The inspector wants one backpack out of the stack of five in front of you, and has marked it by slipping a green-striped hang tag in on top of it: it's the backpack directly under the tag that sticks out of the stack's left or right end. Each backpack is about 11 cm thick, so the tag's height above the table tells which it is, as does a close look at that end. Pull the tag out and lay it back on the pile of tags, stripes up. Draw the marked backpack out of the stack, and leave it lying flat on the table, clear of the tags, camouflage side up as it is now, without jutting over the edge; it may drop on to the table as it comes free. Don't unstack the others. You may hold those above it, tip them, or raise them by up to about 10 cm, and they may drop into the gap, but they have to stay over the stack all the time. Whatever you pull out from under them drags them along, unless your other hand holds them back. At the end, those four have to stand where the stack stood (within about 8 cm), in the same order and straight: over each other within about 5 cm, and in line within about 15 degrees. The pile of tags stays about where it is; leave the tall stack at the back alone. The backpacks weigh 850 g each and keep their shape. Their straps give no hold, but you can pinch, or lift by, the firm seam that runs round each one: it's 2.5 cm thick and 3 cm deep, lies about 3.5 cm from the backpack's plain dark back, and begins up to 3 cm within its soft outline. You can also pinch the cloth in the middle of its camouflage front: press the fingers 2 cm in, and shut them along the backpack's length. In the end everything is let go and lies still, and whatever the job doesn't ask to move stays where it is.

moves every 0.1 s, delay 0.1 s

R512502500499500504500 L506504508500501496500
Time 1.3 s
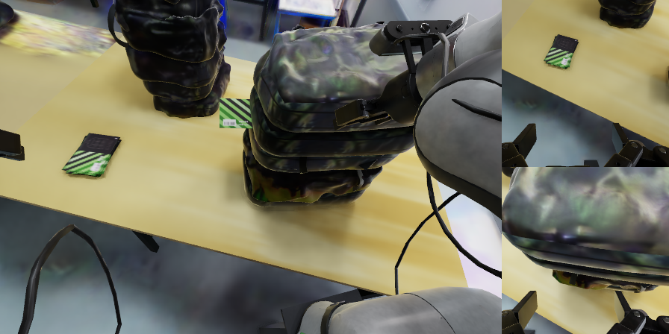C555 R560582337490587547597499523088e576536186 L409581305489588546598500522088e459535163

R524505500499501508500 L512509515499503492500
R538507500498501512500 L519513524499504488500
R546509500498500513500 L523514531499505485500
R536507499498500509500 L518509527500504488500
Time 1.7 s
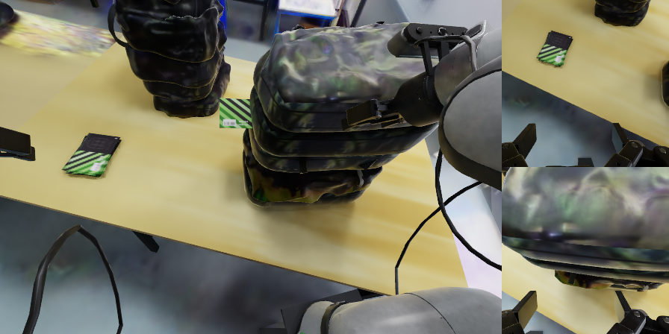C555 R566583337484587547598507521088e578537187 L412585307496589545598494521088e457532164

R537507499498500509500 L517508529500505488495
R539506499498500510500 L519509531500505487495
R533503500498499508500 L515505525500504489500
R537503500497499510500 L516507528500504488500
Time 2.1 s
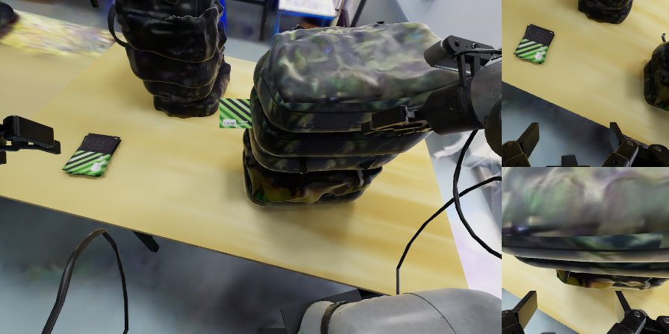C555 R577586337475585547596518519088e580537187 L417589313508590544597483517083e450526170

R541503500497499511500 L518508530500505487500
R533502500497499509500 L514505526500504489500
R537503501497499510500 L516507528500505488500
R539503501497499511500 L518508531500505487500
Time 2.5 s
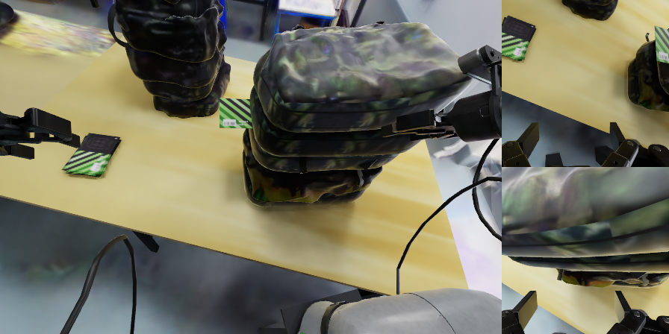C555 R587588337466582546594528518088e583535189 L422592319519589542595472514083e443521177

R531501501498498509500 L514505526501504490500
R534502502498498510500 L515508528500504489494
R537503502497498512500 L518509531500504488494
R529501502497498509500 L514506526501503490500
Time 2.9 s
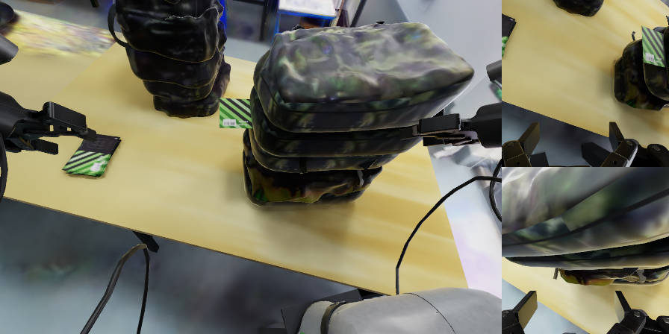C555 R596590336459579545591538516088e586533192 L427595325531586540592462511080e437517184

R535502502497498510500 L515508528500504489500
R539502502497498511500 L517509531500504488500
R531501502498498509500 L513506526501504490500
R536502502498498510500 L514508528500504489500
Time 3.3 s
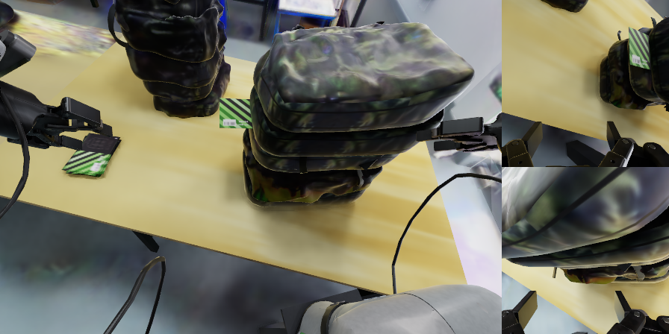C555 R606592336451575544586548515088e592531197 L433598331542583538587452509077e432513193

R539503502498498512500 L516509531500504488500
R531501502498498509500 L513506525500503490500
R537502502498499510500 L515508527500504490494
R540502502498499511500 L518509529500505488494
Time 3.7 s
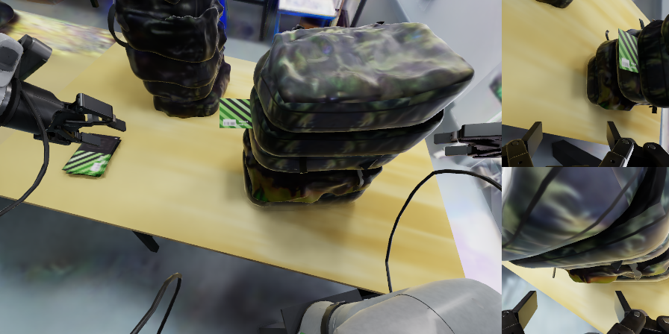C555 R616594336443570543581557514088e598530202 L437602337551578536582443507077e429511203

R532501502499498509500 L515505523500505490495
R537501502499498510500 L515508526499505489500
R540501501498498511500 L518509529499505487500
R532499501498498509500 L514506524500504490500
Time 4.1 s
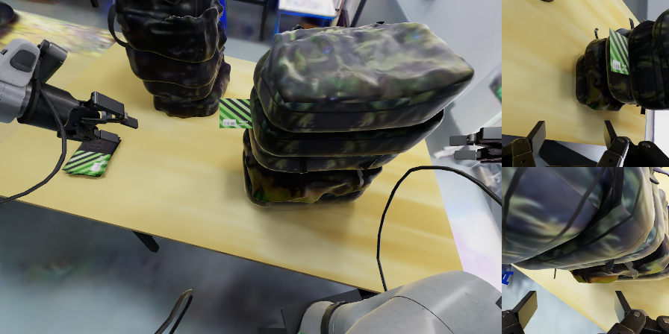C555 R625596336436564543574566512088e605531208 L442605343561572534575434505071e429509214

R537500502498499510500 L515509527500505490500
R540501502498499511500 L518510529500505488500
R532499502499499509500 L514506524500504490500
R535501505499499511500 L514509527500504490495
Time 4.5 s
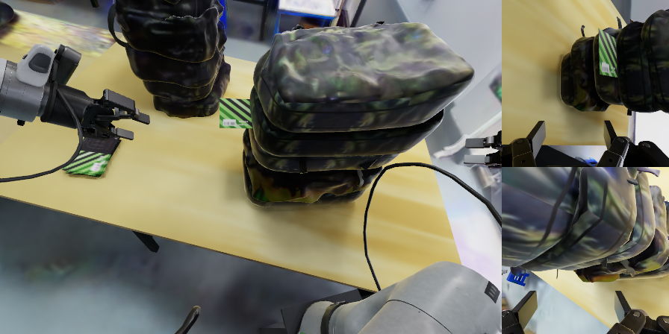C555 R635598337430558542567574510088e613533214 L447608349570565531567426503071e431509226

R537501508499499514500 L517510530500505488495
R529499508500499512500 L513506525500504490500
R530502515500500516500 L514510528500505490500
R531504520500500519500 L517512531500505489500
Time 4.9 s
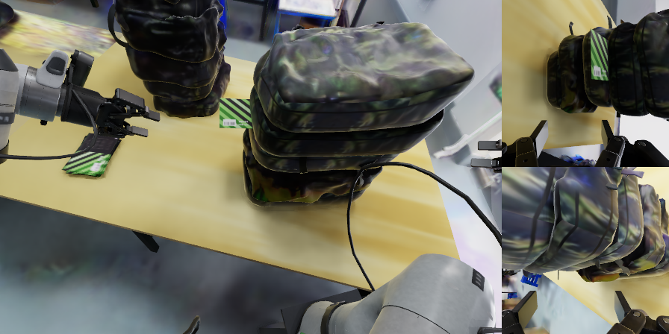C555 R644601338425552541560580508088e622538221 L452611354577557527559419502066e436510240

R529508529499501522494 L520512534500506486500
R527512537498501525494 L520516536500506485500
R517514543498501525491 L519518538500506485494
R511514546498501524500 L520519538500506485494
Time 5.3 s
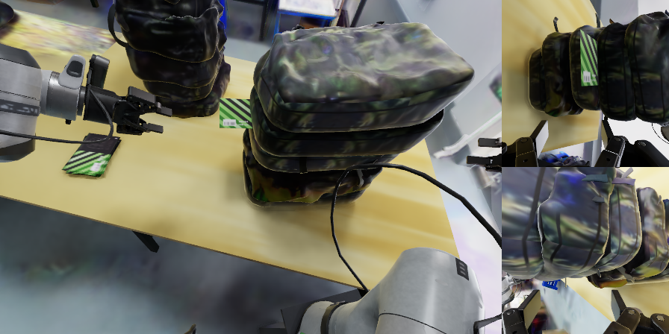C555 R651605346418540541546589506082e633548229 L458614362586546523547412501065e441515255

R507508533499501518500 L514514529500505489495
R503506532499501516500 L514513529500505489500
R501504532499501515500 L516510530501505487500
R502500523499501511500 L512504524501504489500
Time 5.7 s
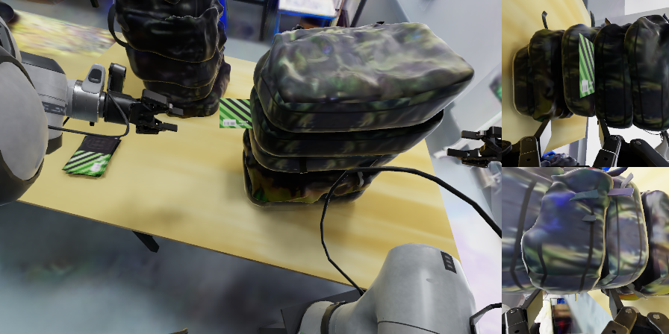C555 R651611358413526542531595504078e641561238 L464619370591536518537407501060e444524270

R498504528498500511492 L513507526501504488500
R496507533498500512492 L515508528501504486500
R498504527498501510493 L512504523501504489500
R496507532499501512500 L514508525501504488494
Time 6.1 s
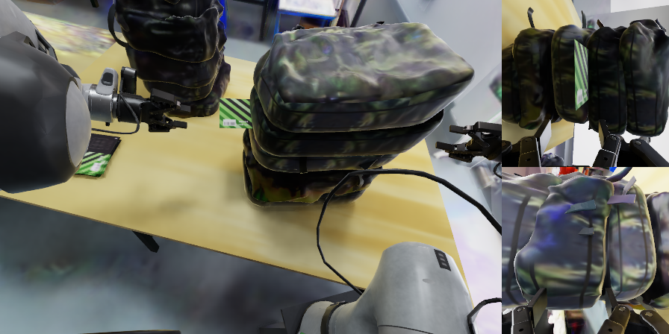C555 R649614365411519541522597503070e644568244 L469622376595526515526403500060e444532279

R496509535498502512500 L515508527500504487494
R500507529499502510500 L513504523501504488500
R500508530499502510493 L512505522500504489500
R501507529499502509493 L510503521499503490500
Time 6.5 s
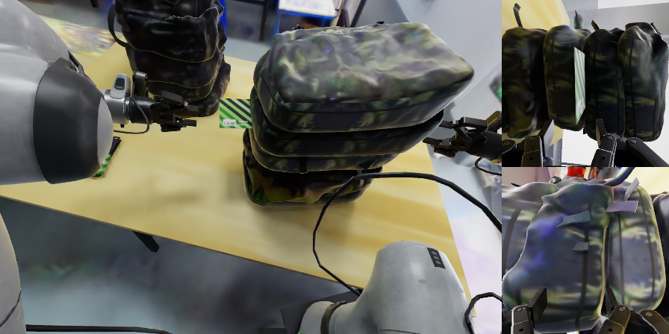C555 R646617374409512541514599502069e645574250 L473626381598516512516401499053e443541287

R501506527498503509494 L509500520499503490500
R502506525498503508500 L508499518499503491500
R503503518498502506500 L505497514499502493500
R504502515499502505500 L504497512499501493500
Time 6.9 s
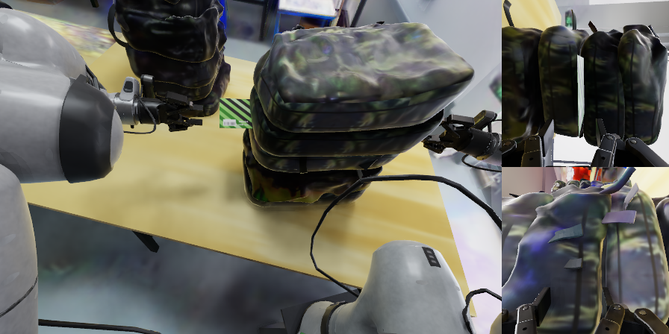C555 R644619380409506541507600502062e646580255 L476629385599510509510400499053e441548292

R505501514499502505500 L503495511499501493500
R505501514498502505500 L504495511499501493500
R504501514498502505500 L504495510499501494500
R503502514498502505500 L504496510499501494500
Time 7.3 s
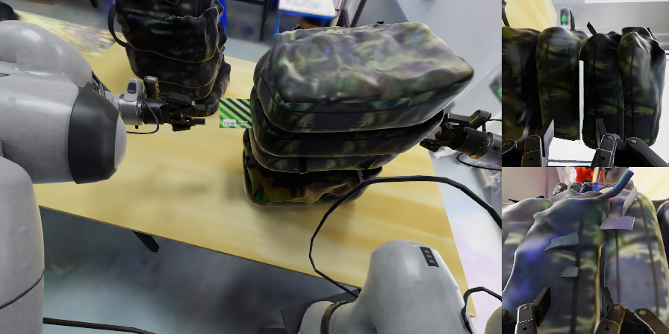C555 R643620383409504542504600501062e646583258 L478630388600506508506400500053e440552294

R502502514499502505500 L504495510499501494500
R503502512499502504500 L503495509499501494500
R504501510499502503500e498502511 L501494508500501495500
R505499508499502503500e498500509 L500493506500501496500
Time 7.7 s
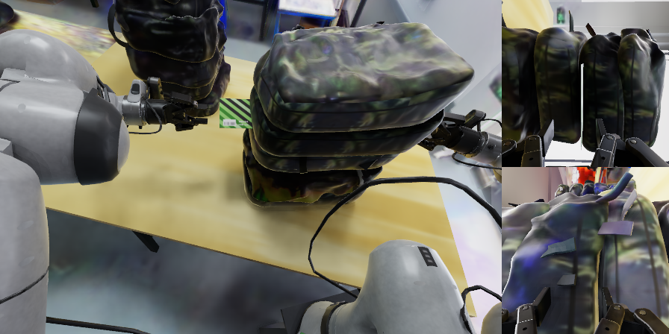C555 R642621385409501542502600501062e646584260 L479631389600503507503400500053e440555295

R506499506 L499492505500500496500
R506499504 L499491504499500497500
R505499503 L499491503499500497500
R504499502 L500493503
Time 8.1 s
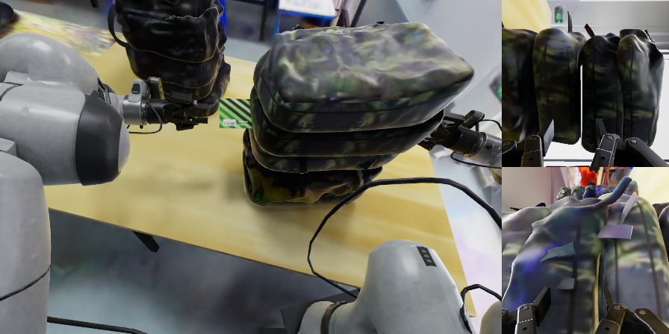C555 R643621387410499543500600501062e645585261 L479630390600502507502400500053e439557296

R502499501 L500496502
hold
hold
R499499498
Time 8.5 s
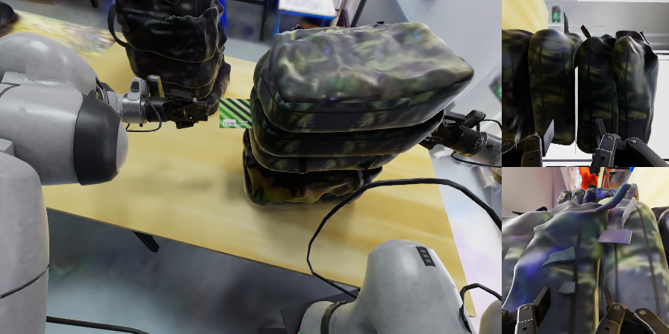C555 R644621388410499544499600501062e645585261 L479629391600500507500400501053e438557296

R499499497
R499499497
R499499497
R499499498
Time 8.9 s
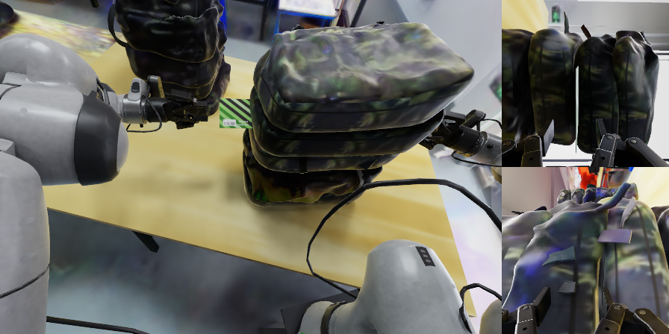C555 R644621387410500544500600500062e645585262 L479629391600500507500400501053e438557296

hold
hold
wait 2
R490500506 L504500500500500500495
R480500511 L508500500500500500495
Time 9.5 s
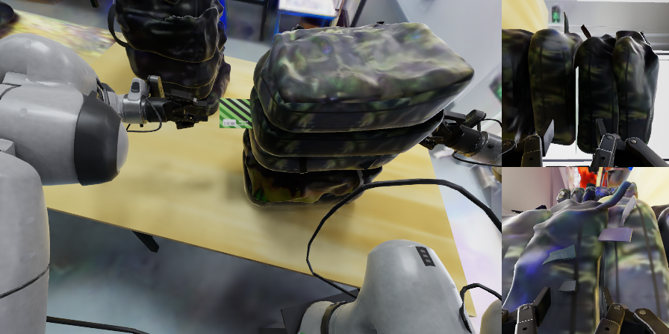C555 R644621387410500543500600500062e645584262 L479629391600500507500400501053e438557296

R470501518 L511500500500500500495
R464501523 L514500501
R465500524 L515501501
R468499522 L516501502
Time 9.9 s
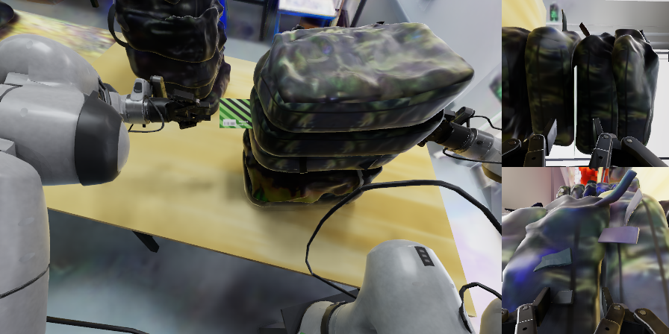C555 R636621391409499542498600499062e645583263 L481628390600498506498400501047e439557296

R477497516501502498500 L516502503
R485497511502502498500 L516503503
R489497507502502498500 L516503503500498502494
R488497507502502499500 L516503503500498502494
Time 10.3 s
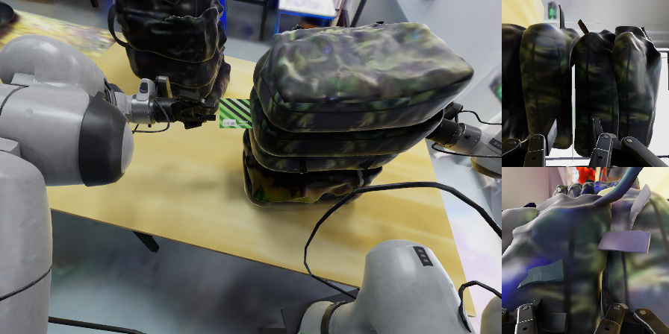C555 R631622395409500542499600498062e644582264 L485628391600498505498400500046e440557296

R486497507502502499500 L516503503500498502494
R484497508503502499500 L515503503500498503500
R483497508503501499500 L515502502500498503500
R481497508503501500500 L514502502500498503500
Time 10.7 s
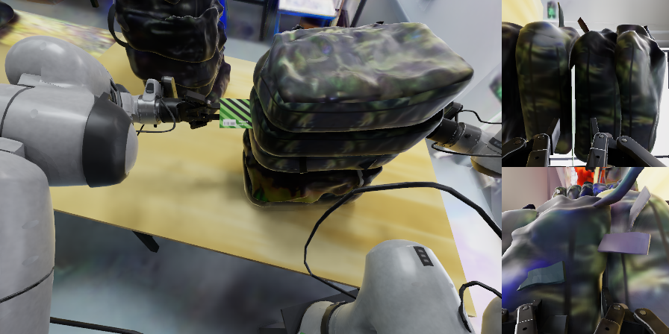C555 R631622396410501543500600497062e644581264 L489628391600497505497400500039e442557296

R480497508503500500500 L514501502500498502500
R478497509503500500500 L514501502500497502500
R478497509503500500460 L511501502500497503461
R478497509503500500460 L508501501500497503461
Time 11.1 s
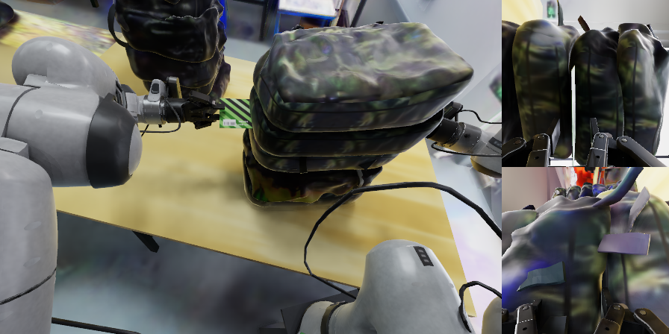C555 R631622396410501543500600497061e644581264 L493629391600497505497400500038e443557296

R477496508503500500460 L506500500500498503464
R476495506504499500460 L505500500500498502473
R476494505504498500461 L505500500500498502482
R477493504504498500472 L505500500500498502491
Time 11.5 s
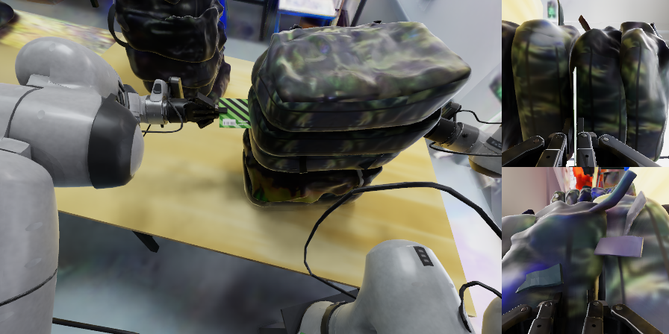C555 R630622397411501545500600496026e644581264 L494629392600498505498400500006e443557296

R484495504504498500475 L497499499500498502500
R490495504504498500476 L488499499500498502500
R494495505504498500476 L480499498500498502500
R498495505504498500490 L472499497500498502497
R499495505504498500490 L464499497500498502497
R501495505504498500490 L456499496500498502497
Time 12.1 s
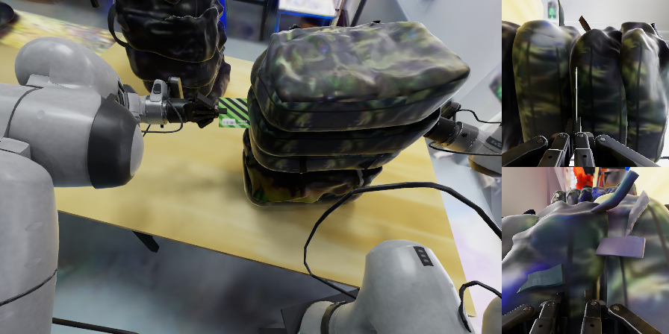C555 R630622398410501544500600497024e644581264 L493629392600498505498400500004e443557296

R503495505504499500490 L450499495
R507495504504500500490 L447499494
R510495503503501500490 L448499492
R512495503503501500490 L450499490
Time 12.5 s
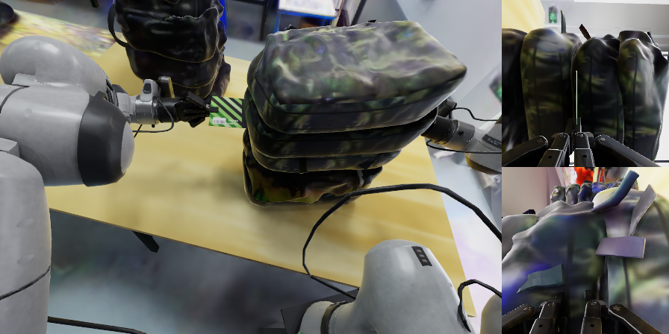C555 R627622398409501542500600497024e644581266 L486629393600498508498400500004e440557296

R513495503503502500490 L452500490
R513495503503502500490 L454500490
R513495503503502500490 L452500490
R513495503503502500490 L450499490
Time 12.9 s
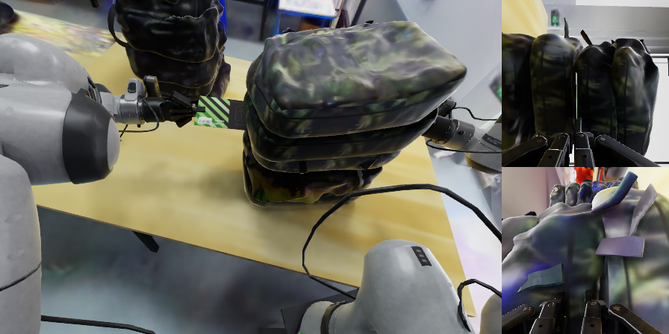C555 R627622398409501541500600497024e644581266 L475629392600499509499400501004e435558296

R511495502503502500490 L449500490500503501497
R508495502503502500490 L451503491500504501497
R507495503503502500490 L466505492500504502497
R504495502503502500490 L466508492499503502497
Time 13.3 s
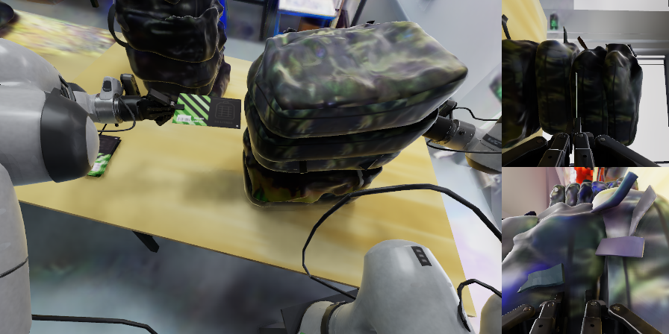C555 R628622398409501541500600497024e644581267 L459627391599498511498400500004e428559295

R502495502503502500490 L464510492499502503497
R502495502503502500490 L472509492499503503497
R501495502503502500490 L467512492498500503497
R500495502503502500490 L462514492497498504497
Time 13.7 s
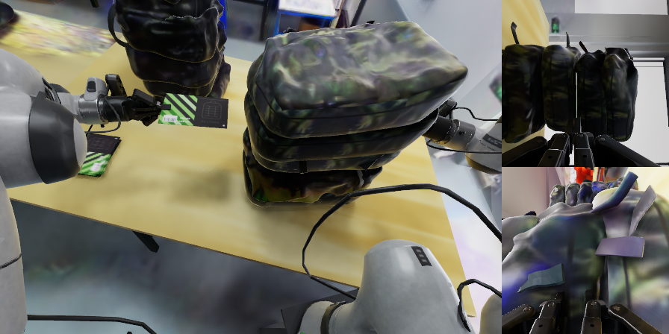C555 R628622398409501541500600497024e644581267 L450628390599498513498400500004e423561295

R500495502503502500490 L471513492497498503497
R500495502503502500490 L467516493497495504497
R500495502503502500490 L465520494496492505497
R500495502503502500490 L473518494496493505497
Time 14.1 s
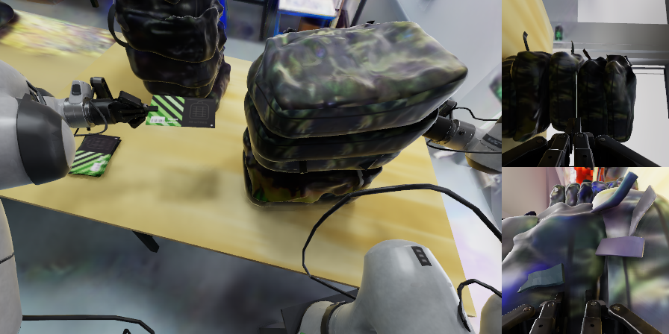C555 R628622398409501541500600497024e644581266 L440631390598500518500400502004e419562294

R500495502503502500490 L470520494495489505497
R500495502503502501490 L467522495495486506497
R500495502503502501490 L474516496496488505497
R500495502e500498499 L470514496497486504497
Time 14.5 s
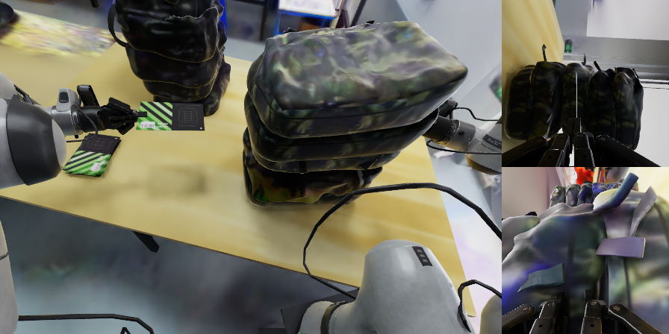C555 R628622398409501542501600498024e644582266 L430637390596505528503400507004e417561293

R499495502e500497501 L467513497497484505497
R499495502 L474510497498487504497
R499495502 L471511496498485505497
R499496501 L467513496498483505497
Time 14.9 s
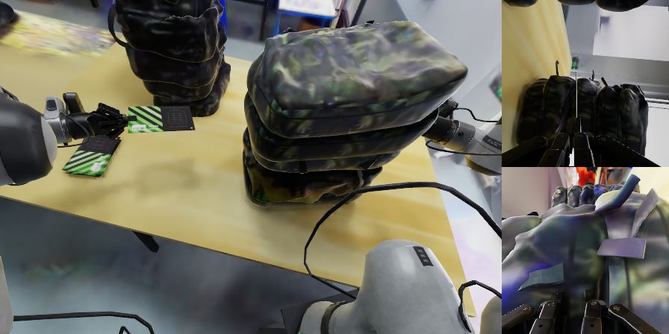C555 R628622398410501543501600500024e644582265 L421642390591510539505401512004e415559292

R499496501 L474510496499486505497
R499497500 L471512494498485505497
L466514495498484506497
L473510495499487505497
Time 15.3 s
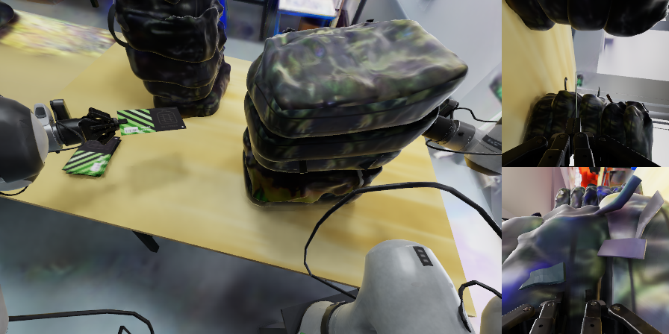C555 R628621399410499544500600501024e644582265 L412647391585514552507402516004e414557291

L470511494498486505497
R499501499 L466513495498484506497
R499502499 L473510495498487506497
R499502498 L470511494498486506497
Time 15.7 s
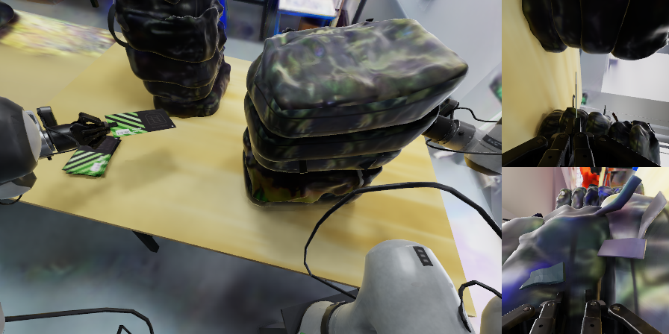C555 R628620399410498544499600502024e644582265 L402652391576519562508402520004e414556290

R499502498 L466513494498484506497
R499503498 L473509495499487505497
R500503498 L470511493498486506497
R500503498 L466514494498485507497
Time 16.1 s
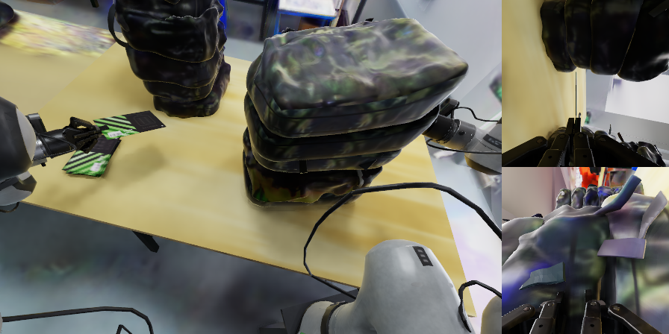C555 R628620399410499544499600501024e644581265 L393656391566523571507403525004e413555289

R500503498 L473510494498488506497
R500503498 L470511494498487506497
R499502499 L465513494497485507497
R499501499 L472509494498488506497
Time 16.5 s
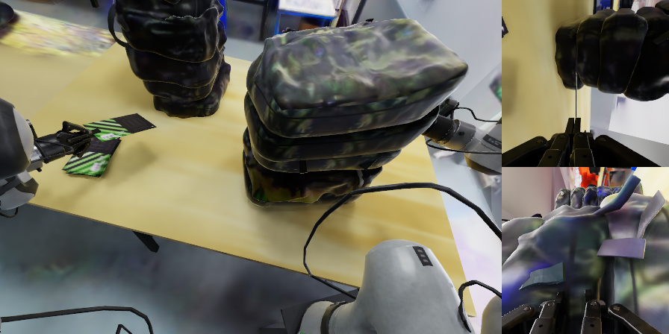C555 R628621399410499544499600501024e644581265 L384661391555528579507405529004e413555288

L470511494498487506497
L465513494497485507497
L472510494498488506497
L470513494498487506497
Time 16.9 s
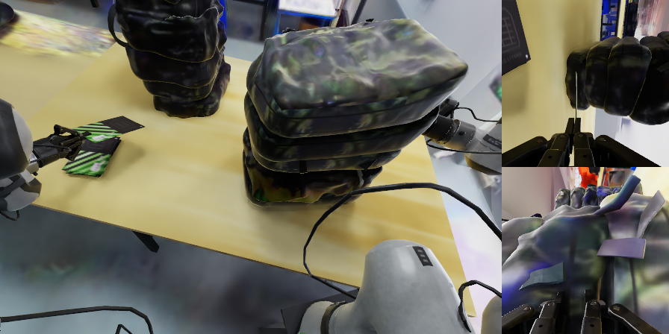C555 R628621399410499544499600501024e644581265 L374665391542533585506406534004e412555288

L467515495497486507497
R499502499 L472513495498488506497
R499502499 L474514496498489506497
L476514496498490506497
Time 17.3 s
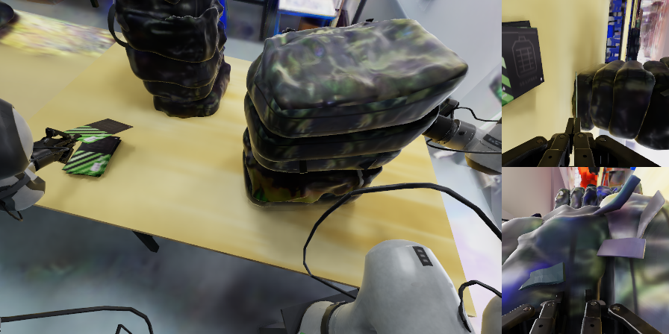C555 R628621399410499544500600500024e644581265 L365669391529537588504407537004e412555289

L476515496498490506497
L478514497498492506497
L481512498498493506497
L483510499498495505497
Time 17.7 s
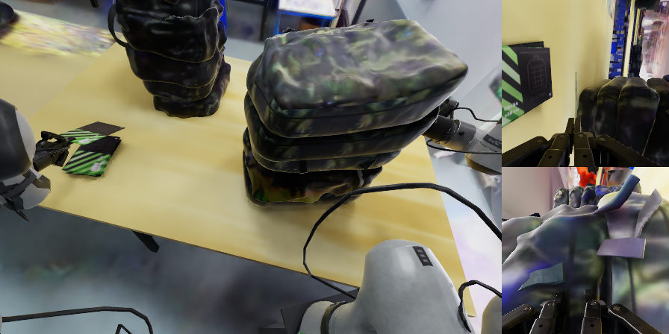C555 R628621398410500544500600500024e644581265 L358672390519539590502408540004e412556289

L485508501499496505497
L486507502499497505497
L487508502499496505497
L487508501499496505497
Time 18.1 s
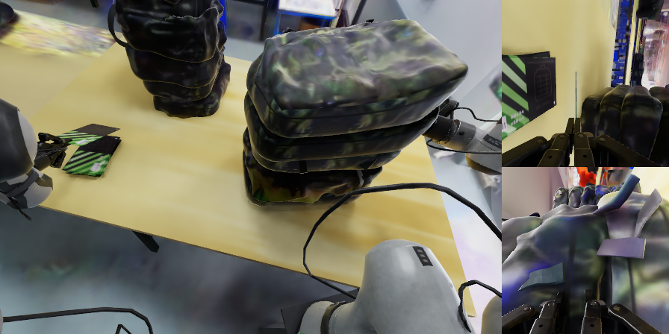C555 R628621398410500544500600500024e644581265 L355674389514541590501409541004e412556289

L488508501499497505497
L491506501499499505497
L493505501499500504497
L494503501500500504497
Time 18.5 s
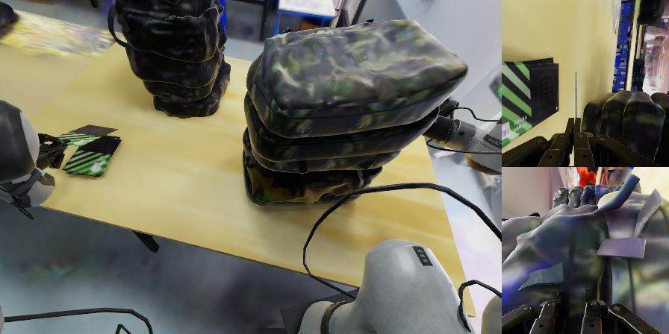C555 R628621398410500543500600500024e644581265 L353675389511542590501409542004e412557290

L495503501500500504497
L495503501500500504497
L495503501500500504497
L496502501500500503497
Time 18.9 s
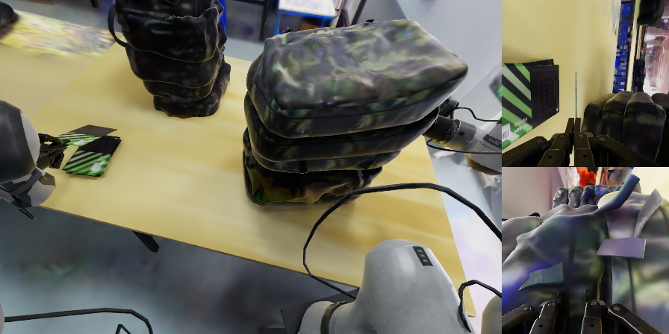C555 R628621398410500543500600500024e644581265 L352675390510542590502409542004e412557290

L497502501
hold
hold
hold
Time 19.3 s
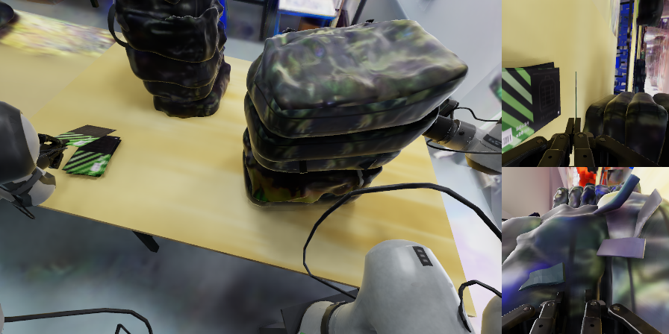C555 R628621398410500543500600500024e644581265 L352676390509542590504409542004e412558290

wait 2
L499509498
L498518497
L497527496
L496532496
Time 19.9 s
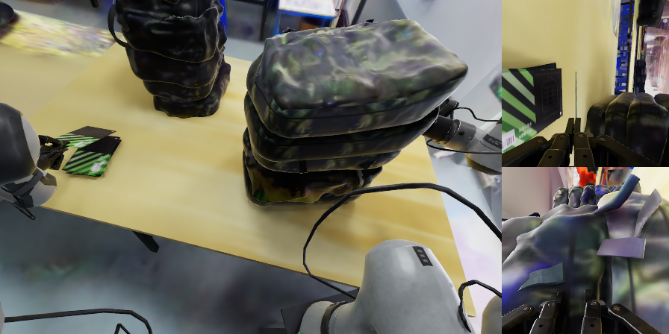C555 R628621398410500543500600500024e644581265 L351678389509542590504409542004e411560290

L495532497
L495531498
L497521500501502500532
L498512501502502500532
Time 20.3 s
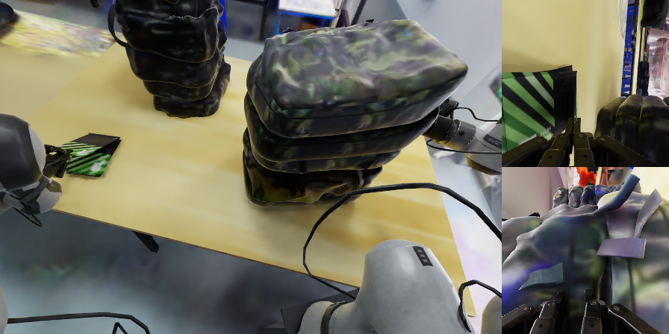C555 R628621398410500543500600500024e644581265 L350688387508544590503410543005e409566291

L500506501501502500530
L501501501502502499521
L502504494502502499512
L501509487
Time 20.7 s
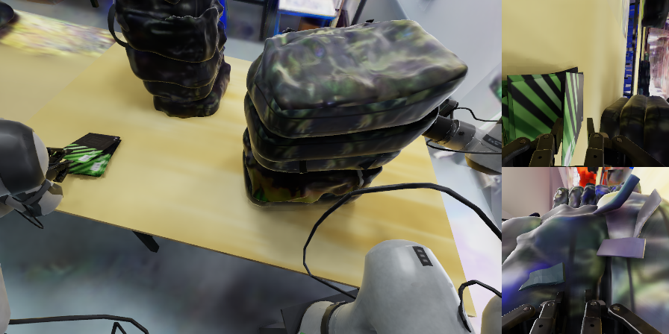C555 R628621398410500543500600500024e644581265 L349691387508544590504410544034e407569292

L501514481
L501516476
L502516474
L503515474
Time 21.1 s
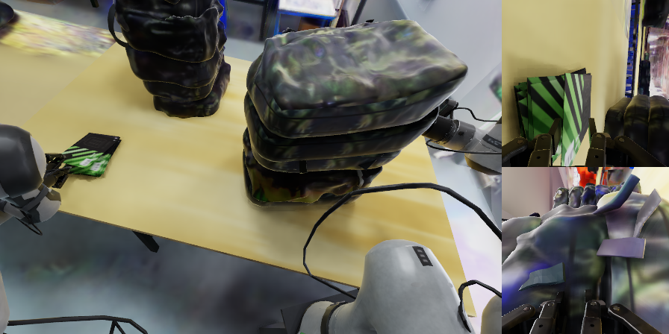C555 R628621399410500543500600500024e644581265 L348696383508544590504410543036e405571291

L504513474
L504511473
L504503467
L504495463
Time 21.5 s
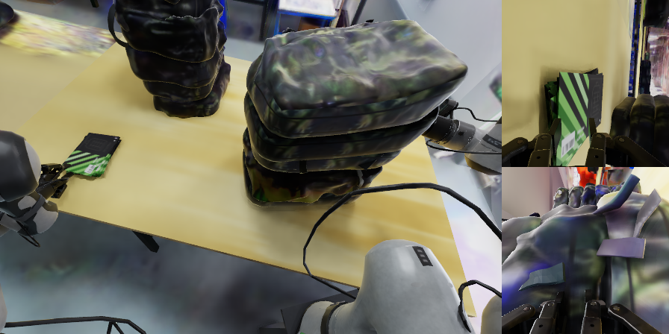C555 R628621399410500543500600500024e644581265 L347701376508544590504410543036e403573290

L504491470
L506476475
L508461481
L510453486
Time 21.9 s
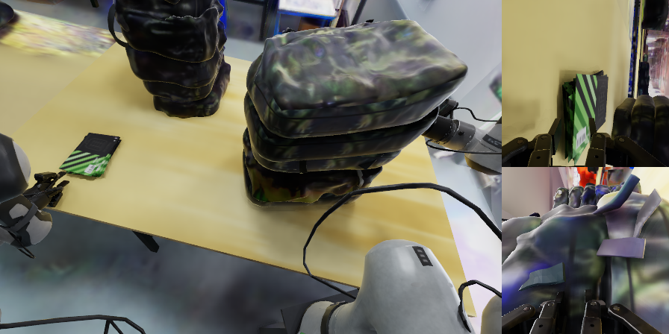C555 R628621399410500543500600500024e644581265 L345702368507543590504409542036e401572289

L512451488
L513462488500503499500
L515475488499503498500
L515486488498503498500
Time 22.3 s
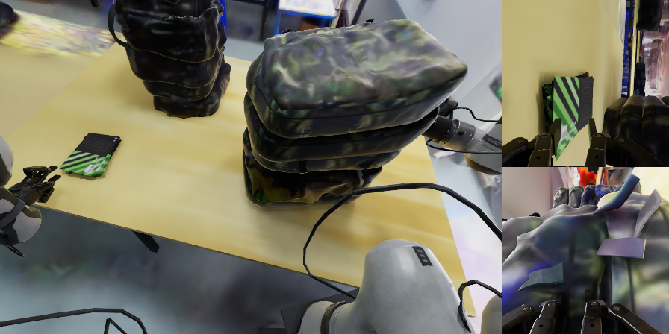C555 R627621399410500543500600500024e644581265 L344691368506541591505409541036e401564287

L515493489498503498500
L514495491498503498500
L513494492498503498500
L510493493499503499500
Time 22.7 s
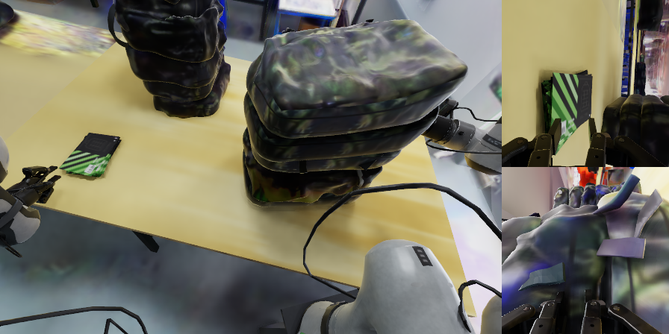C555 R627621399410500543500600500024e644581265 L345690366507542591504409542036e402562286

L507492496
L503494497
L501497499
hold
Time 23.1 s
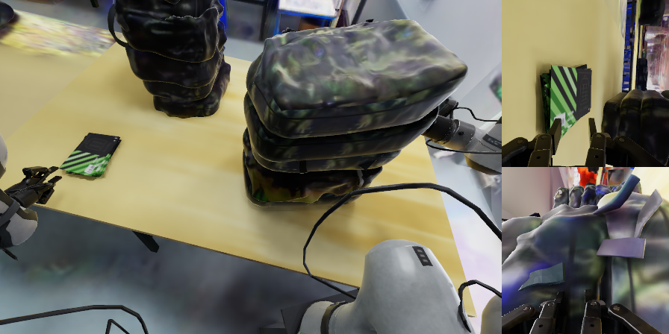C555 R627621399410500543500600500024e644581265 L347688365509542590505409542036e403559286

L499502501
L499502501
L499502501
L499503501
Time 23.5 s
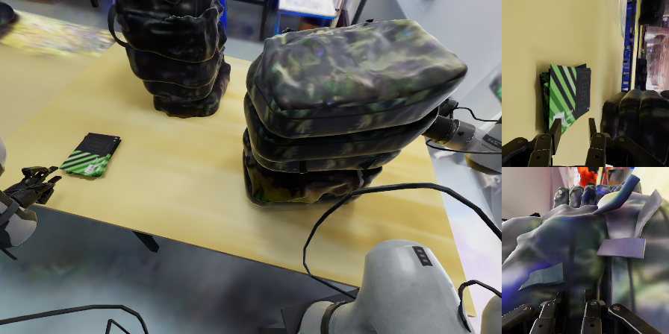C555 R627621399410500543500600500024e644581265 L348688365510542590504409542036e403559286

L499503501
L499503501
L499503501
L499503501
R502497499 L512499503501502499500
R504494499 L524496505501505498500
R506492499 L537493506502507498500
R508490498 L546490506503508498500
R508491498 L536489503502506499500
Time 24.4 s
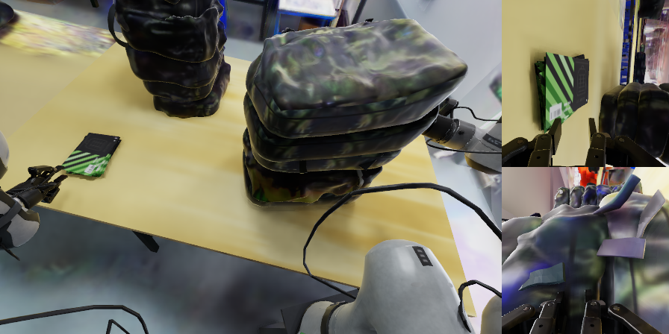C555 R627620399410500543500600501024e644581265 L354688366515541590505409540036e404559286

R510490498 L537485502502506499500
R512490497 L540481502503507500500
R512491498 L531482501503506500500
R513493498 L535482501504506501504
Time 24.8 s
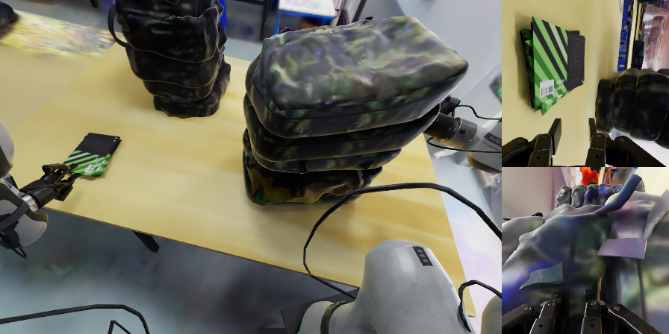C555 R627619399410499543500600502024e644581265 L365686368523539589504408539036e406557287

R513495498 L539482501504507501500
R513495498 L532484500503506501500
R513495498 L536483501503506501500
R513495498 L540482502504507501500
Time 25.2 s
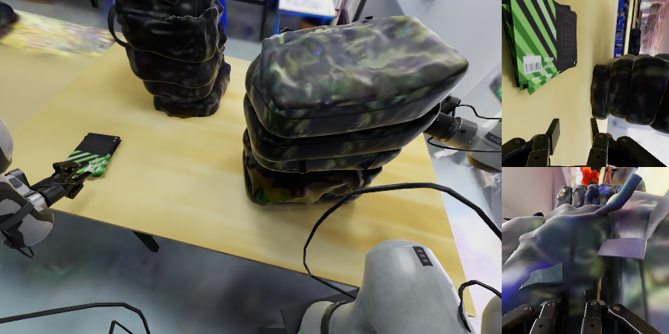C555 R627618399410499543500600502024e644581265 L375684369530536589505407536040e408555286

R513495498 L532484501503506501500
R512496499 L535483501503506501500
R512497500497501499490 L538482501504507501500
R509498501497501500490 L531484500504506501500
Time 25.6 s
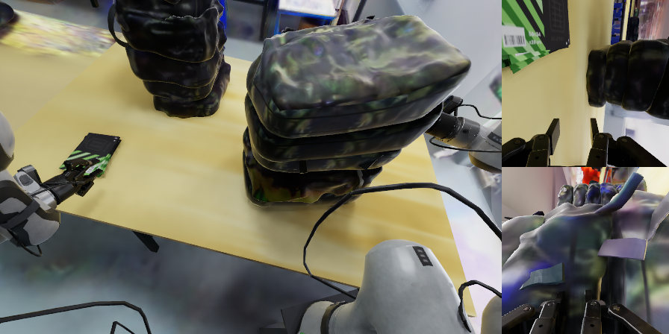C555 R628617398409499542499600502024e644581265 L385681371536533587505406534040e410552286

R506499501 L535483501504506501500
R503501502 L538483501504507501500
R500502502 L531485500503505501500
R499502502 L534484501504506501505
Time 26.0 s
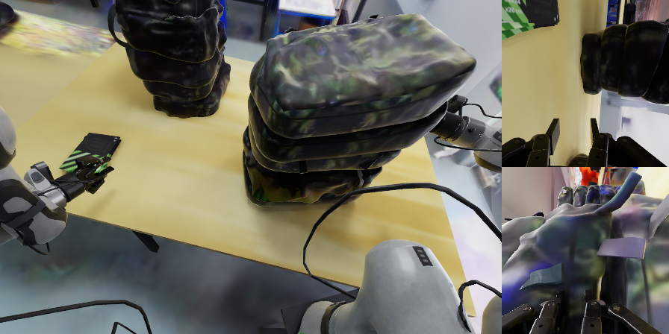C555 R631616398410499543500600501024e644580265 L395679372543530585506405531040e412551286

R499502502 L538482502504507501505
R499502502 L530484501504506501500
R499502502 L534484501504506501500
R499502502 L538483502504507501500
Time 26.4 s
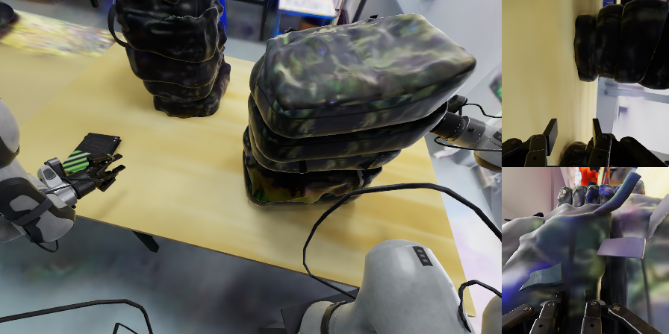C555 R631616398410499543499600500024e644580265 L405676373549527583506404528045e414549286

R499502501 L530485500504506501500
R499502501 L534484501504506501500
L537483502504507501500
L529485501504505502500
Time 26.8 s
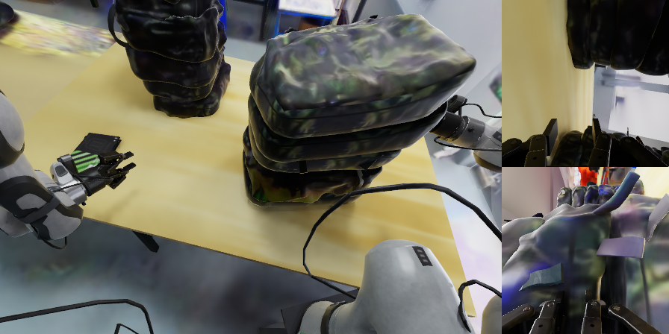C555 R631617398410499543499600500024e644580266 L415674374555524580506404526045e416548286

R499500501 L533484502504506501500
L537483502504507501500
L529485500504506501500
R500499501 L533485501504506501505
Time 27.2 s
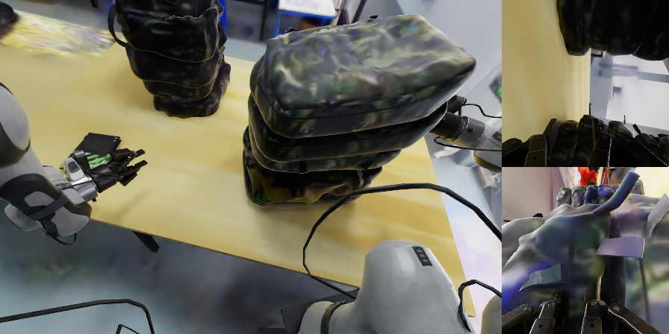C555 R631617398410499543499600499024e644580266 L425671375561522576506403523045e418547286

L536484502505507501505
L529486501504505501500
R501498501 L533485502504506501500
R501498500 L537484502505507501500
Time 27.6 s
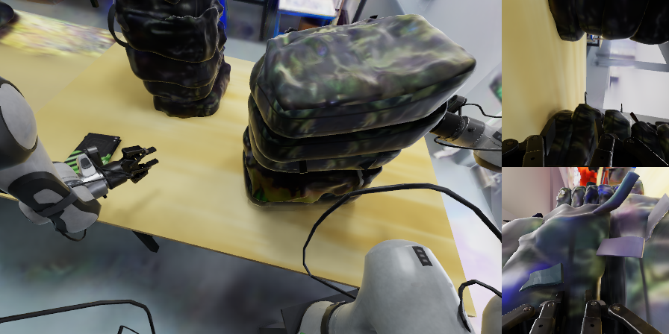C555 R631617398410500543499600499024e644580266 L435669376566519573505402520050e420546287

L528485501504506501500
R502498500 L532485502504506501500
R502498500 L535484503505507501500
R502499500 L528486503504505501500
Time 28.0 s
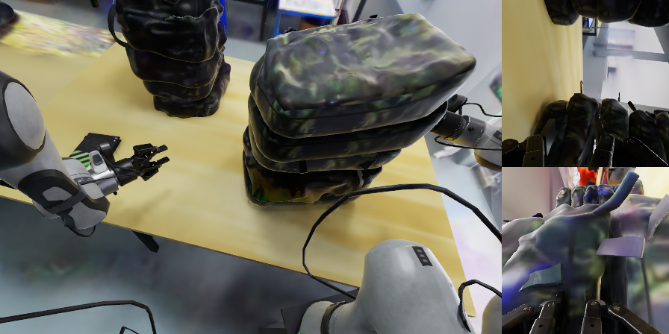C555 R631616398410500543500600499024e644580266 L445666377571516568505402518050e423546287

R503498500 L532485504505506501500
R503498500 L535485505505507501500
R503498500 L527487505505506501500
R503497499 L531486506505506501500
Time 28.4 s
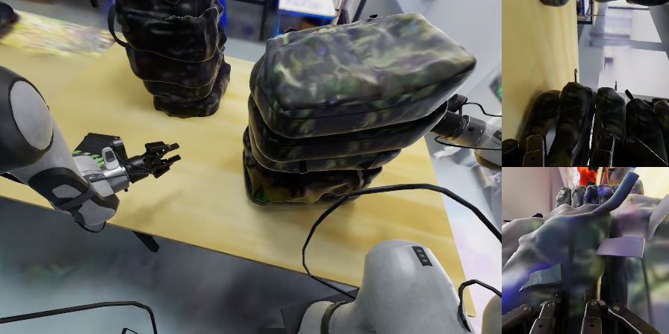C555 R631616398410500543500600499024e644580266 L455663377576513564504401515050e425545288

R504497499 L535485507505507501500
R504497499 L527488506505506501500
R504497499 L531487507505506501505
R505496499 L534486507505507500505
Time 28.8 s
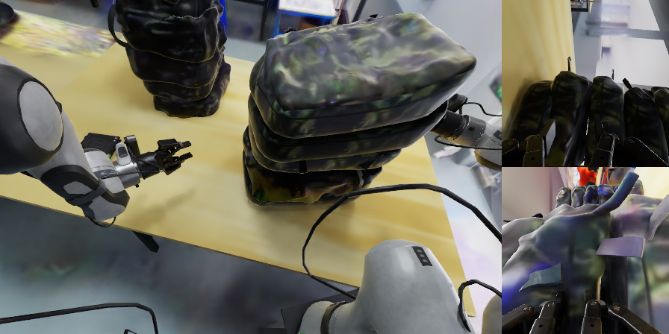C555 R631616398410500543500600499024e644579266 L465660378580510559503401513051e428545288

R505496499 L527489506505506501500
R505496499 L531488507505506500500
R504496499 L535488508505507500500
R503497499 L527491507504506500500
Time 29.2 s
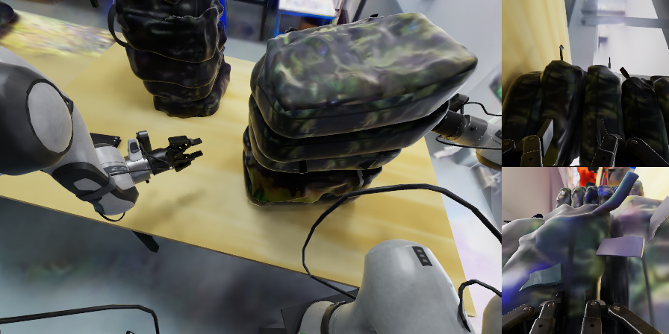C555 R631616398410500543500600499024e644579266 L475657379584508553503401510055e430545289

R503496499 L531491508504506500500
R503496499 L535491509504507500500
R502496499 L527494508503505500500
R502496499 L532494509504506499500
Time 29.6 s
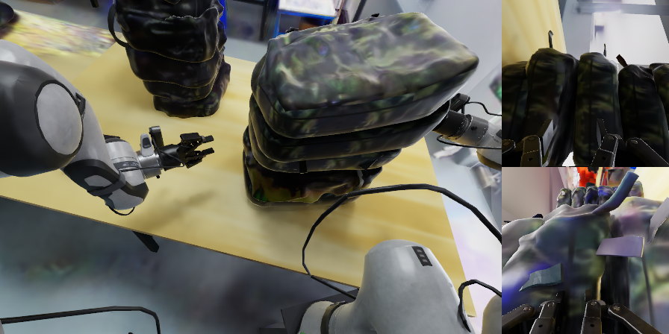C555 R632615398410500543500600499024e644579266 L485654380588505548502400506055e433546289

R502496499 L535494510503507499500
R502496499 L527496510503506499500
R502496498 L531495511503506499505
R501496498 L535494512503506499505
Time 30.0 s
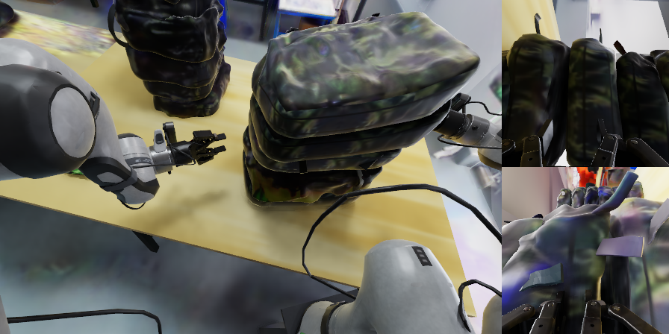C555 R632615398410500543500600500024e644579266 L495651381591502542501400503056e436547290

R500496498 L527496511502505499500
R499497499 L532497514502504500500
R499497499 L535498516502503500500
R499498499 L541500520
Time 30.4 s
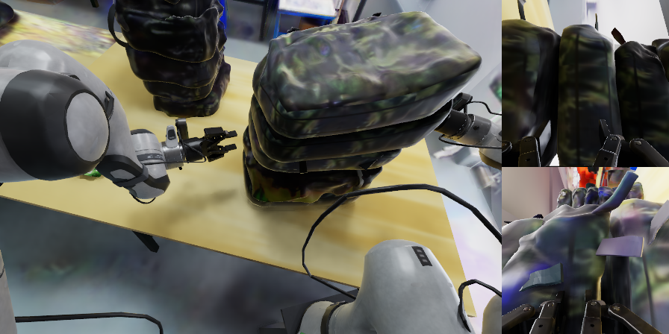C555 R633615398410500543500600500024e644579266 L504649382593500536499400501060e439549292

R499498499 L545502523
R498498499 L542504525
R498498499 L536504527
R498498499 L523504524500497501500
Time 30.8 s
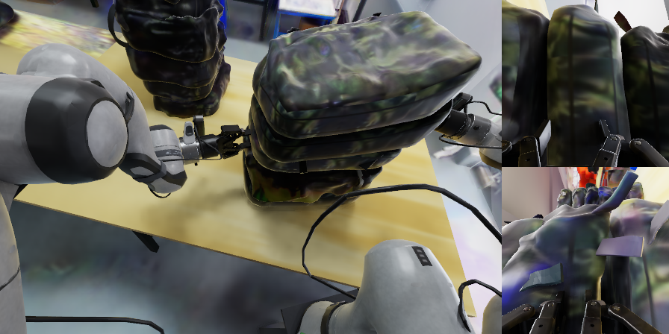C555 R633615398410500543500600500024e644579266 L518648384595499532499400500060e443551293

R499498499 L513503521500496500500
R499498499 L506503519500496500500
R499499499 L504502518500495500500
L505502517499496500500
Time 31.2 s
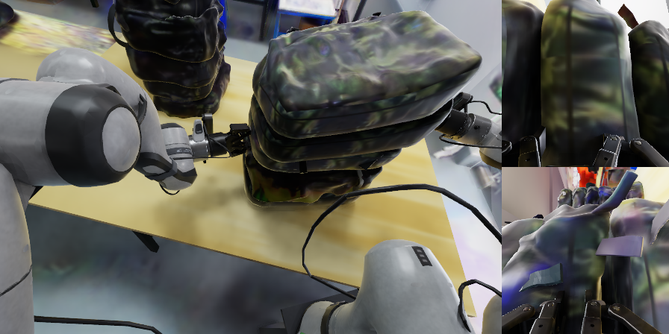C555 R633614398410500543500600500024e644579266 L523649386595499531499400500060e445553294

L507502516499496501500
L507502516500496501500
L509502515500496501500
L511502515500496501500
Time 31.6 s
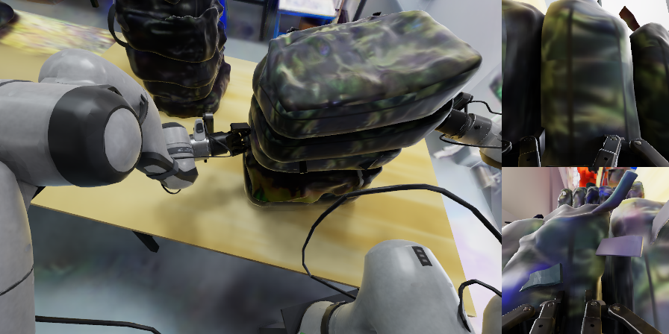C555 R633614398410500543500600499024e644579266 L523649387595499531499400500060e445554294

L512502516500496501500
L513502516500496501500
L514502516500496501460
L514502516500496501460
L515501516501496500460
R498501500 L516499515501496500460
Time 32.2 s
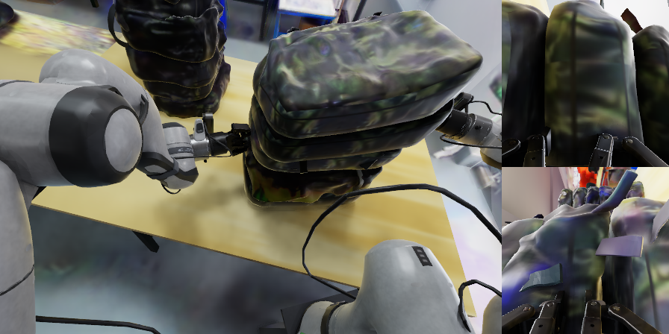C555 R633614398410500543500600500024e644579266 L523650388595500532500400501044e445554295

R497501501 L515497515501497500461e507505502
R497501501 L516497514501497500470
R497501501 L513497513501497500476
R497501501 L510497513501497499476
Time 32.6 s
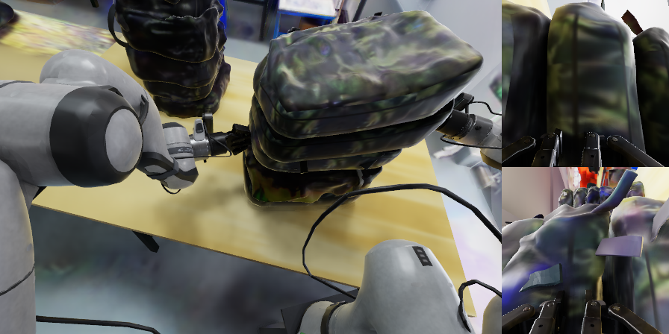C555 R633614398410499543499600500024e644579266 L523650388595501532500400501024e445554295

R497501501 L507497513501497499476
R497501501 L504497512501497499490
R497501501 L502496512501497499490
R497501501 L502496512501497499490
R497501501 L502496512501497499490
R497501501 L502496512501497499490
R497501501 L502496512501497499490
R497501501 L502496512501497499490
R497501500 L502496512501497499490
R498501500 L502496512501497499490
R499502500 L502496512501497499490
R499502500 L502496512501497499490
R499502500 L502496512501497499490
R499502500 L502496512501497500490
R499502500 L502496512501497499490
R500502500 L502497512501497500490
L502497512501497500490
L502497512501497500490
R506501501 L500498506501497500490
R512500501 L498499499501497500490
R517500502500501498490 L497498499501497500490
R521501502 L497497499501497500490
R525501503 L496496500501497500490
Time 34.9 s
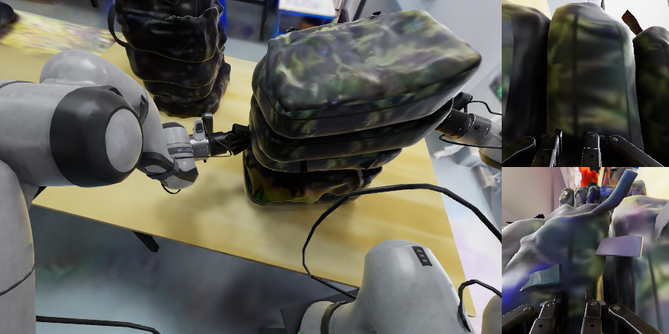C555 R633614398410499543499600500025e644580266 L523650388595501532500400501024e445554295

R529502503 L496495500501497500490
R534502502500503498490 L495494500501497500490
R539503502500504497490 L495493500501497500490
R543502502500505497490 L494492500501497501490
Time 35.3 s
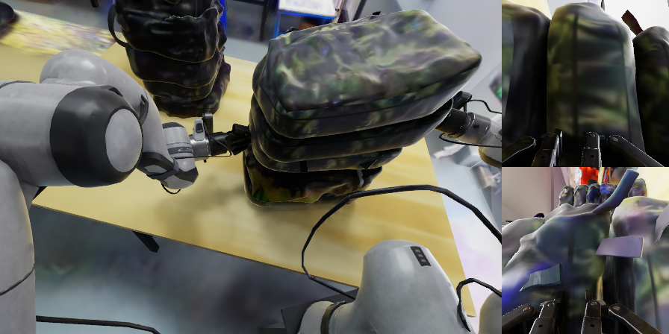C555 R633614399409499541499600500025e643581268 L523650388595501532500400501024e445554295

R546502502500505497490 L493491500501497501490
R546502503500505497490 L493490500501497501490
R545502504499505497490 L492488500501497501490
R543502505499505497490 L492487500501497501490
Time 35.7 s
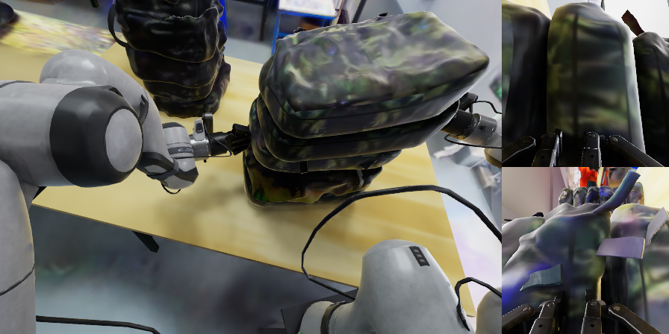C555 R638614398409500542501600501024e643583270 L523650388595501532500400501024e445554295

R542502505499505497490 L491486501501497501490
R540501505500505497490 L491486501501497501490
R539501505500505497490 L491485501501497501490
R524500503500505497490 L490485501501497501490
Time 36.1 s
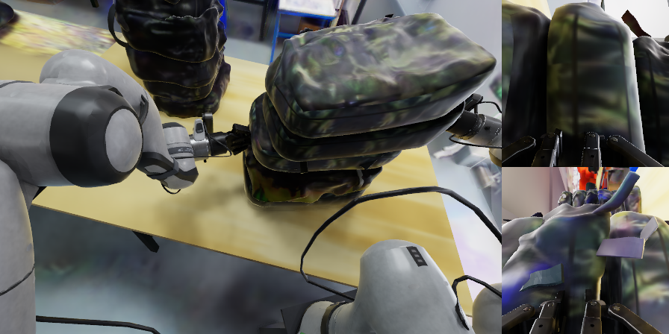C555 R643615399410501543501600501024e643585272 L523650388595501532500400501024e445554295

R510500501499505498490 L488485500501497501490
R502499500499504498490 L483485500501497501490
R496499499499504497490 L477485500501497501490
R489497498500503497490 L471485499501497501490
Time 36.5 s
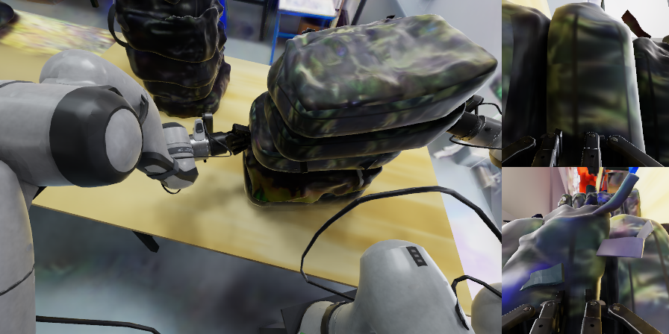C555 R644616399410500544501600500024e643586272 L522650388595501533500400501024e445554295

R484495498500502497490 L465485498501497501490
R480495497500502497490 L462485496
R479495496500502497490 L460485494
R478496494500502497490 L459485493
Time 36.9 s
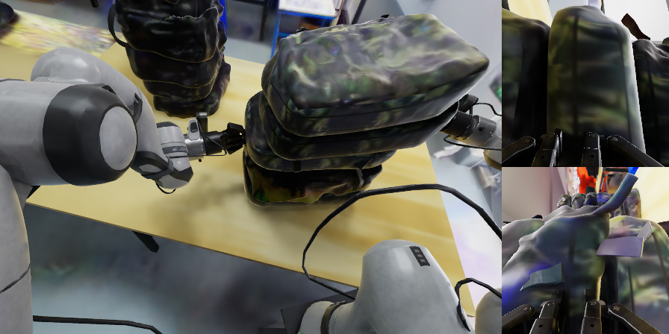C555 R639616400411501545501600500024e644584268 L517650389594501534501400501024e443553294

R478496493500502497490 L459485492
R478497492500502497490 L460485491
R479497492500502497490 L460485491
R480497492500502498490 L461484490
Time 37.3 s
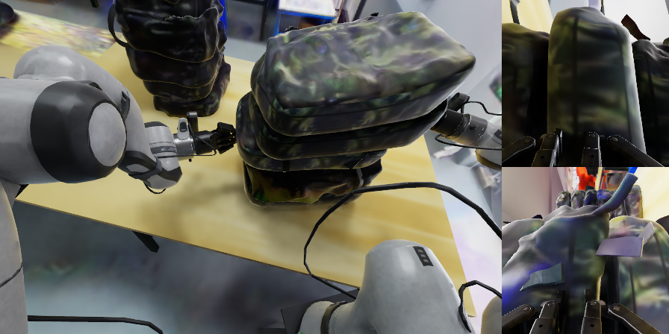C555 R631616399411501545501600500024e644580264 L509651389594502535502400501024e440553294

R480498492500502498490 L461484490
R481498492500502498490 L462484490
R482498493500502498490 L463484490
R483499493500502498490 L463484490
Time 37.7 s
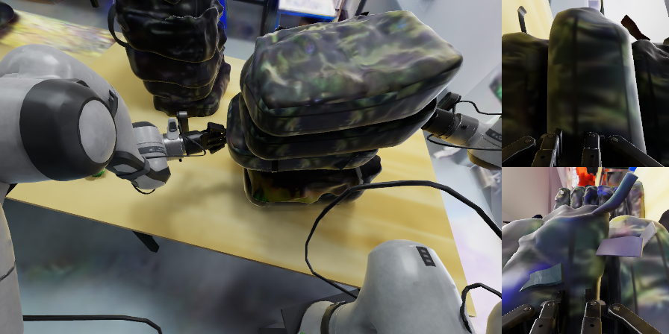C555 R623615399410501545501600500024e644577261 L501651389594502535502400501024e437553294

R483499493500502498490 L464483490
R484499493500503498490 L464483490
R484499493500503498490 L465483490
R488499494501503498490 L469483490
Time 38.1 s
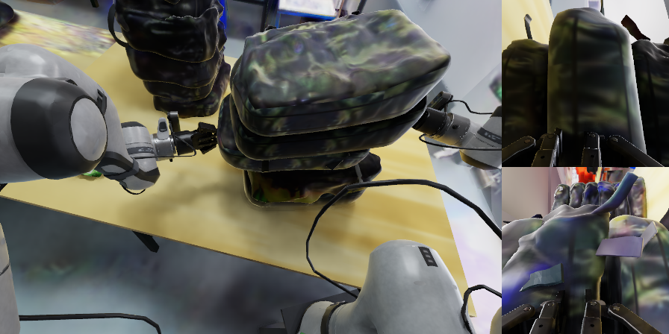C555 R616615398410501544501600500024e644575259 L494651388594502535502400501024e435553293

R492499495501502498490 L472483490
R506499496501502498490 L479483491
R519500498501503498490 L484483491
R527500499500503498490 L487483492
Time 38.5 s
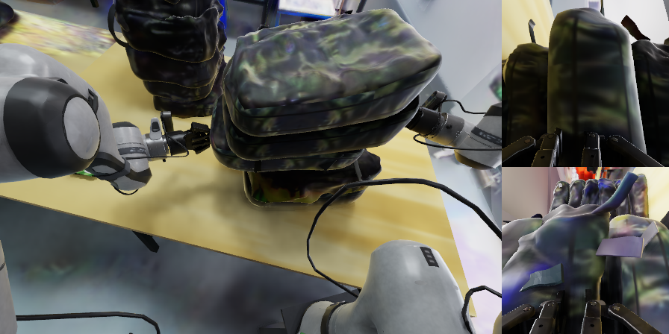C555 R611615397410502544502600500024e644573258 L490651388594502535502400501024e433553293

R532500500500503498490 L488483492
R536500500500503498490e500501502 L488483492
R541500500500503498490e500502503 L488483492
R545501501500503498490 L488483492
R547502502500503498490 L488484493
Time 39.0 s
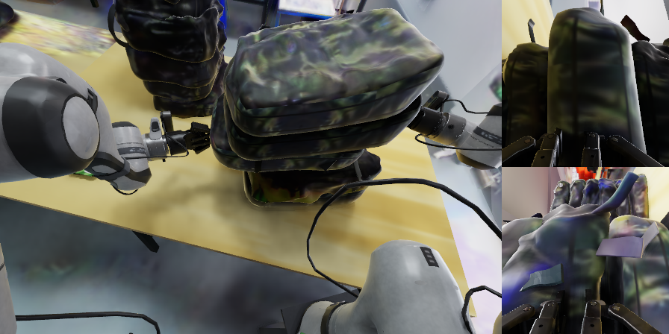C555 R613614397410502544502600500024e644573258 L490651388594502535502400501024e433552293

R548503504500503499490 L488485494
R548504505500504499490 L490487497
R548504507500504499490 L493488499
R548504507500504499490 L494490500
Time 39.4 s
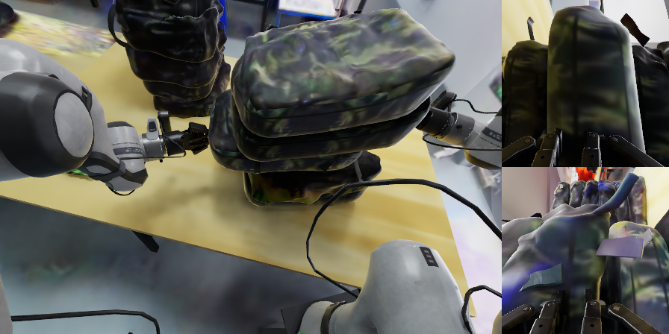C555 R618614396410502544503600501024e644574259 L488649386594502534502400501024e432550292

R548504507500503500490 L495491501
R548504507500503500490 L496492502
R547504507500504500490 L497492503
R547503507500504499490 L497492503
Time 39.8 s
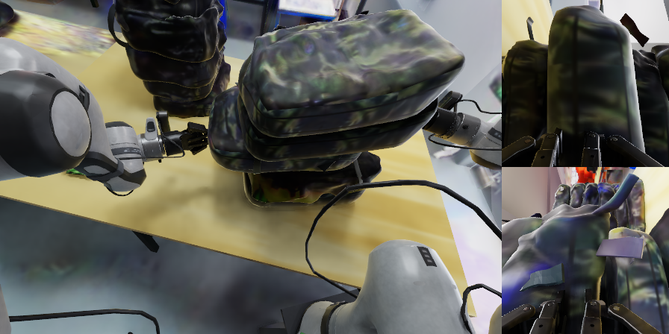C555 R623614397410502543503600501024e644576261 L488649385594502535502400501024e432550292

R546503506500504499490 L498493503
R547502506499504499490 L498494503
R547503505499503499490 L498495503
R547503505499503499490 L499496502
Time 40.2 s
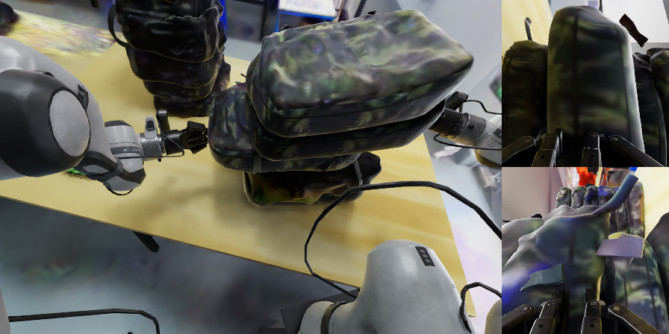C555 R629614398410502544502600501024e644578263 L487648386594502534502400501024e432549291

R546503505499503499490 L499497502
R545503505499503499490 L500498502
R543502505499503499490 L501498502
R542502505499503499490 L501499502
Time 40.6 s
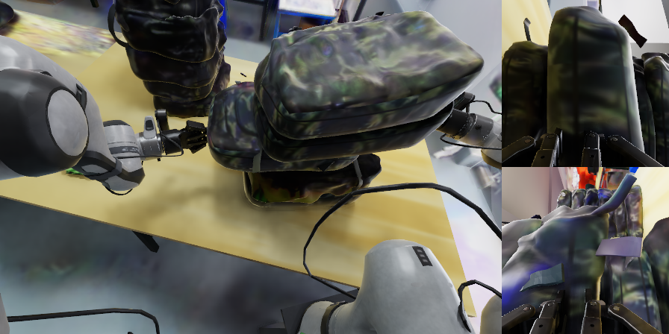C555 R635615398410502543502600501024e644581266 L487647386594501535501400501024e432549291

R544501506499504499490 L501500502
R546501506499505498490 L502501502
R547501505499505498490 L502502502
R546501504499505498490 L502502502
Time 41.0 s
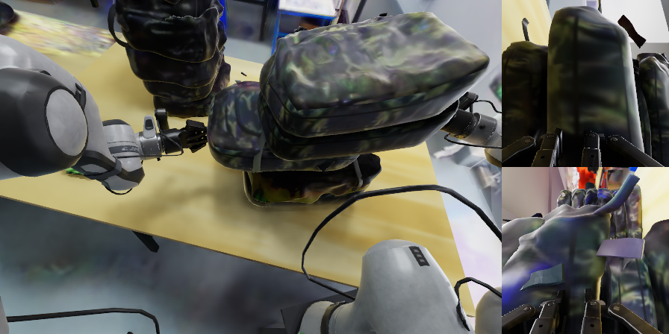C555 R639615399410501543502600501024e643584270 L487646386594501534501400500024e432549291

R541501503499505498490 L502502502
R538501503499505498490 L502502502
R536500503499504498490 L502502502
R533500503499504498490 L502502502
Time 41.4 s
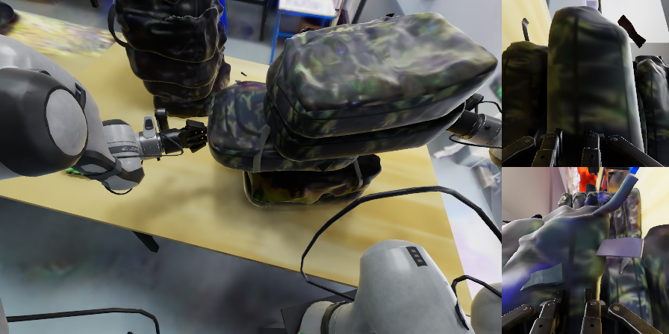C555 R644615400410501543501600501024e642586273 L487646386594501534501400500024e432549291

R527499502499504498490 L503502502
R520499502499504498490 L505502502
R517499501499504497490e498490504 L505502502
R517498501499504497490e498490503 L505502502
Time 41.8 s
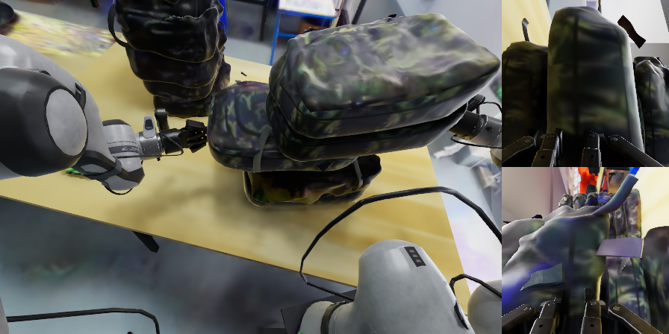C555 R646616400410500543501600501024e642588275 L487646386594501535501400500024e432549291

R517498501499504497490 L505502502
R516496501499503497490 L505502502
R516495501499503496490 L505502502
R516494501500503496490 L505502502
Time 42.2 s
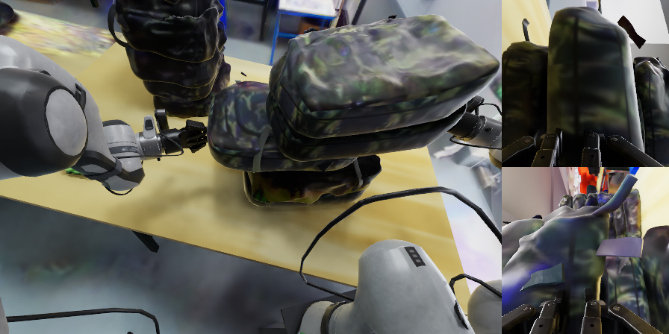C555 R646617400410500544500600501024e642588275 L487646386594501535501400501024e432549291

R516494501500503496490 L505502502
R515495500500503497490 L505502502
R511497500500502498490 L505502501
R506500500 L505502500
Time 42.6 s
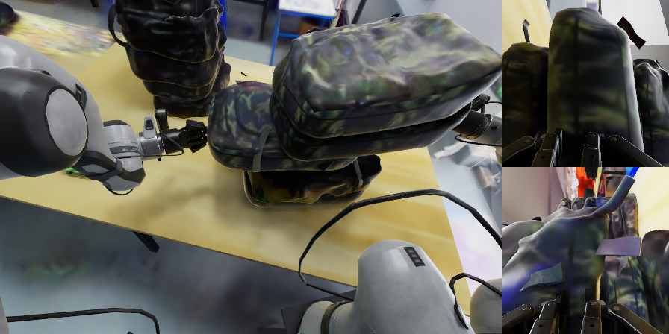C555 R649615400411502546502600500024e642586275 L487646386593501536501400501024e432549291

R501503500 L504502500
R498505500 L504502500
R497505500 L503502500
R497504500 L503502500
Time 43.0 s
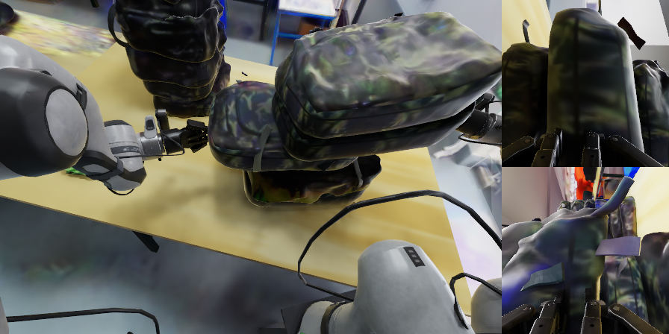C555 R650614400412503547503600500024e641585275 L487646386593501536501400501024e432549291

R497504500 L503501500
R497504500 L503501500
R497504500 L503501500
R497503500 L503501499
R497502500 L503501499
R497502500 L503501499
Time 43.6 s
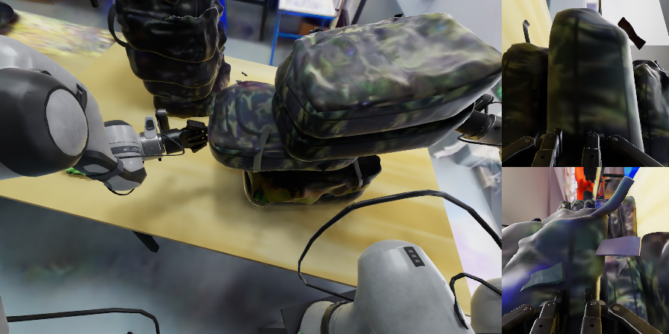C555 R650615400412503547503600500024e642585275 L487647386593501536501400501024e432549291

R497501500 L503501500
R497500500 L503501500
R497500500 L503500499
R497500500 L503500499
R497500500 L503499499
R498499500 L503499499
R498499500 L503499499
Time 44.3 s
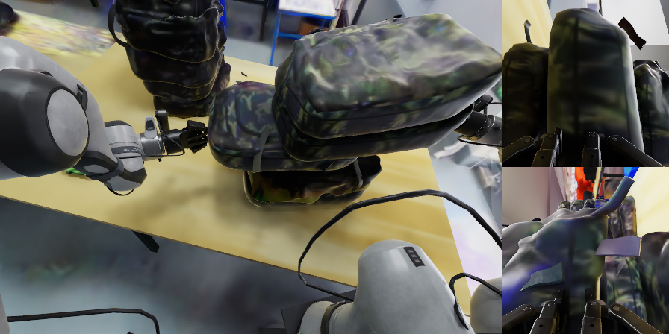C555 R650615400412503547503600499024e641585275 L487647386593501536501400501024e432549291

R498500500 L503498499
L503498499
L503498499
L503497499
L503497499
L503497499
L503497499
L503497499
L503497499
R495499500 L503496499
R491499499 L502496499
R485499499 L495496498
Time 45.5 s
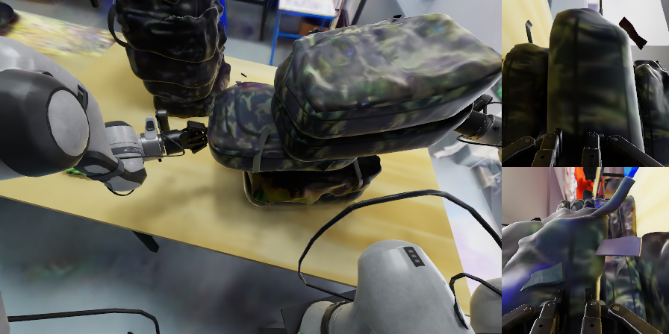C555 R650615400412503547503600500024e642586275 L487648386593502536501400501024e432549291

R479499498 L489496498
R475499496 L483495497
R472499493 L476494497
R471498491 L469493496
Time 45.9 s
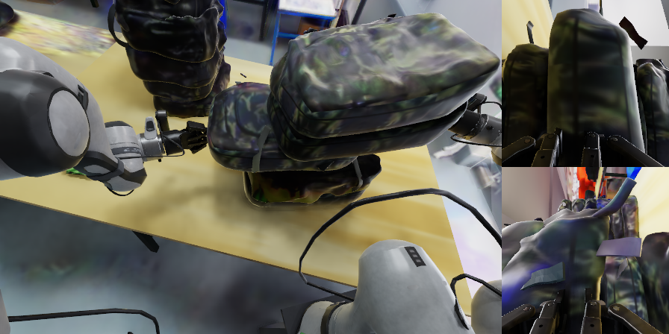C555 R646616402412501547502600501024e642585274 L487648387593502536502400501024e432550291

R469498489 L465492495
R467498489 L461491493
R466498488 L459490493500502498490
R466499488 L458489493500502497490
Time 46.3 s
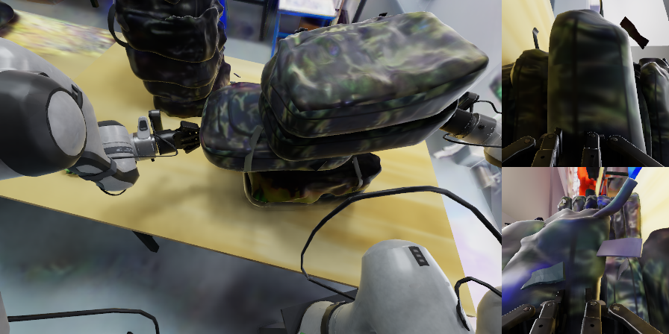C555 R639615401411502546503600502024e643582269 L481649387593504537504400501024e430550291

R467499488 L458488493500502497490
R469499489 L459487493500502496490
R470499489497502500490 L460487492499502496490
R472499489497502500490 L461486492499502496490
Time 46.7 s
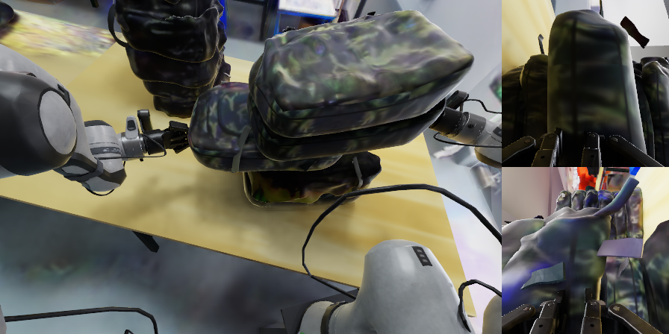C555 R629615401411502545503600502024e644578265 L472650386593505537505400500024e427550291

R473499489497502500490e501481478 L461486492499502496490
R474500489497502500490e501483479 L461486492499503495490
R474500490497502500490 L462486491499503495490
R475502490497502500490 L462487491499502495490
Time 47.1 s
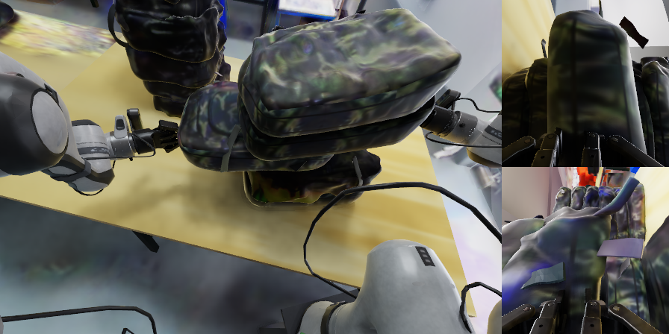C555 R622615400411502545504600503024e644576262 L465649386593505537505400500024e424551291

R475502490497502500490 L462488491499502496490
R478502490497502500490 L465489491499502496490
R482502490497502500490 L468489491499502496490
R497502492497503501490 L475489491498502496490
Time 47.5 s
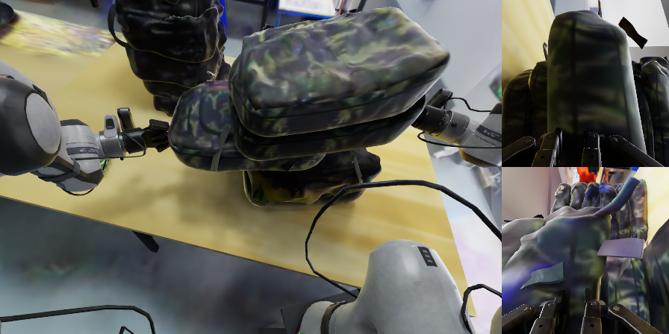C555 R615614399410502544504600503024e644574260 L458649386593504537505400499024e422552291

R510502494497503501490 L480489491498502496490
R518502495497503501490 L483489491498502496490
R523502496497503501490 L484489491498502496490
R527502497497503501490 L483490491498502496490
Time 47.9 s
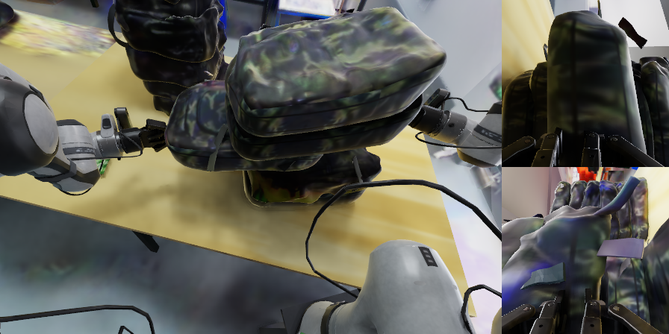C555 R613614399410502544504600503024e644574259 L457648386593504536504400499024e421553291

R531503497497503501490 L483492492498501497490
R535503499497504501490 L483496494
R540503501497504500490 L484500497
R543503502497504500490 L484502499
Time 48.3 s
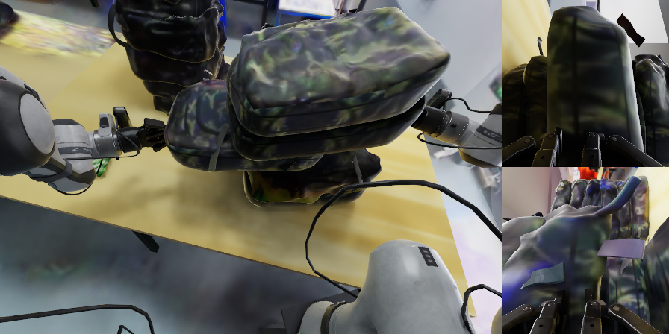C555 R615614398410502543503600503024e644574260 L457646384594501533501400500024e420553290

R545503503497504500490 L484503499
R545503503497505501490 L484503500
R545503504496505501490 L484504500
R544502504496505502490 L484504500
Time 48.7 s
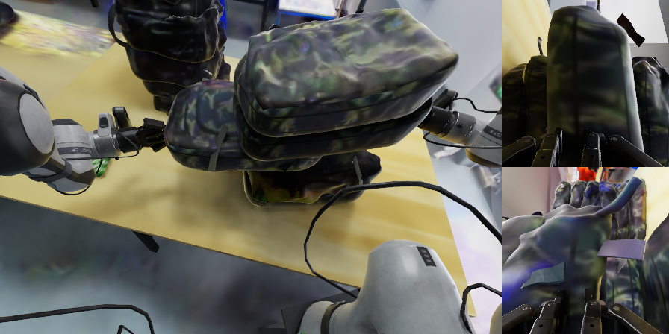C555 R620615398410503543505600503024e644574261 L456646384594501533501400500024e420553290

R544502504496505502490 L484504500
R544502505496505502490 L484505500
R544501505496504503490e501516508 L485505500
R544501504496504503490e501517509 L485505500
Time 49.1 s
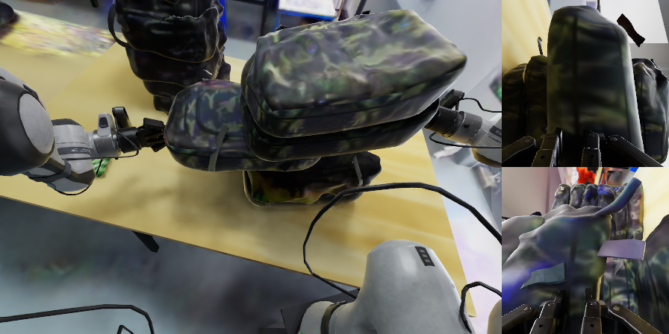C555 R625615398410504543506600504024e644576263 L456646384594501533501400500024e420553290

R544501504496505503490 L485506500
R546500505497506504490 L486506501
R547499505497506503490 L486507501
R548498505497506503490 L486507501
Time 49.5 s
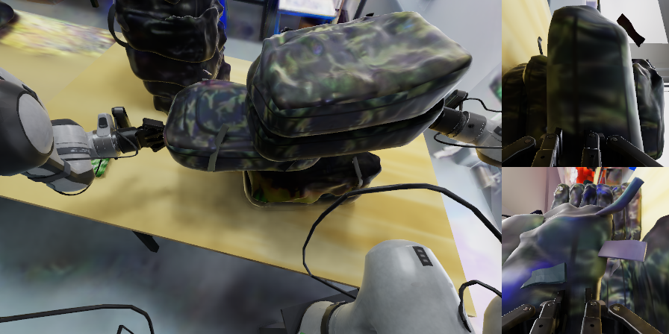C555 R630616399409504542506600503024e644579266 L456646383594501533501400500024e420553290

R548498505497506503490 L486507501
R547498506497506503490 L486508501
R546498506497506503490 L486508501
R546498505497506503490 L487508501
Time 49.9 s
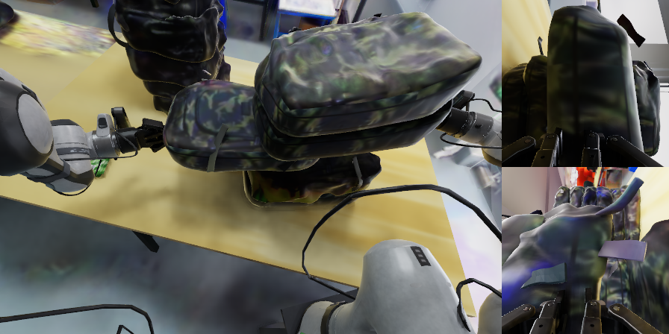C555 R635616399409504542506600503024e643582268 L455646383594501533500400501024e419553290

R546498505496506503490 L487508501
R545499504496505503490 L488508501
R543498504496505502490 L488507502
R540498504496505502490 L489507502
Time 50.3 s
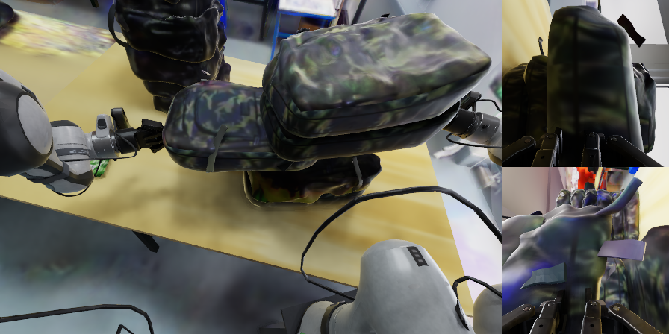C555 R642616400409503542505600504024e643585272 L455646383594500533500400501024e419553290

R537497504496505502490 L489507502
R522497503496505502490 L488507502
R508497501496505502490 L487507502
R501496499496505502490 L482507501
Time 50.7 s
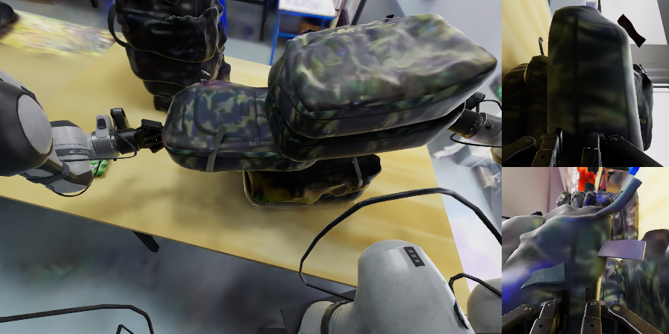C555 R645616400409503542505600504024e641588276 L455647383594500533500400501024e419553290

R496496498496505502490e506478480 L477507501
R493494497496505501490e506475477 L474507500
R491493496497505501490 L473507499
R490494495497505500490 L472507499
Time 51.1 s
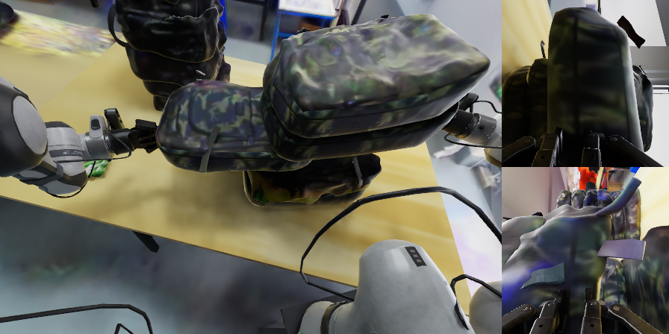C555 R640617401409502542503600503024e642586273 L450647383594500535500400501024e417554290

R489495494497506500490 L472506500e485510498
R488495494496506500490 L471506500e484510498
R488495493497506500490 L471506500
R487495493497506500490 L472505501
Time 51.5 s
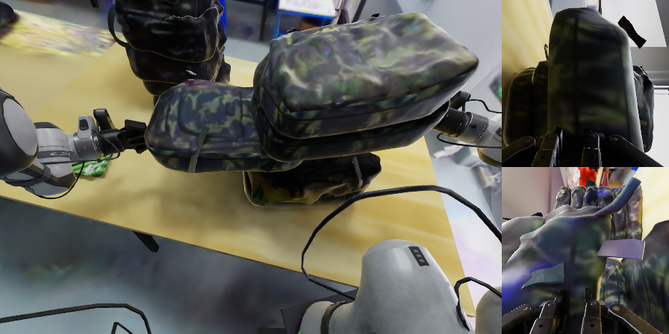C555 R633617401409502542504600503024e643583269 L442647382594501535501400501024e413556289

R488496493497506501490 L473506501
R488496493497506501490 L473506501
R488496493497506501490 L474506501
R488496494497506501490 L474506501
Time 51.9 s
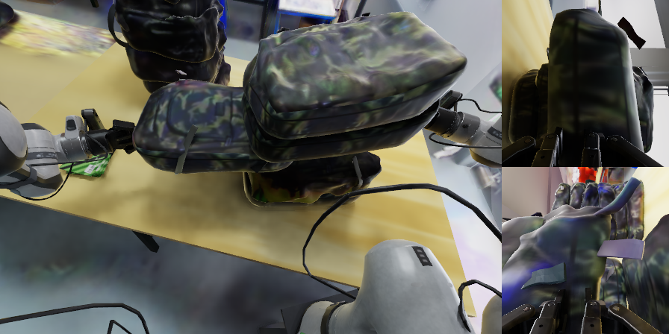C555 R626616400409502541504600503024e644579266 L434647382594501535501400501024e409558288

R488497494497506501490 L475505501
R489497494497506500490 L476505502
R489497494497506500490 L477505502
R491497494497506500490e501484479 L478505502
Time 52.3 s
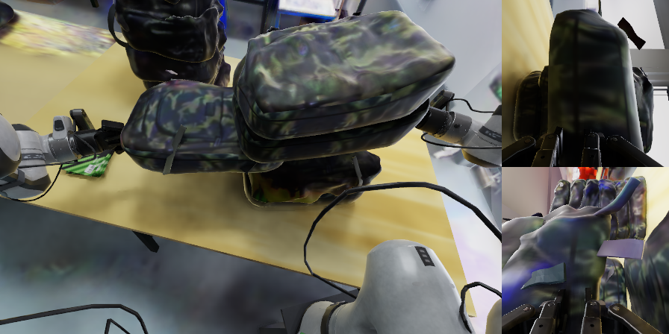C555 R618616399409502541504600503024e644577263 L426647381594501535501400501024e406560288

R493498494497506501490e501486480 L481505502
R497499495497506501490 L485505503
R500500495497506501490 L488505503
R503499496497506501490 L491505503
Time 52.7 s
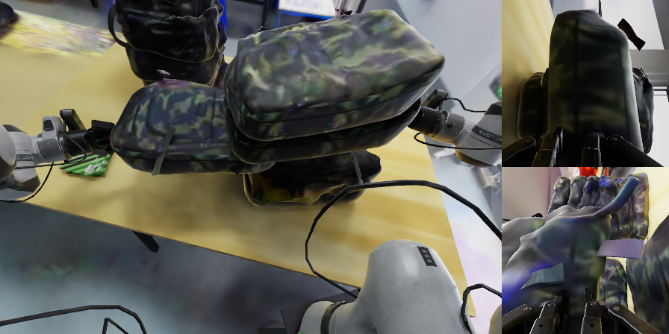C555 R612616398409502541504600503024e644575260 L420648380593501536501400501024e404562287

R507499496497506501490 L495505504
R513499498497506501490 L499505504
R518499498497506501490 L502505504
R522499499497506500490 L504504504
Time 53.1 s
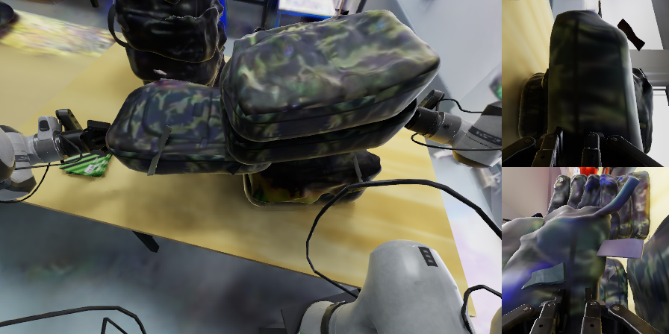C555 R610616398409502541504600503024e644575259 L417648380593500536500400500024e402564287

R523499499496506501490 L504504504
R523499499496506501490 L504504504
R523499499496506501490 L504504504
R523499499496506501490 L504504504
R523499499496506501490 L504504504
R522499499497506500490 L504505504
R518499500497505500490 L504505503
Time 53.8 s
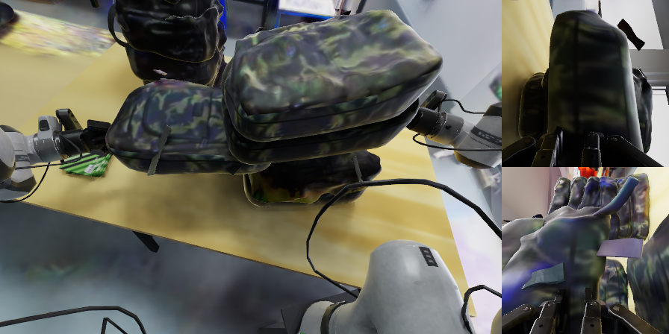C555 R612616397410502543503600503024e644574259 L417648381594501535500400500024e402564287

R510500501497503500490 L504505503
R502501503 L504505502
R496502503 L504505502
R495502504 L504505502
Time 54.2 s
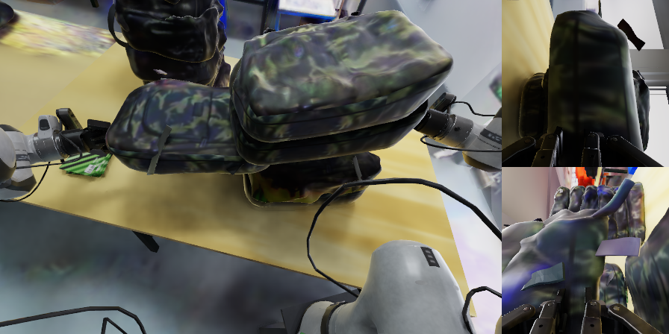C555 R617615397412503547504600501024e644572257 L417648381594501535501400500024e402564287

R495502503 L504505502
R495502502 L505504502
R495501501 L505502502
R496501500 L505499501
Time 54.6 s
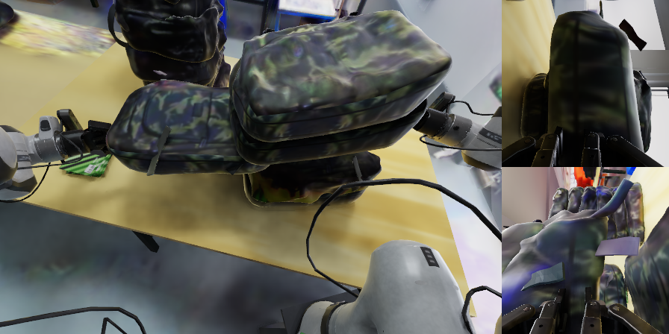C555 R617615397412503547504600500024e644572257 L417649381593502536501400501024e402565288

R496500500 L505498501
R496500499 L505497501
R496500499 L505497500
R496500499 L505497500
R496500499 L505497500
R496500499 L505497500
R496500499 L505497500
R497500499 L505497500
R497500499 L505497500
R503500499 L505496500
R509500499 L505496500
R514501500 L505497500
R519501500501499499490 L505497500
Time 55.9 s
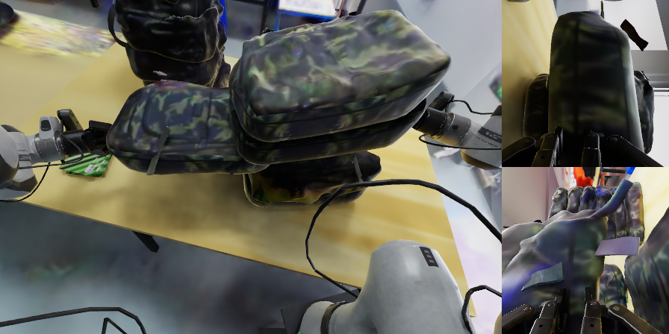C555 R616615398412504547504600500024e644572258 L417650381593503536502400501024e403565288

R523501499 L505498500
R527501499 L505498499
R533502499501502498490 L505499499
R538503500501502497490 L504500498
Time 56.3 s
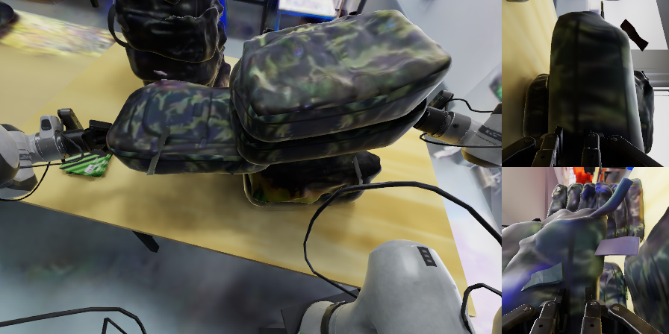C555 R617615399410504544504600499024e644573261 L417650382593503535503400501024e403565288

R542503500502503497490 L503501498
R545504501502503497490 L502502498
R545504501502504497490 L501502498
R546504502502504497490 L500503498
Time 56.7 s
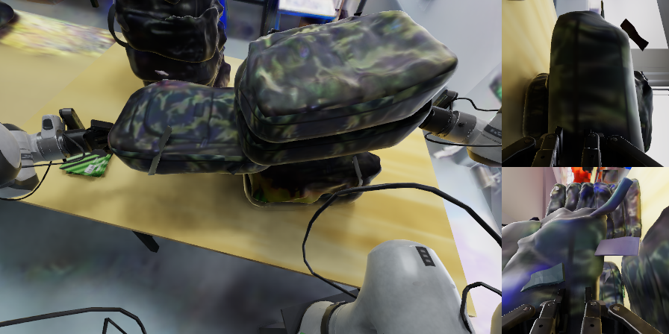C555 R621616399410505543506600499024e644573262 L418650382594503535503400501024e403565288

R545504503502504497490 L500503498
R545504503502504497490 L500503498
R545504503502504497490 L500504498
R546505503502504497490 L500504498
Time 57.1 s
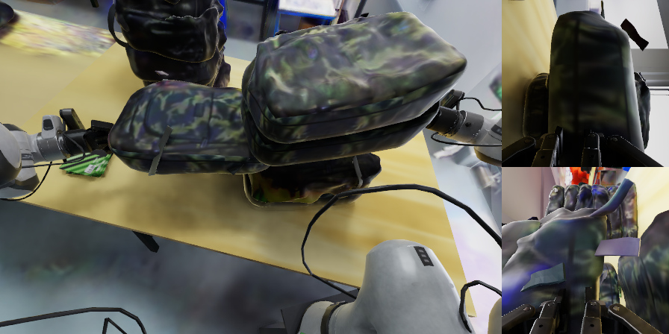C555 R627616399410507543507600499024e643575264 L418650382594503535503400501024e403565288

R546505503502504497490 L500504498501500500490
R546505503502504497490 L500504498
R546505503502504497490 L499504499
R546505503502504497490 L499505499
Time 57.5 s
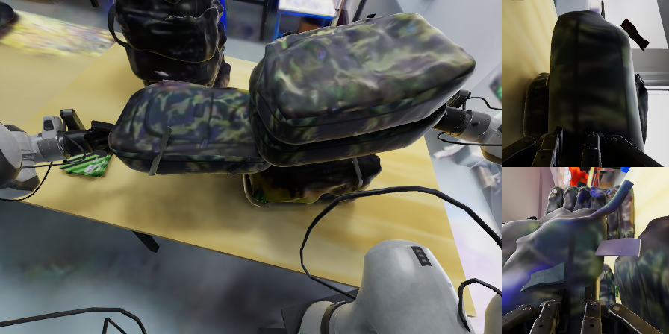C555 R632616399410508543509600500024e643577267 L418650382594503535503400501024e403565288

R546505503501505497490 L499505499
R545506503501505497490 L499505499
R544506502501505497490 L499506499
R544506502500504496490 L499506499
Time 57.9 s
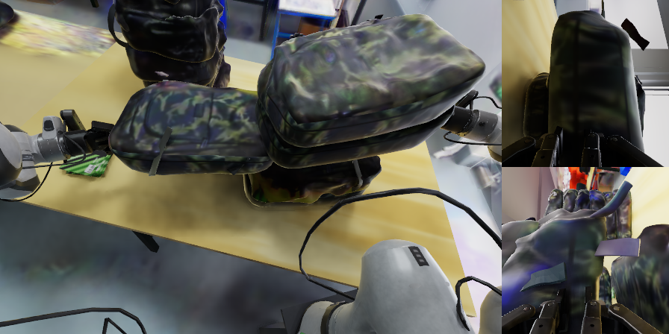C555 R639617400410510543511599501024e643579271 L418651382594503535503400501024e403565288

R542505502500504497490 L499505499
R542505502500504497490 L499505499
R540505502500504497490 L499504499
R536505501500504498490 L499504499
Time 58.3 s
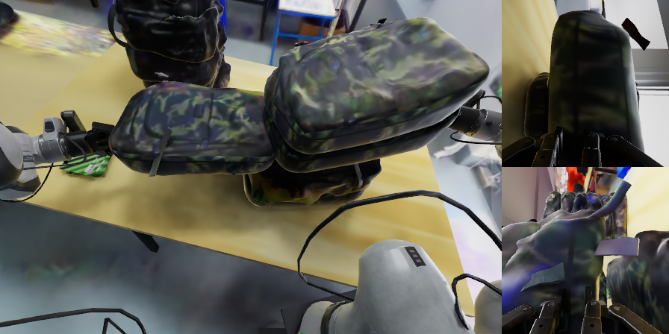C555 R645617401411512544514599502024e642582274 L418652381594503535503400501024e403566288

R524508500500503500490 L496504500501500502490
R510508499500502503474 L493504500
R505511499501502503474 L493511500
R503512499501502503475 L493518500500500500490
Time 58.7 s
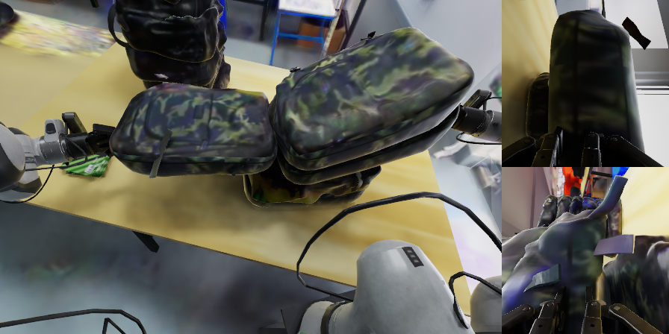C555 R650619401412514545515599500025e641584277 L418653381594503535503400501024e403568289

R501514499501502503490 L493525500500500499490
R500515499501501503490 L493529500500500497490
R498516500501501503490 L493531500501500497490
R497517500 L493531501501500496490
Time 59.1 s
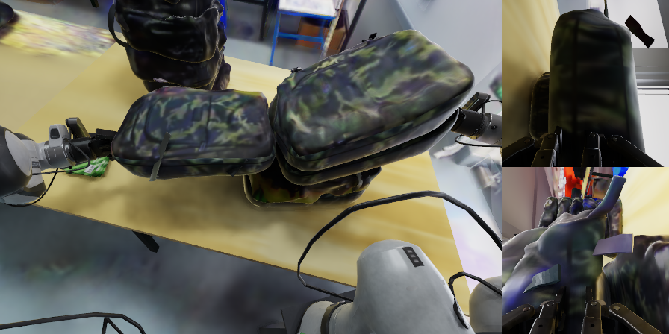C555 R650620401412512545514599500025e641585277 L418659381594502534501400501025e402573290

R496518500 L493529502502499496490
R495519500 L493528503502499496490
R495519500 L493528504502499497490
R494520500501501501490 L492528504502499497490
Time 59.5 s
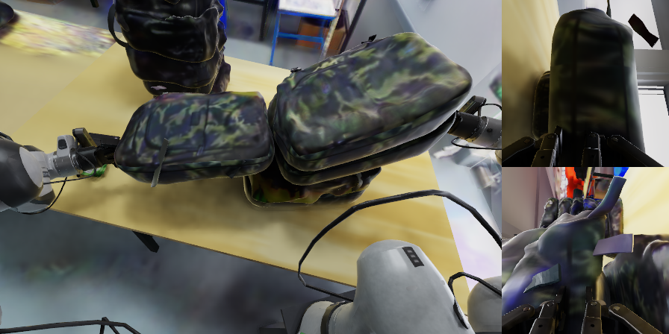C555 R650623401412511546512599500025e641587277 L419668380594497534497400501025e400583290

R493521499 L492528504501499497490
R493521499502500501490e500502501 L491528504501499497490
R493525499e499505503 L483520504501499500490
R494528499502500501490 L474512503500498502490
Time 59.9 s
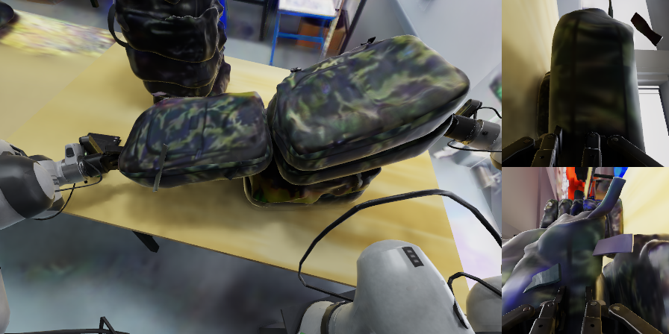C555 R649626401412509547510600499025e641589277 L419676381594494534493400500025e399593290

R496528498 L466504502499498505490
R498529498502499500490 L460499501499497506490
R500530498 L458498500498497507490
R500531498503499501490 L458499499498497507490
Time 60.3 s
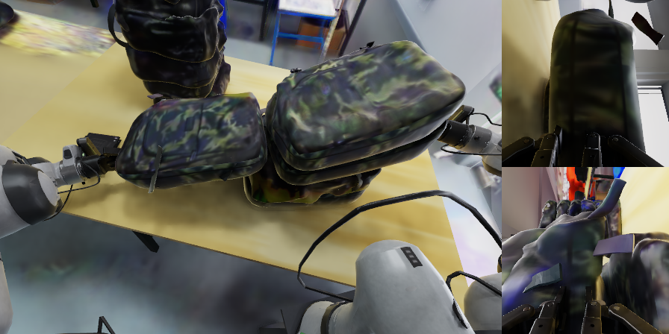C555 R649631402412508547508600498024e640591278 L415679381593496535496400498026e397597289

R499532497503499501490 L460500498497497507490
R499531496504499501490 L462499498497497507490
R492528494504498501490e496511507 L462500497497497508490
R484524493504497502490e498505503 L462500497497497508490
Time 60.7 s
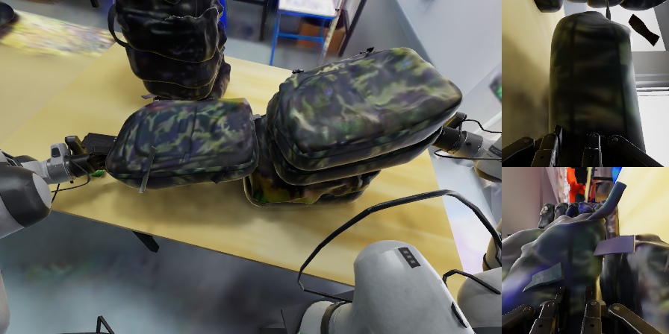C555 R649639403413507548506600497024e639595281 L406679381593501538502400498026e395597287

R479518492503497501490 L465498496497497507490e487492490
R477511492503497500490 L467496497497498506490e487492491
R477506490503497499490 L467495497497498506490
R478504490503498499490 L467493498497497506490
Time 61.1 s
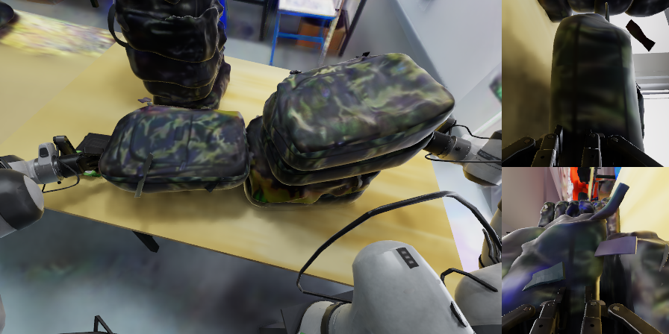C555 R645644403412504548504600498024e638597282 L398681381592508540509400499025e393597285

R478503488 L470497498496497508490
R478503487 L474502498496496511490
R500500500500500500490 L500500500500500500490
R500500500 L500500500
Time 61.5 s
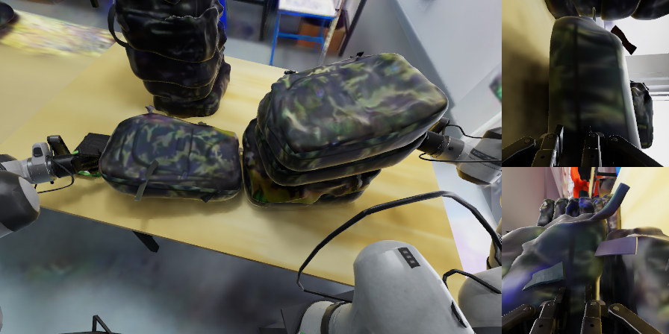C555 R640644403412504547503600498024e639595281 L394683381590513541514401500024e392597285

R502500500 L501498499
R503500499 L500497499
R503501497 L499496499
R503501497 L499494500
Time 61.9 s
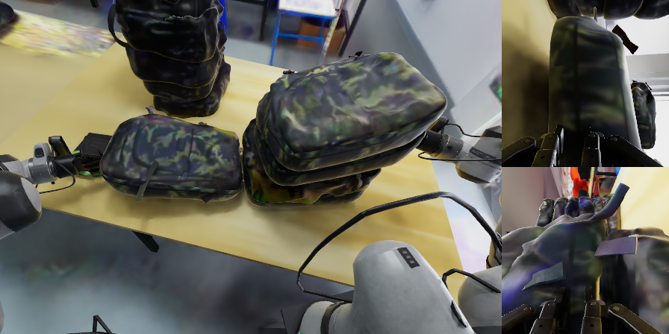C555 R640644404412504547504600498024e639595281 L394684381590513541515401500024e392598285

R503501497 L498494500
R503501497 L498494500
R500501494501500500490 L495495499498498505490
R496501492503500499490 L491496499496496510490
R493501489503500499490 L488497498496496510490
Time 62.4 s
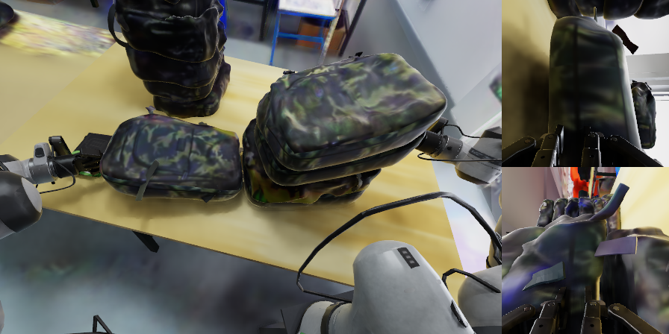C555 R640645404412504547503600498024e639595281 L394684381590514541515401500024e392597285

R489501486503499499490 L486497497496496509490
R486501484 L483497494497497507490
R482502483503499499490 L480500492497497505490
R477502485502499499490e508477482 L480509492496496507490
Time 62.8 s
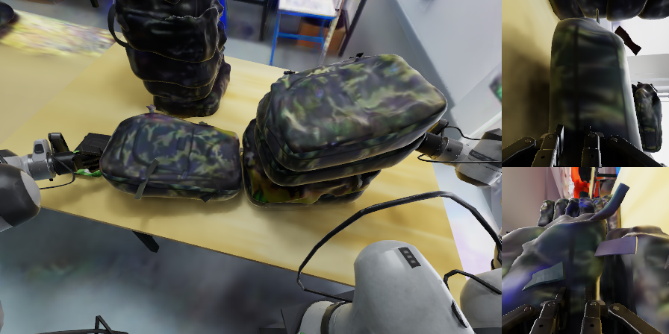C555 R640645402412503548503600498024e640594279 L394683382589518541519402501024e394593286

R473502487502498499490e507477484 L481515492495496509490
R471502489502498499490 L483520493495496511490
R470502490502498498490 L486523494494496512490
R475506490 L487525493494497513490
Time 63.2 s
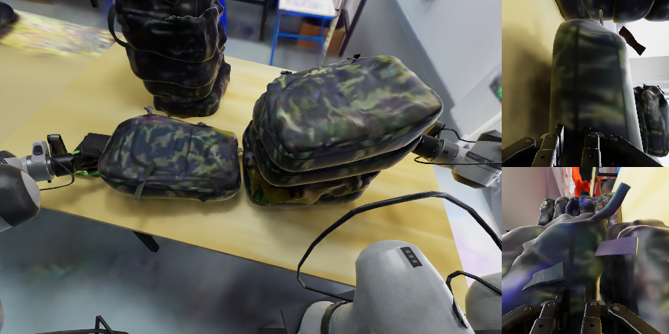C555 R636646401412502547502600498024e641591277 L392686382588522542523403503024e394593286

R481511490502499500490 L489525493493497513490
R485516490 L491526493493497514490
R488519491 L492527493492497515490
R490517493503499499514 L493522493493498513514
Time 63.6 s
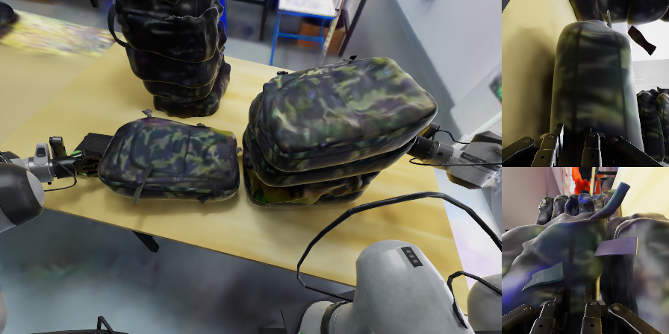C555 R633648400412502547501600497024e641590276 L390692382585530544530405507025e395593287

R491515495503499499500 L495516492494499510500
R492513496504499499526 L496511492495499508525
R493512497504499498519 L495507492496499507520
R501508494504500498510e500502500 L487499488497499506511
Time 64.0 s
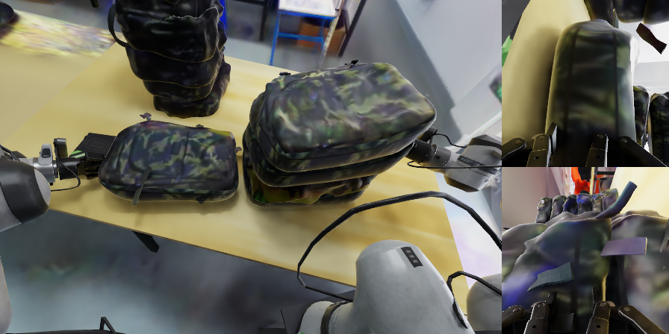C555 R632650399412501547499600497045e641591276 L390697382582537543536407510043e397592288

R512510491504502497500e501501497 L481493484497500505500
R526511484503504496500 L474487479498500504500
R536509478503505496500 L469483476498500503500
R543508475502505495500 L470473476
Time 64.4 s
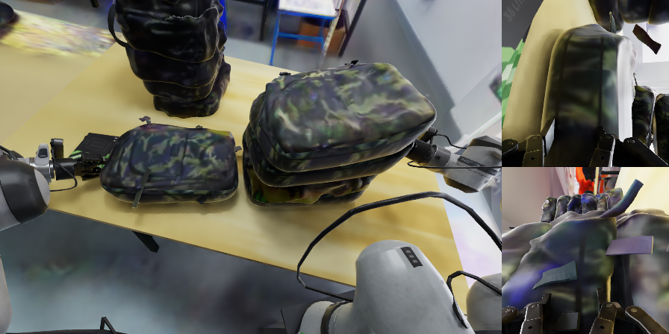C555 R633649398412499548497600498050e642591275 L386697381581539543539408511051e396591288

R542507474502505495500 L472470477498500502500
R537508477502504495500 L477472478497499502500
R527512482501503495500 L484476481496499502500
R518515487501502495500 L490480483496499502500
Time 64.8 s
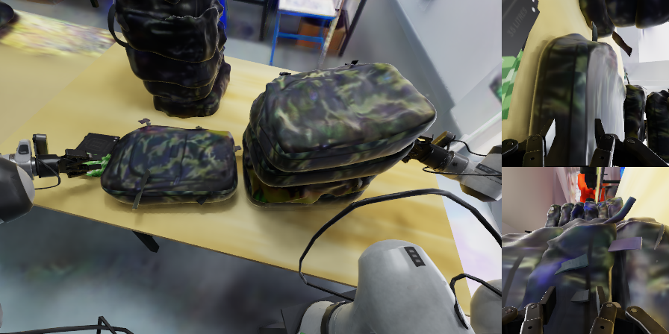C555 R645646393415498552497600500050e643590272 L379688378581538544538408509050e394587286

R512517490500502496500 L493484484496499502500
R509517492500502496500 L494487484496499502500
R509517491500502496500 L494490484495499502500
R510517491500501496500 L494491484495499502500
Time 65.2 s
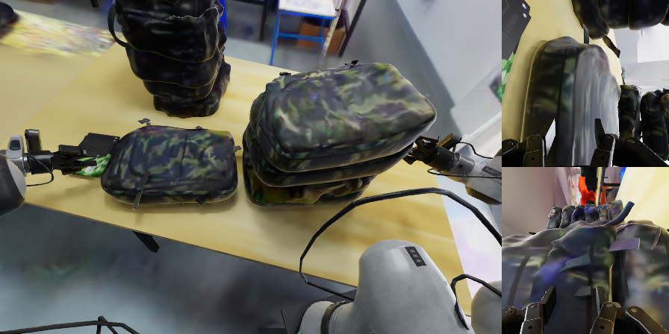C555 R647646391415498553497600500050e643590271 L378682378582538544538408508050e394583286

R511517490500501495500 L494492484495499502500e499477495
R511517490500501495500 L494492485495499502500e499477495
R510517491500502496500 L494493486495499502500
R508518491500501496500 L493495488496498502500
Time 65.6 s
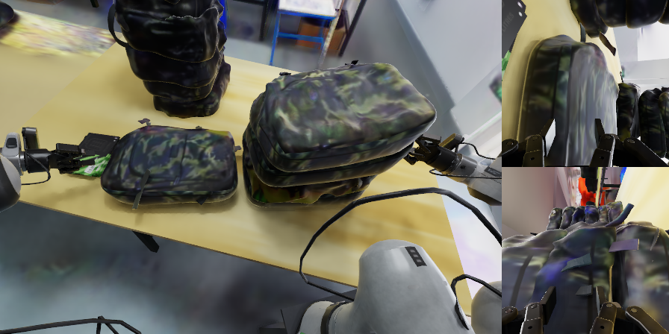C555 R649646391416498554498600500050e643590270 L378680377582538543539408509050e394580286

R506518491500501496500e500500499 L493498488496498502500
R505518492500501496500e500500500 L494500488496498502500
R505518493500501495500 L494502489496498502500
R504519493500500494500 L494502489496497502500
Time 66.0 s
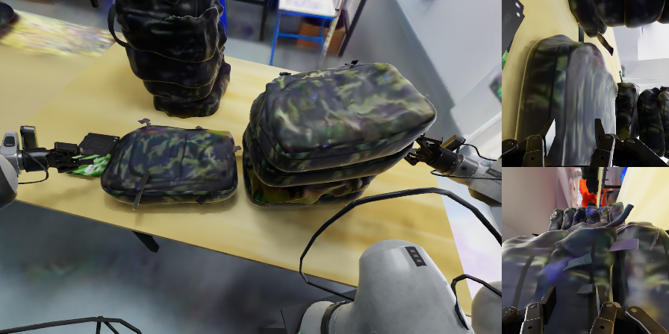C555 R650646390416497554497600500050e643590270 L378679377582539542539408509050e394579285

R503516495500500495500 L493502489496497502500
R501512497500500496500 L493501491497497502500
R500508499 L495500494498498501500
R500505501 L498500497
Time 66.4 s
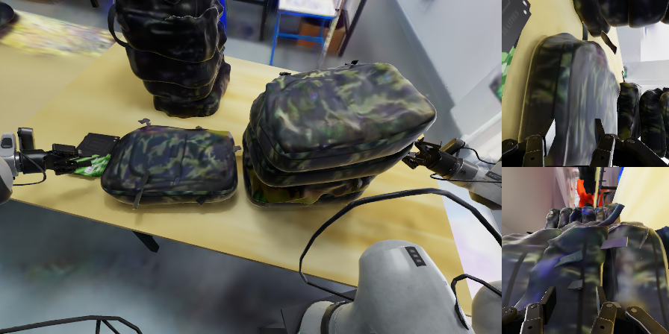C555 R651649388416500555500600500050e643590270 L377679374581541543540409511050e394577285

R500503501
R500502501 L501502501
R501501501 L501503501
L500502501
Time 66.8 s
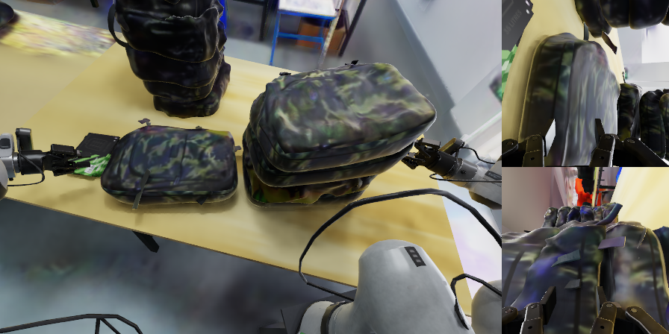C555 R650650388416501554502600500050e643590270 L377679374580541543540409512050e393575285

L499502501
L499501501
L499501501
L499501501
L499501501
L499501501
L499501501
L499501501
L499501501
L499502501
L499502500
L499502500
L500502500
L500502500
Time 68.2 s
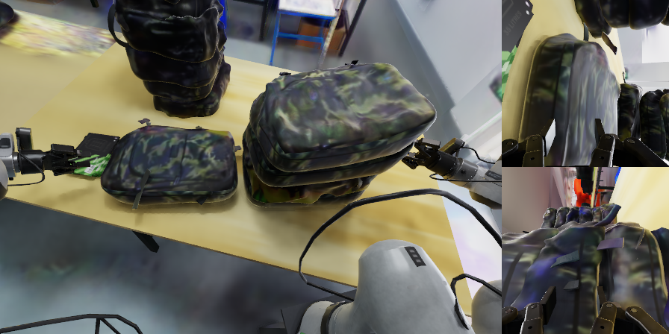C555 R651650389416502554502600500050e643590270 L377679374580541543540409512050e393575285

hold
hold
hold
hold
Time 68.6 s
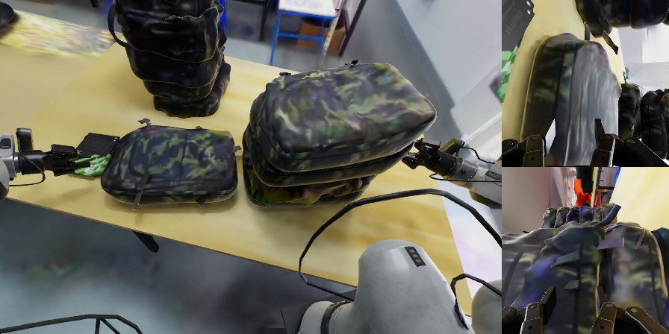C555 R651650389416502554502600500050e643590270 L376679374580541543540409512050e393576285

done
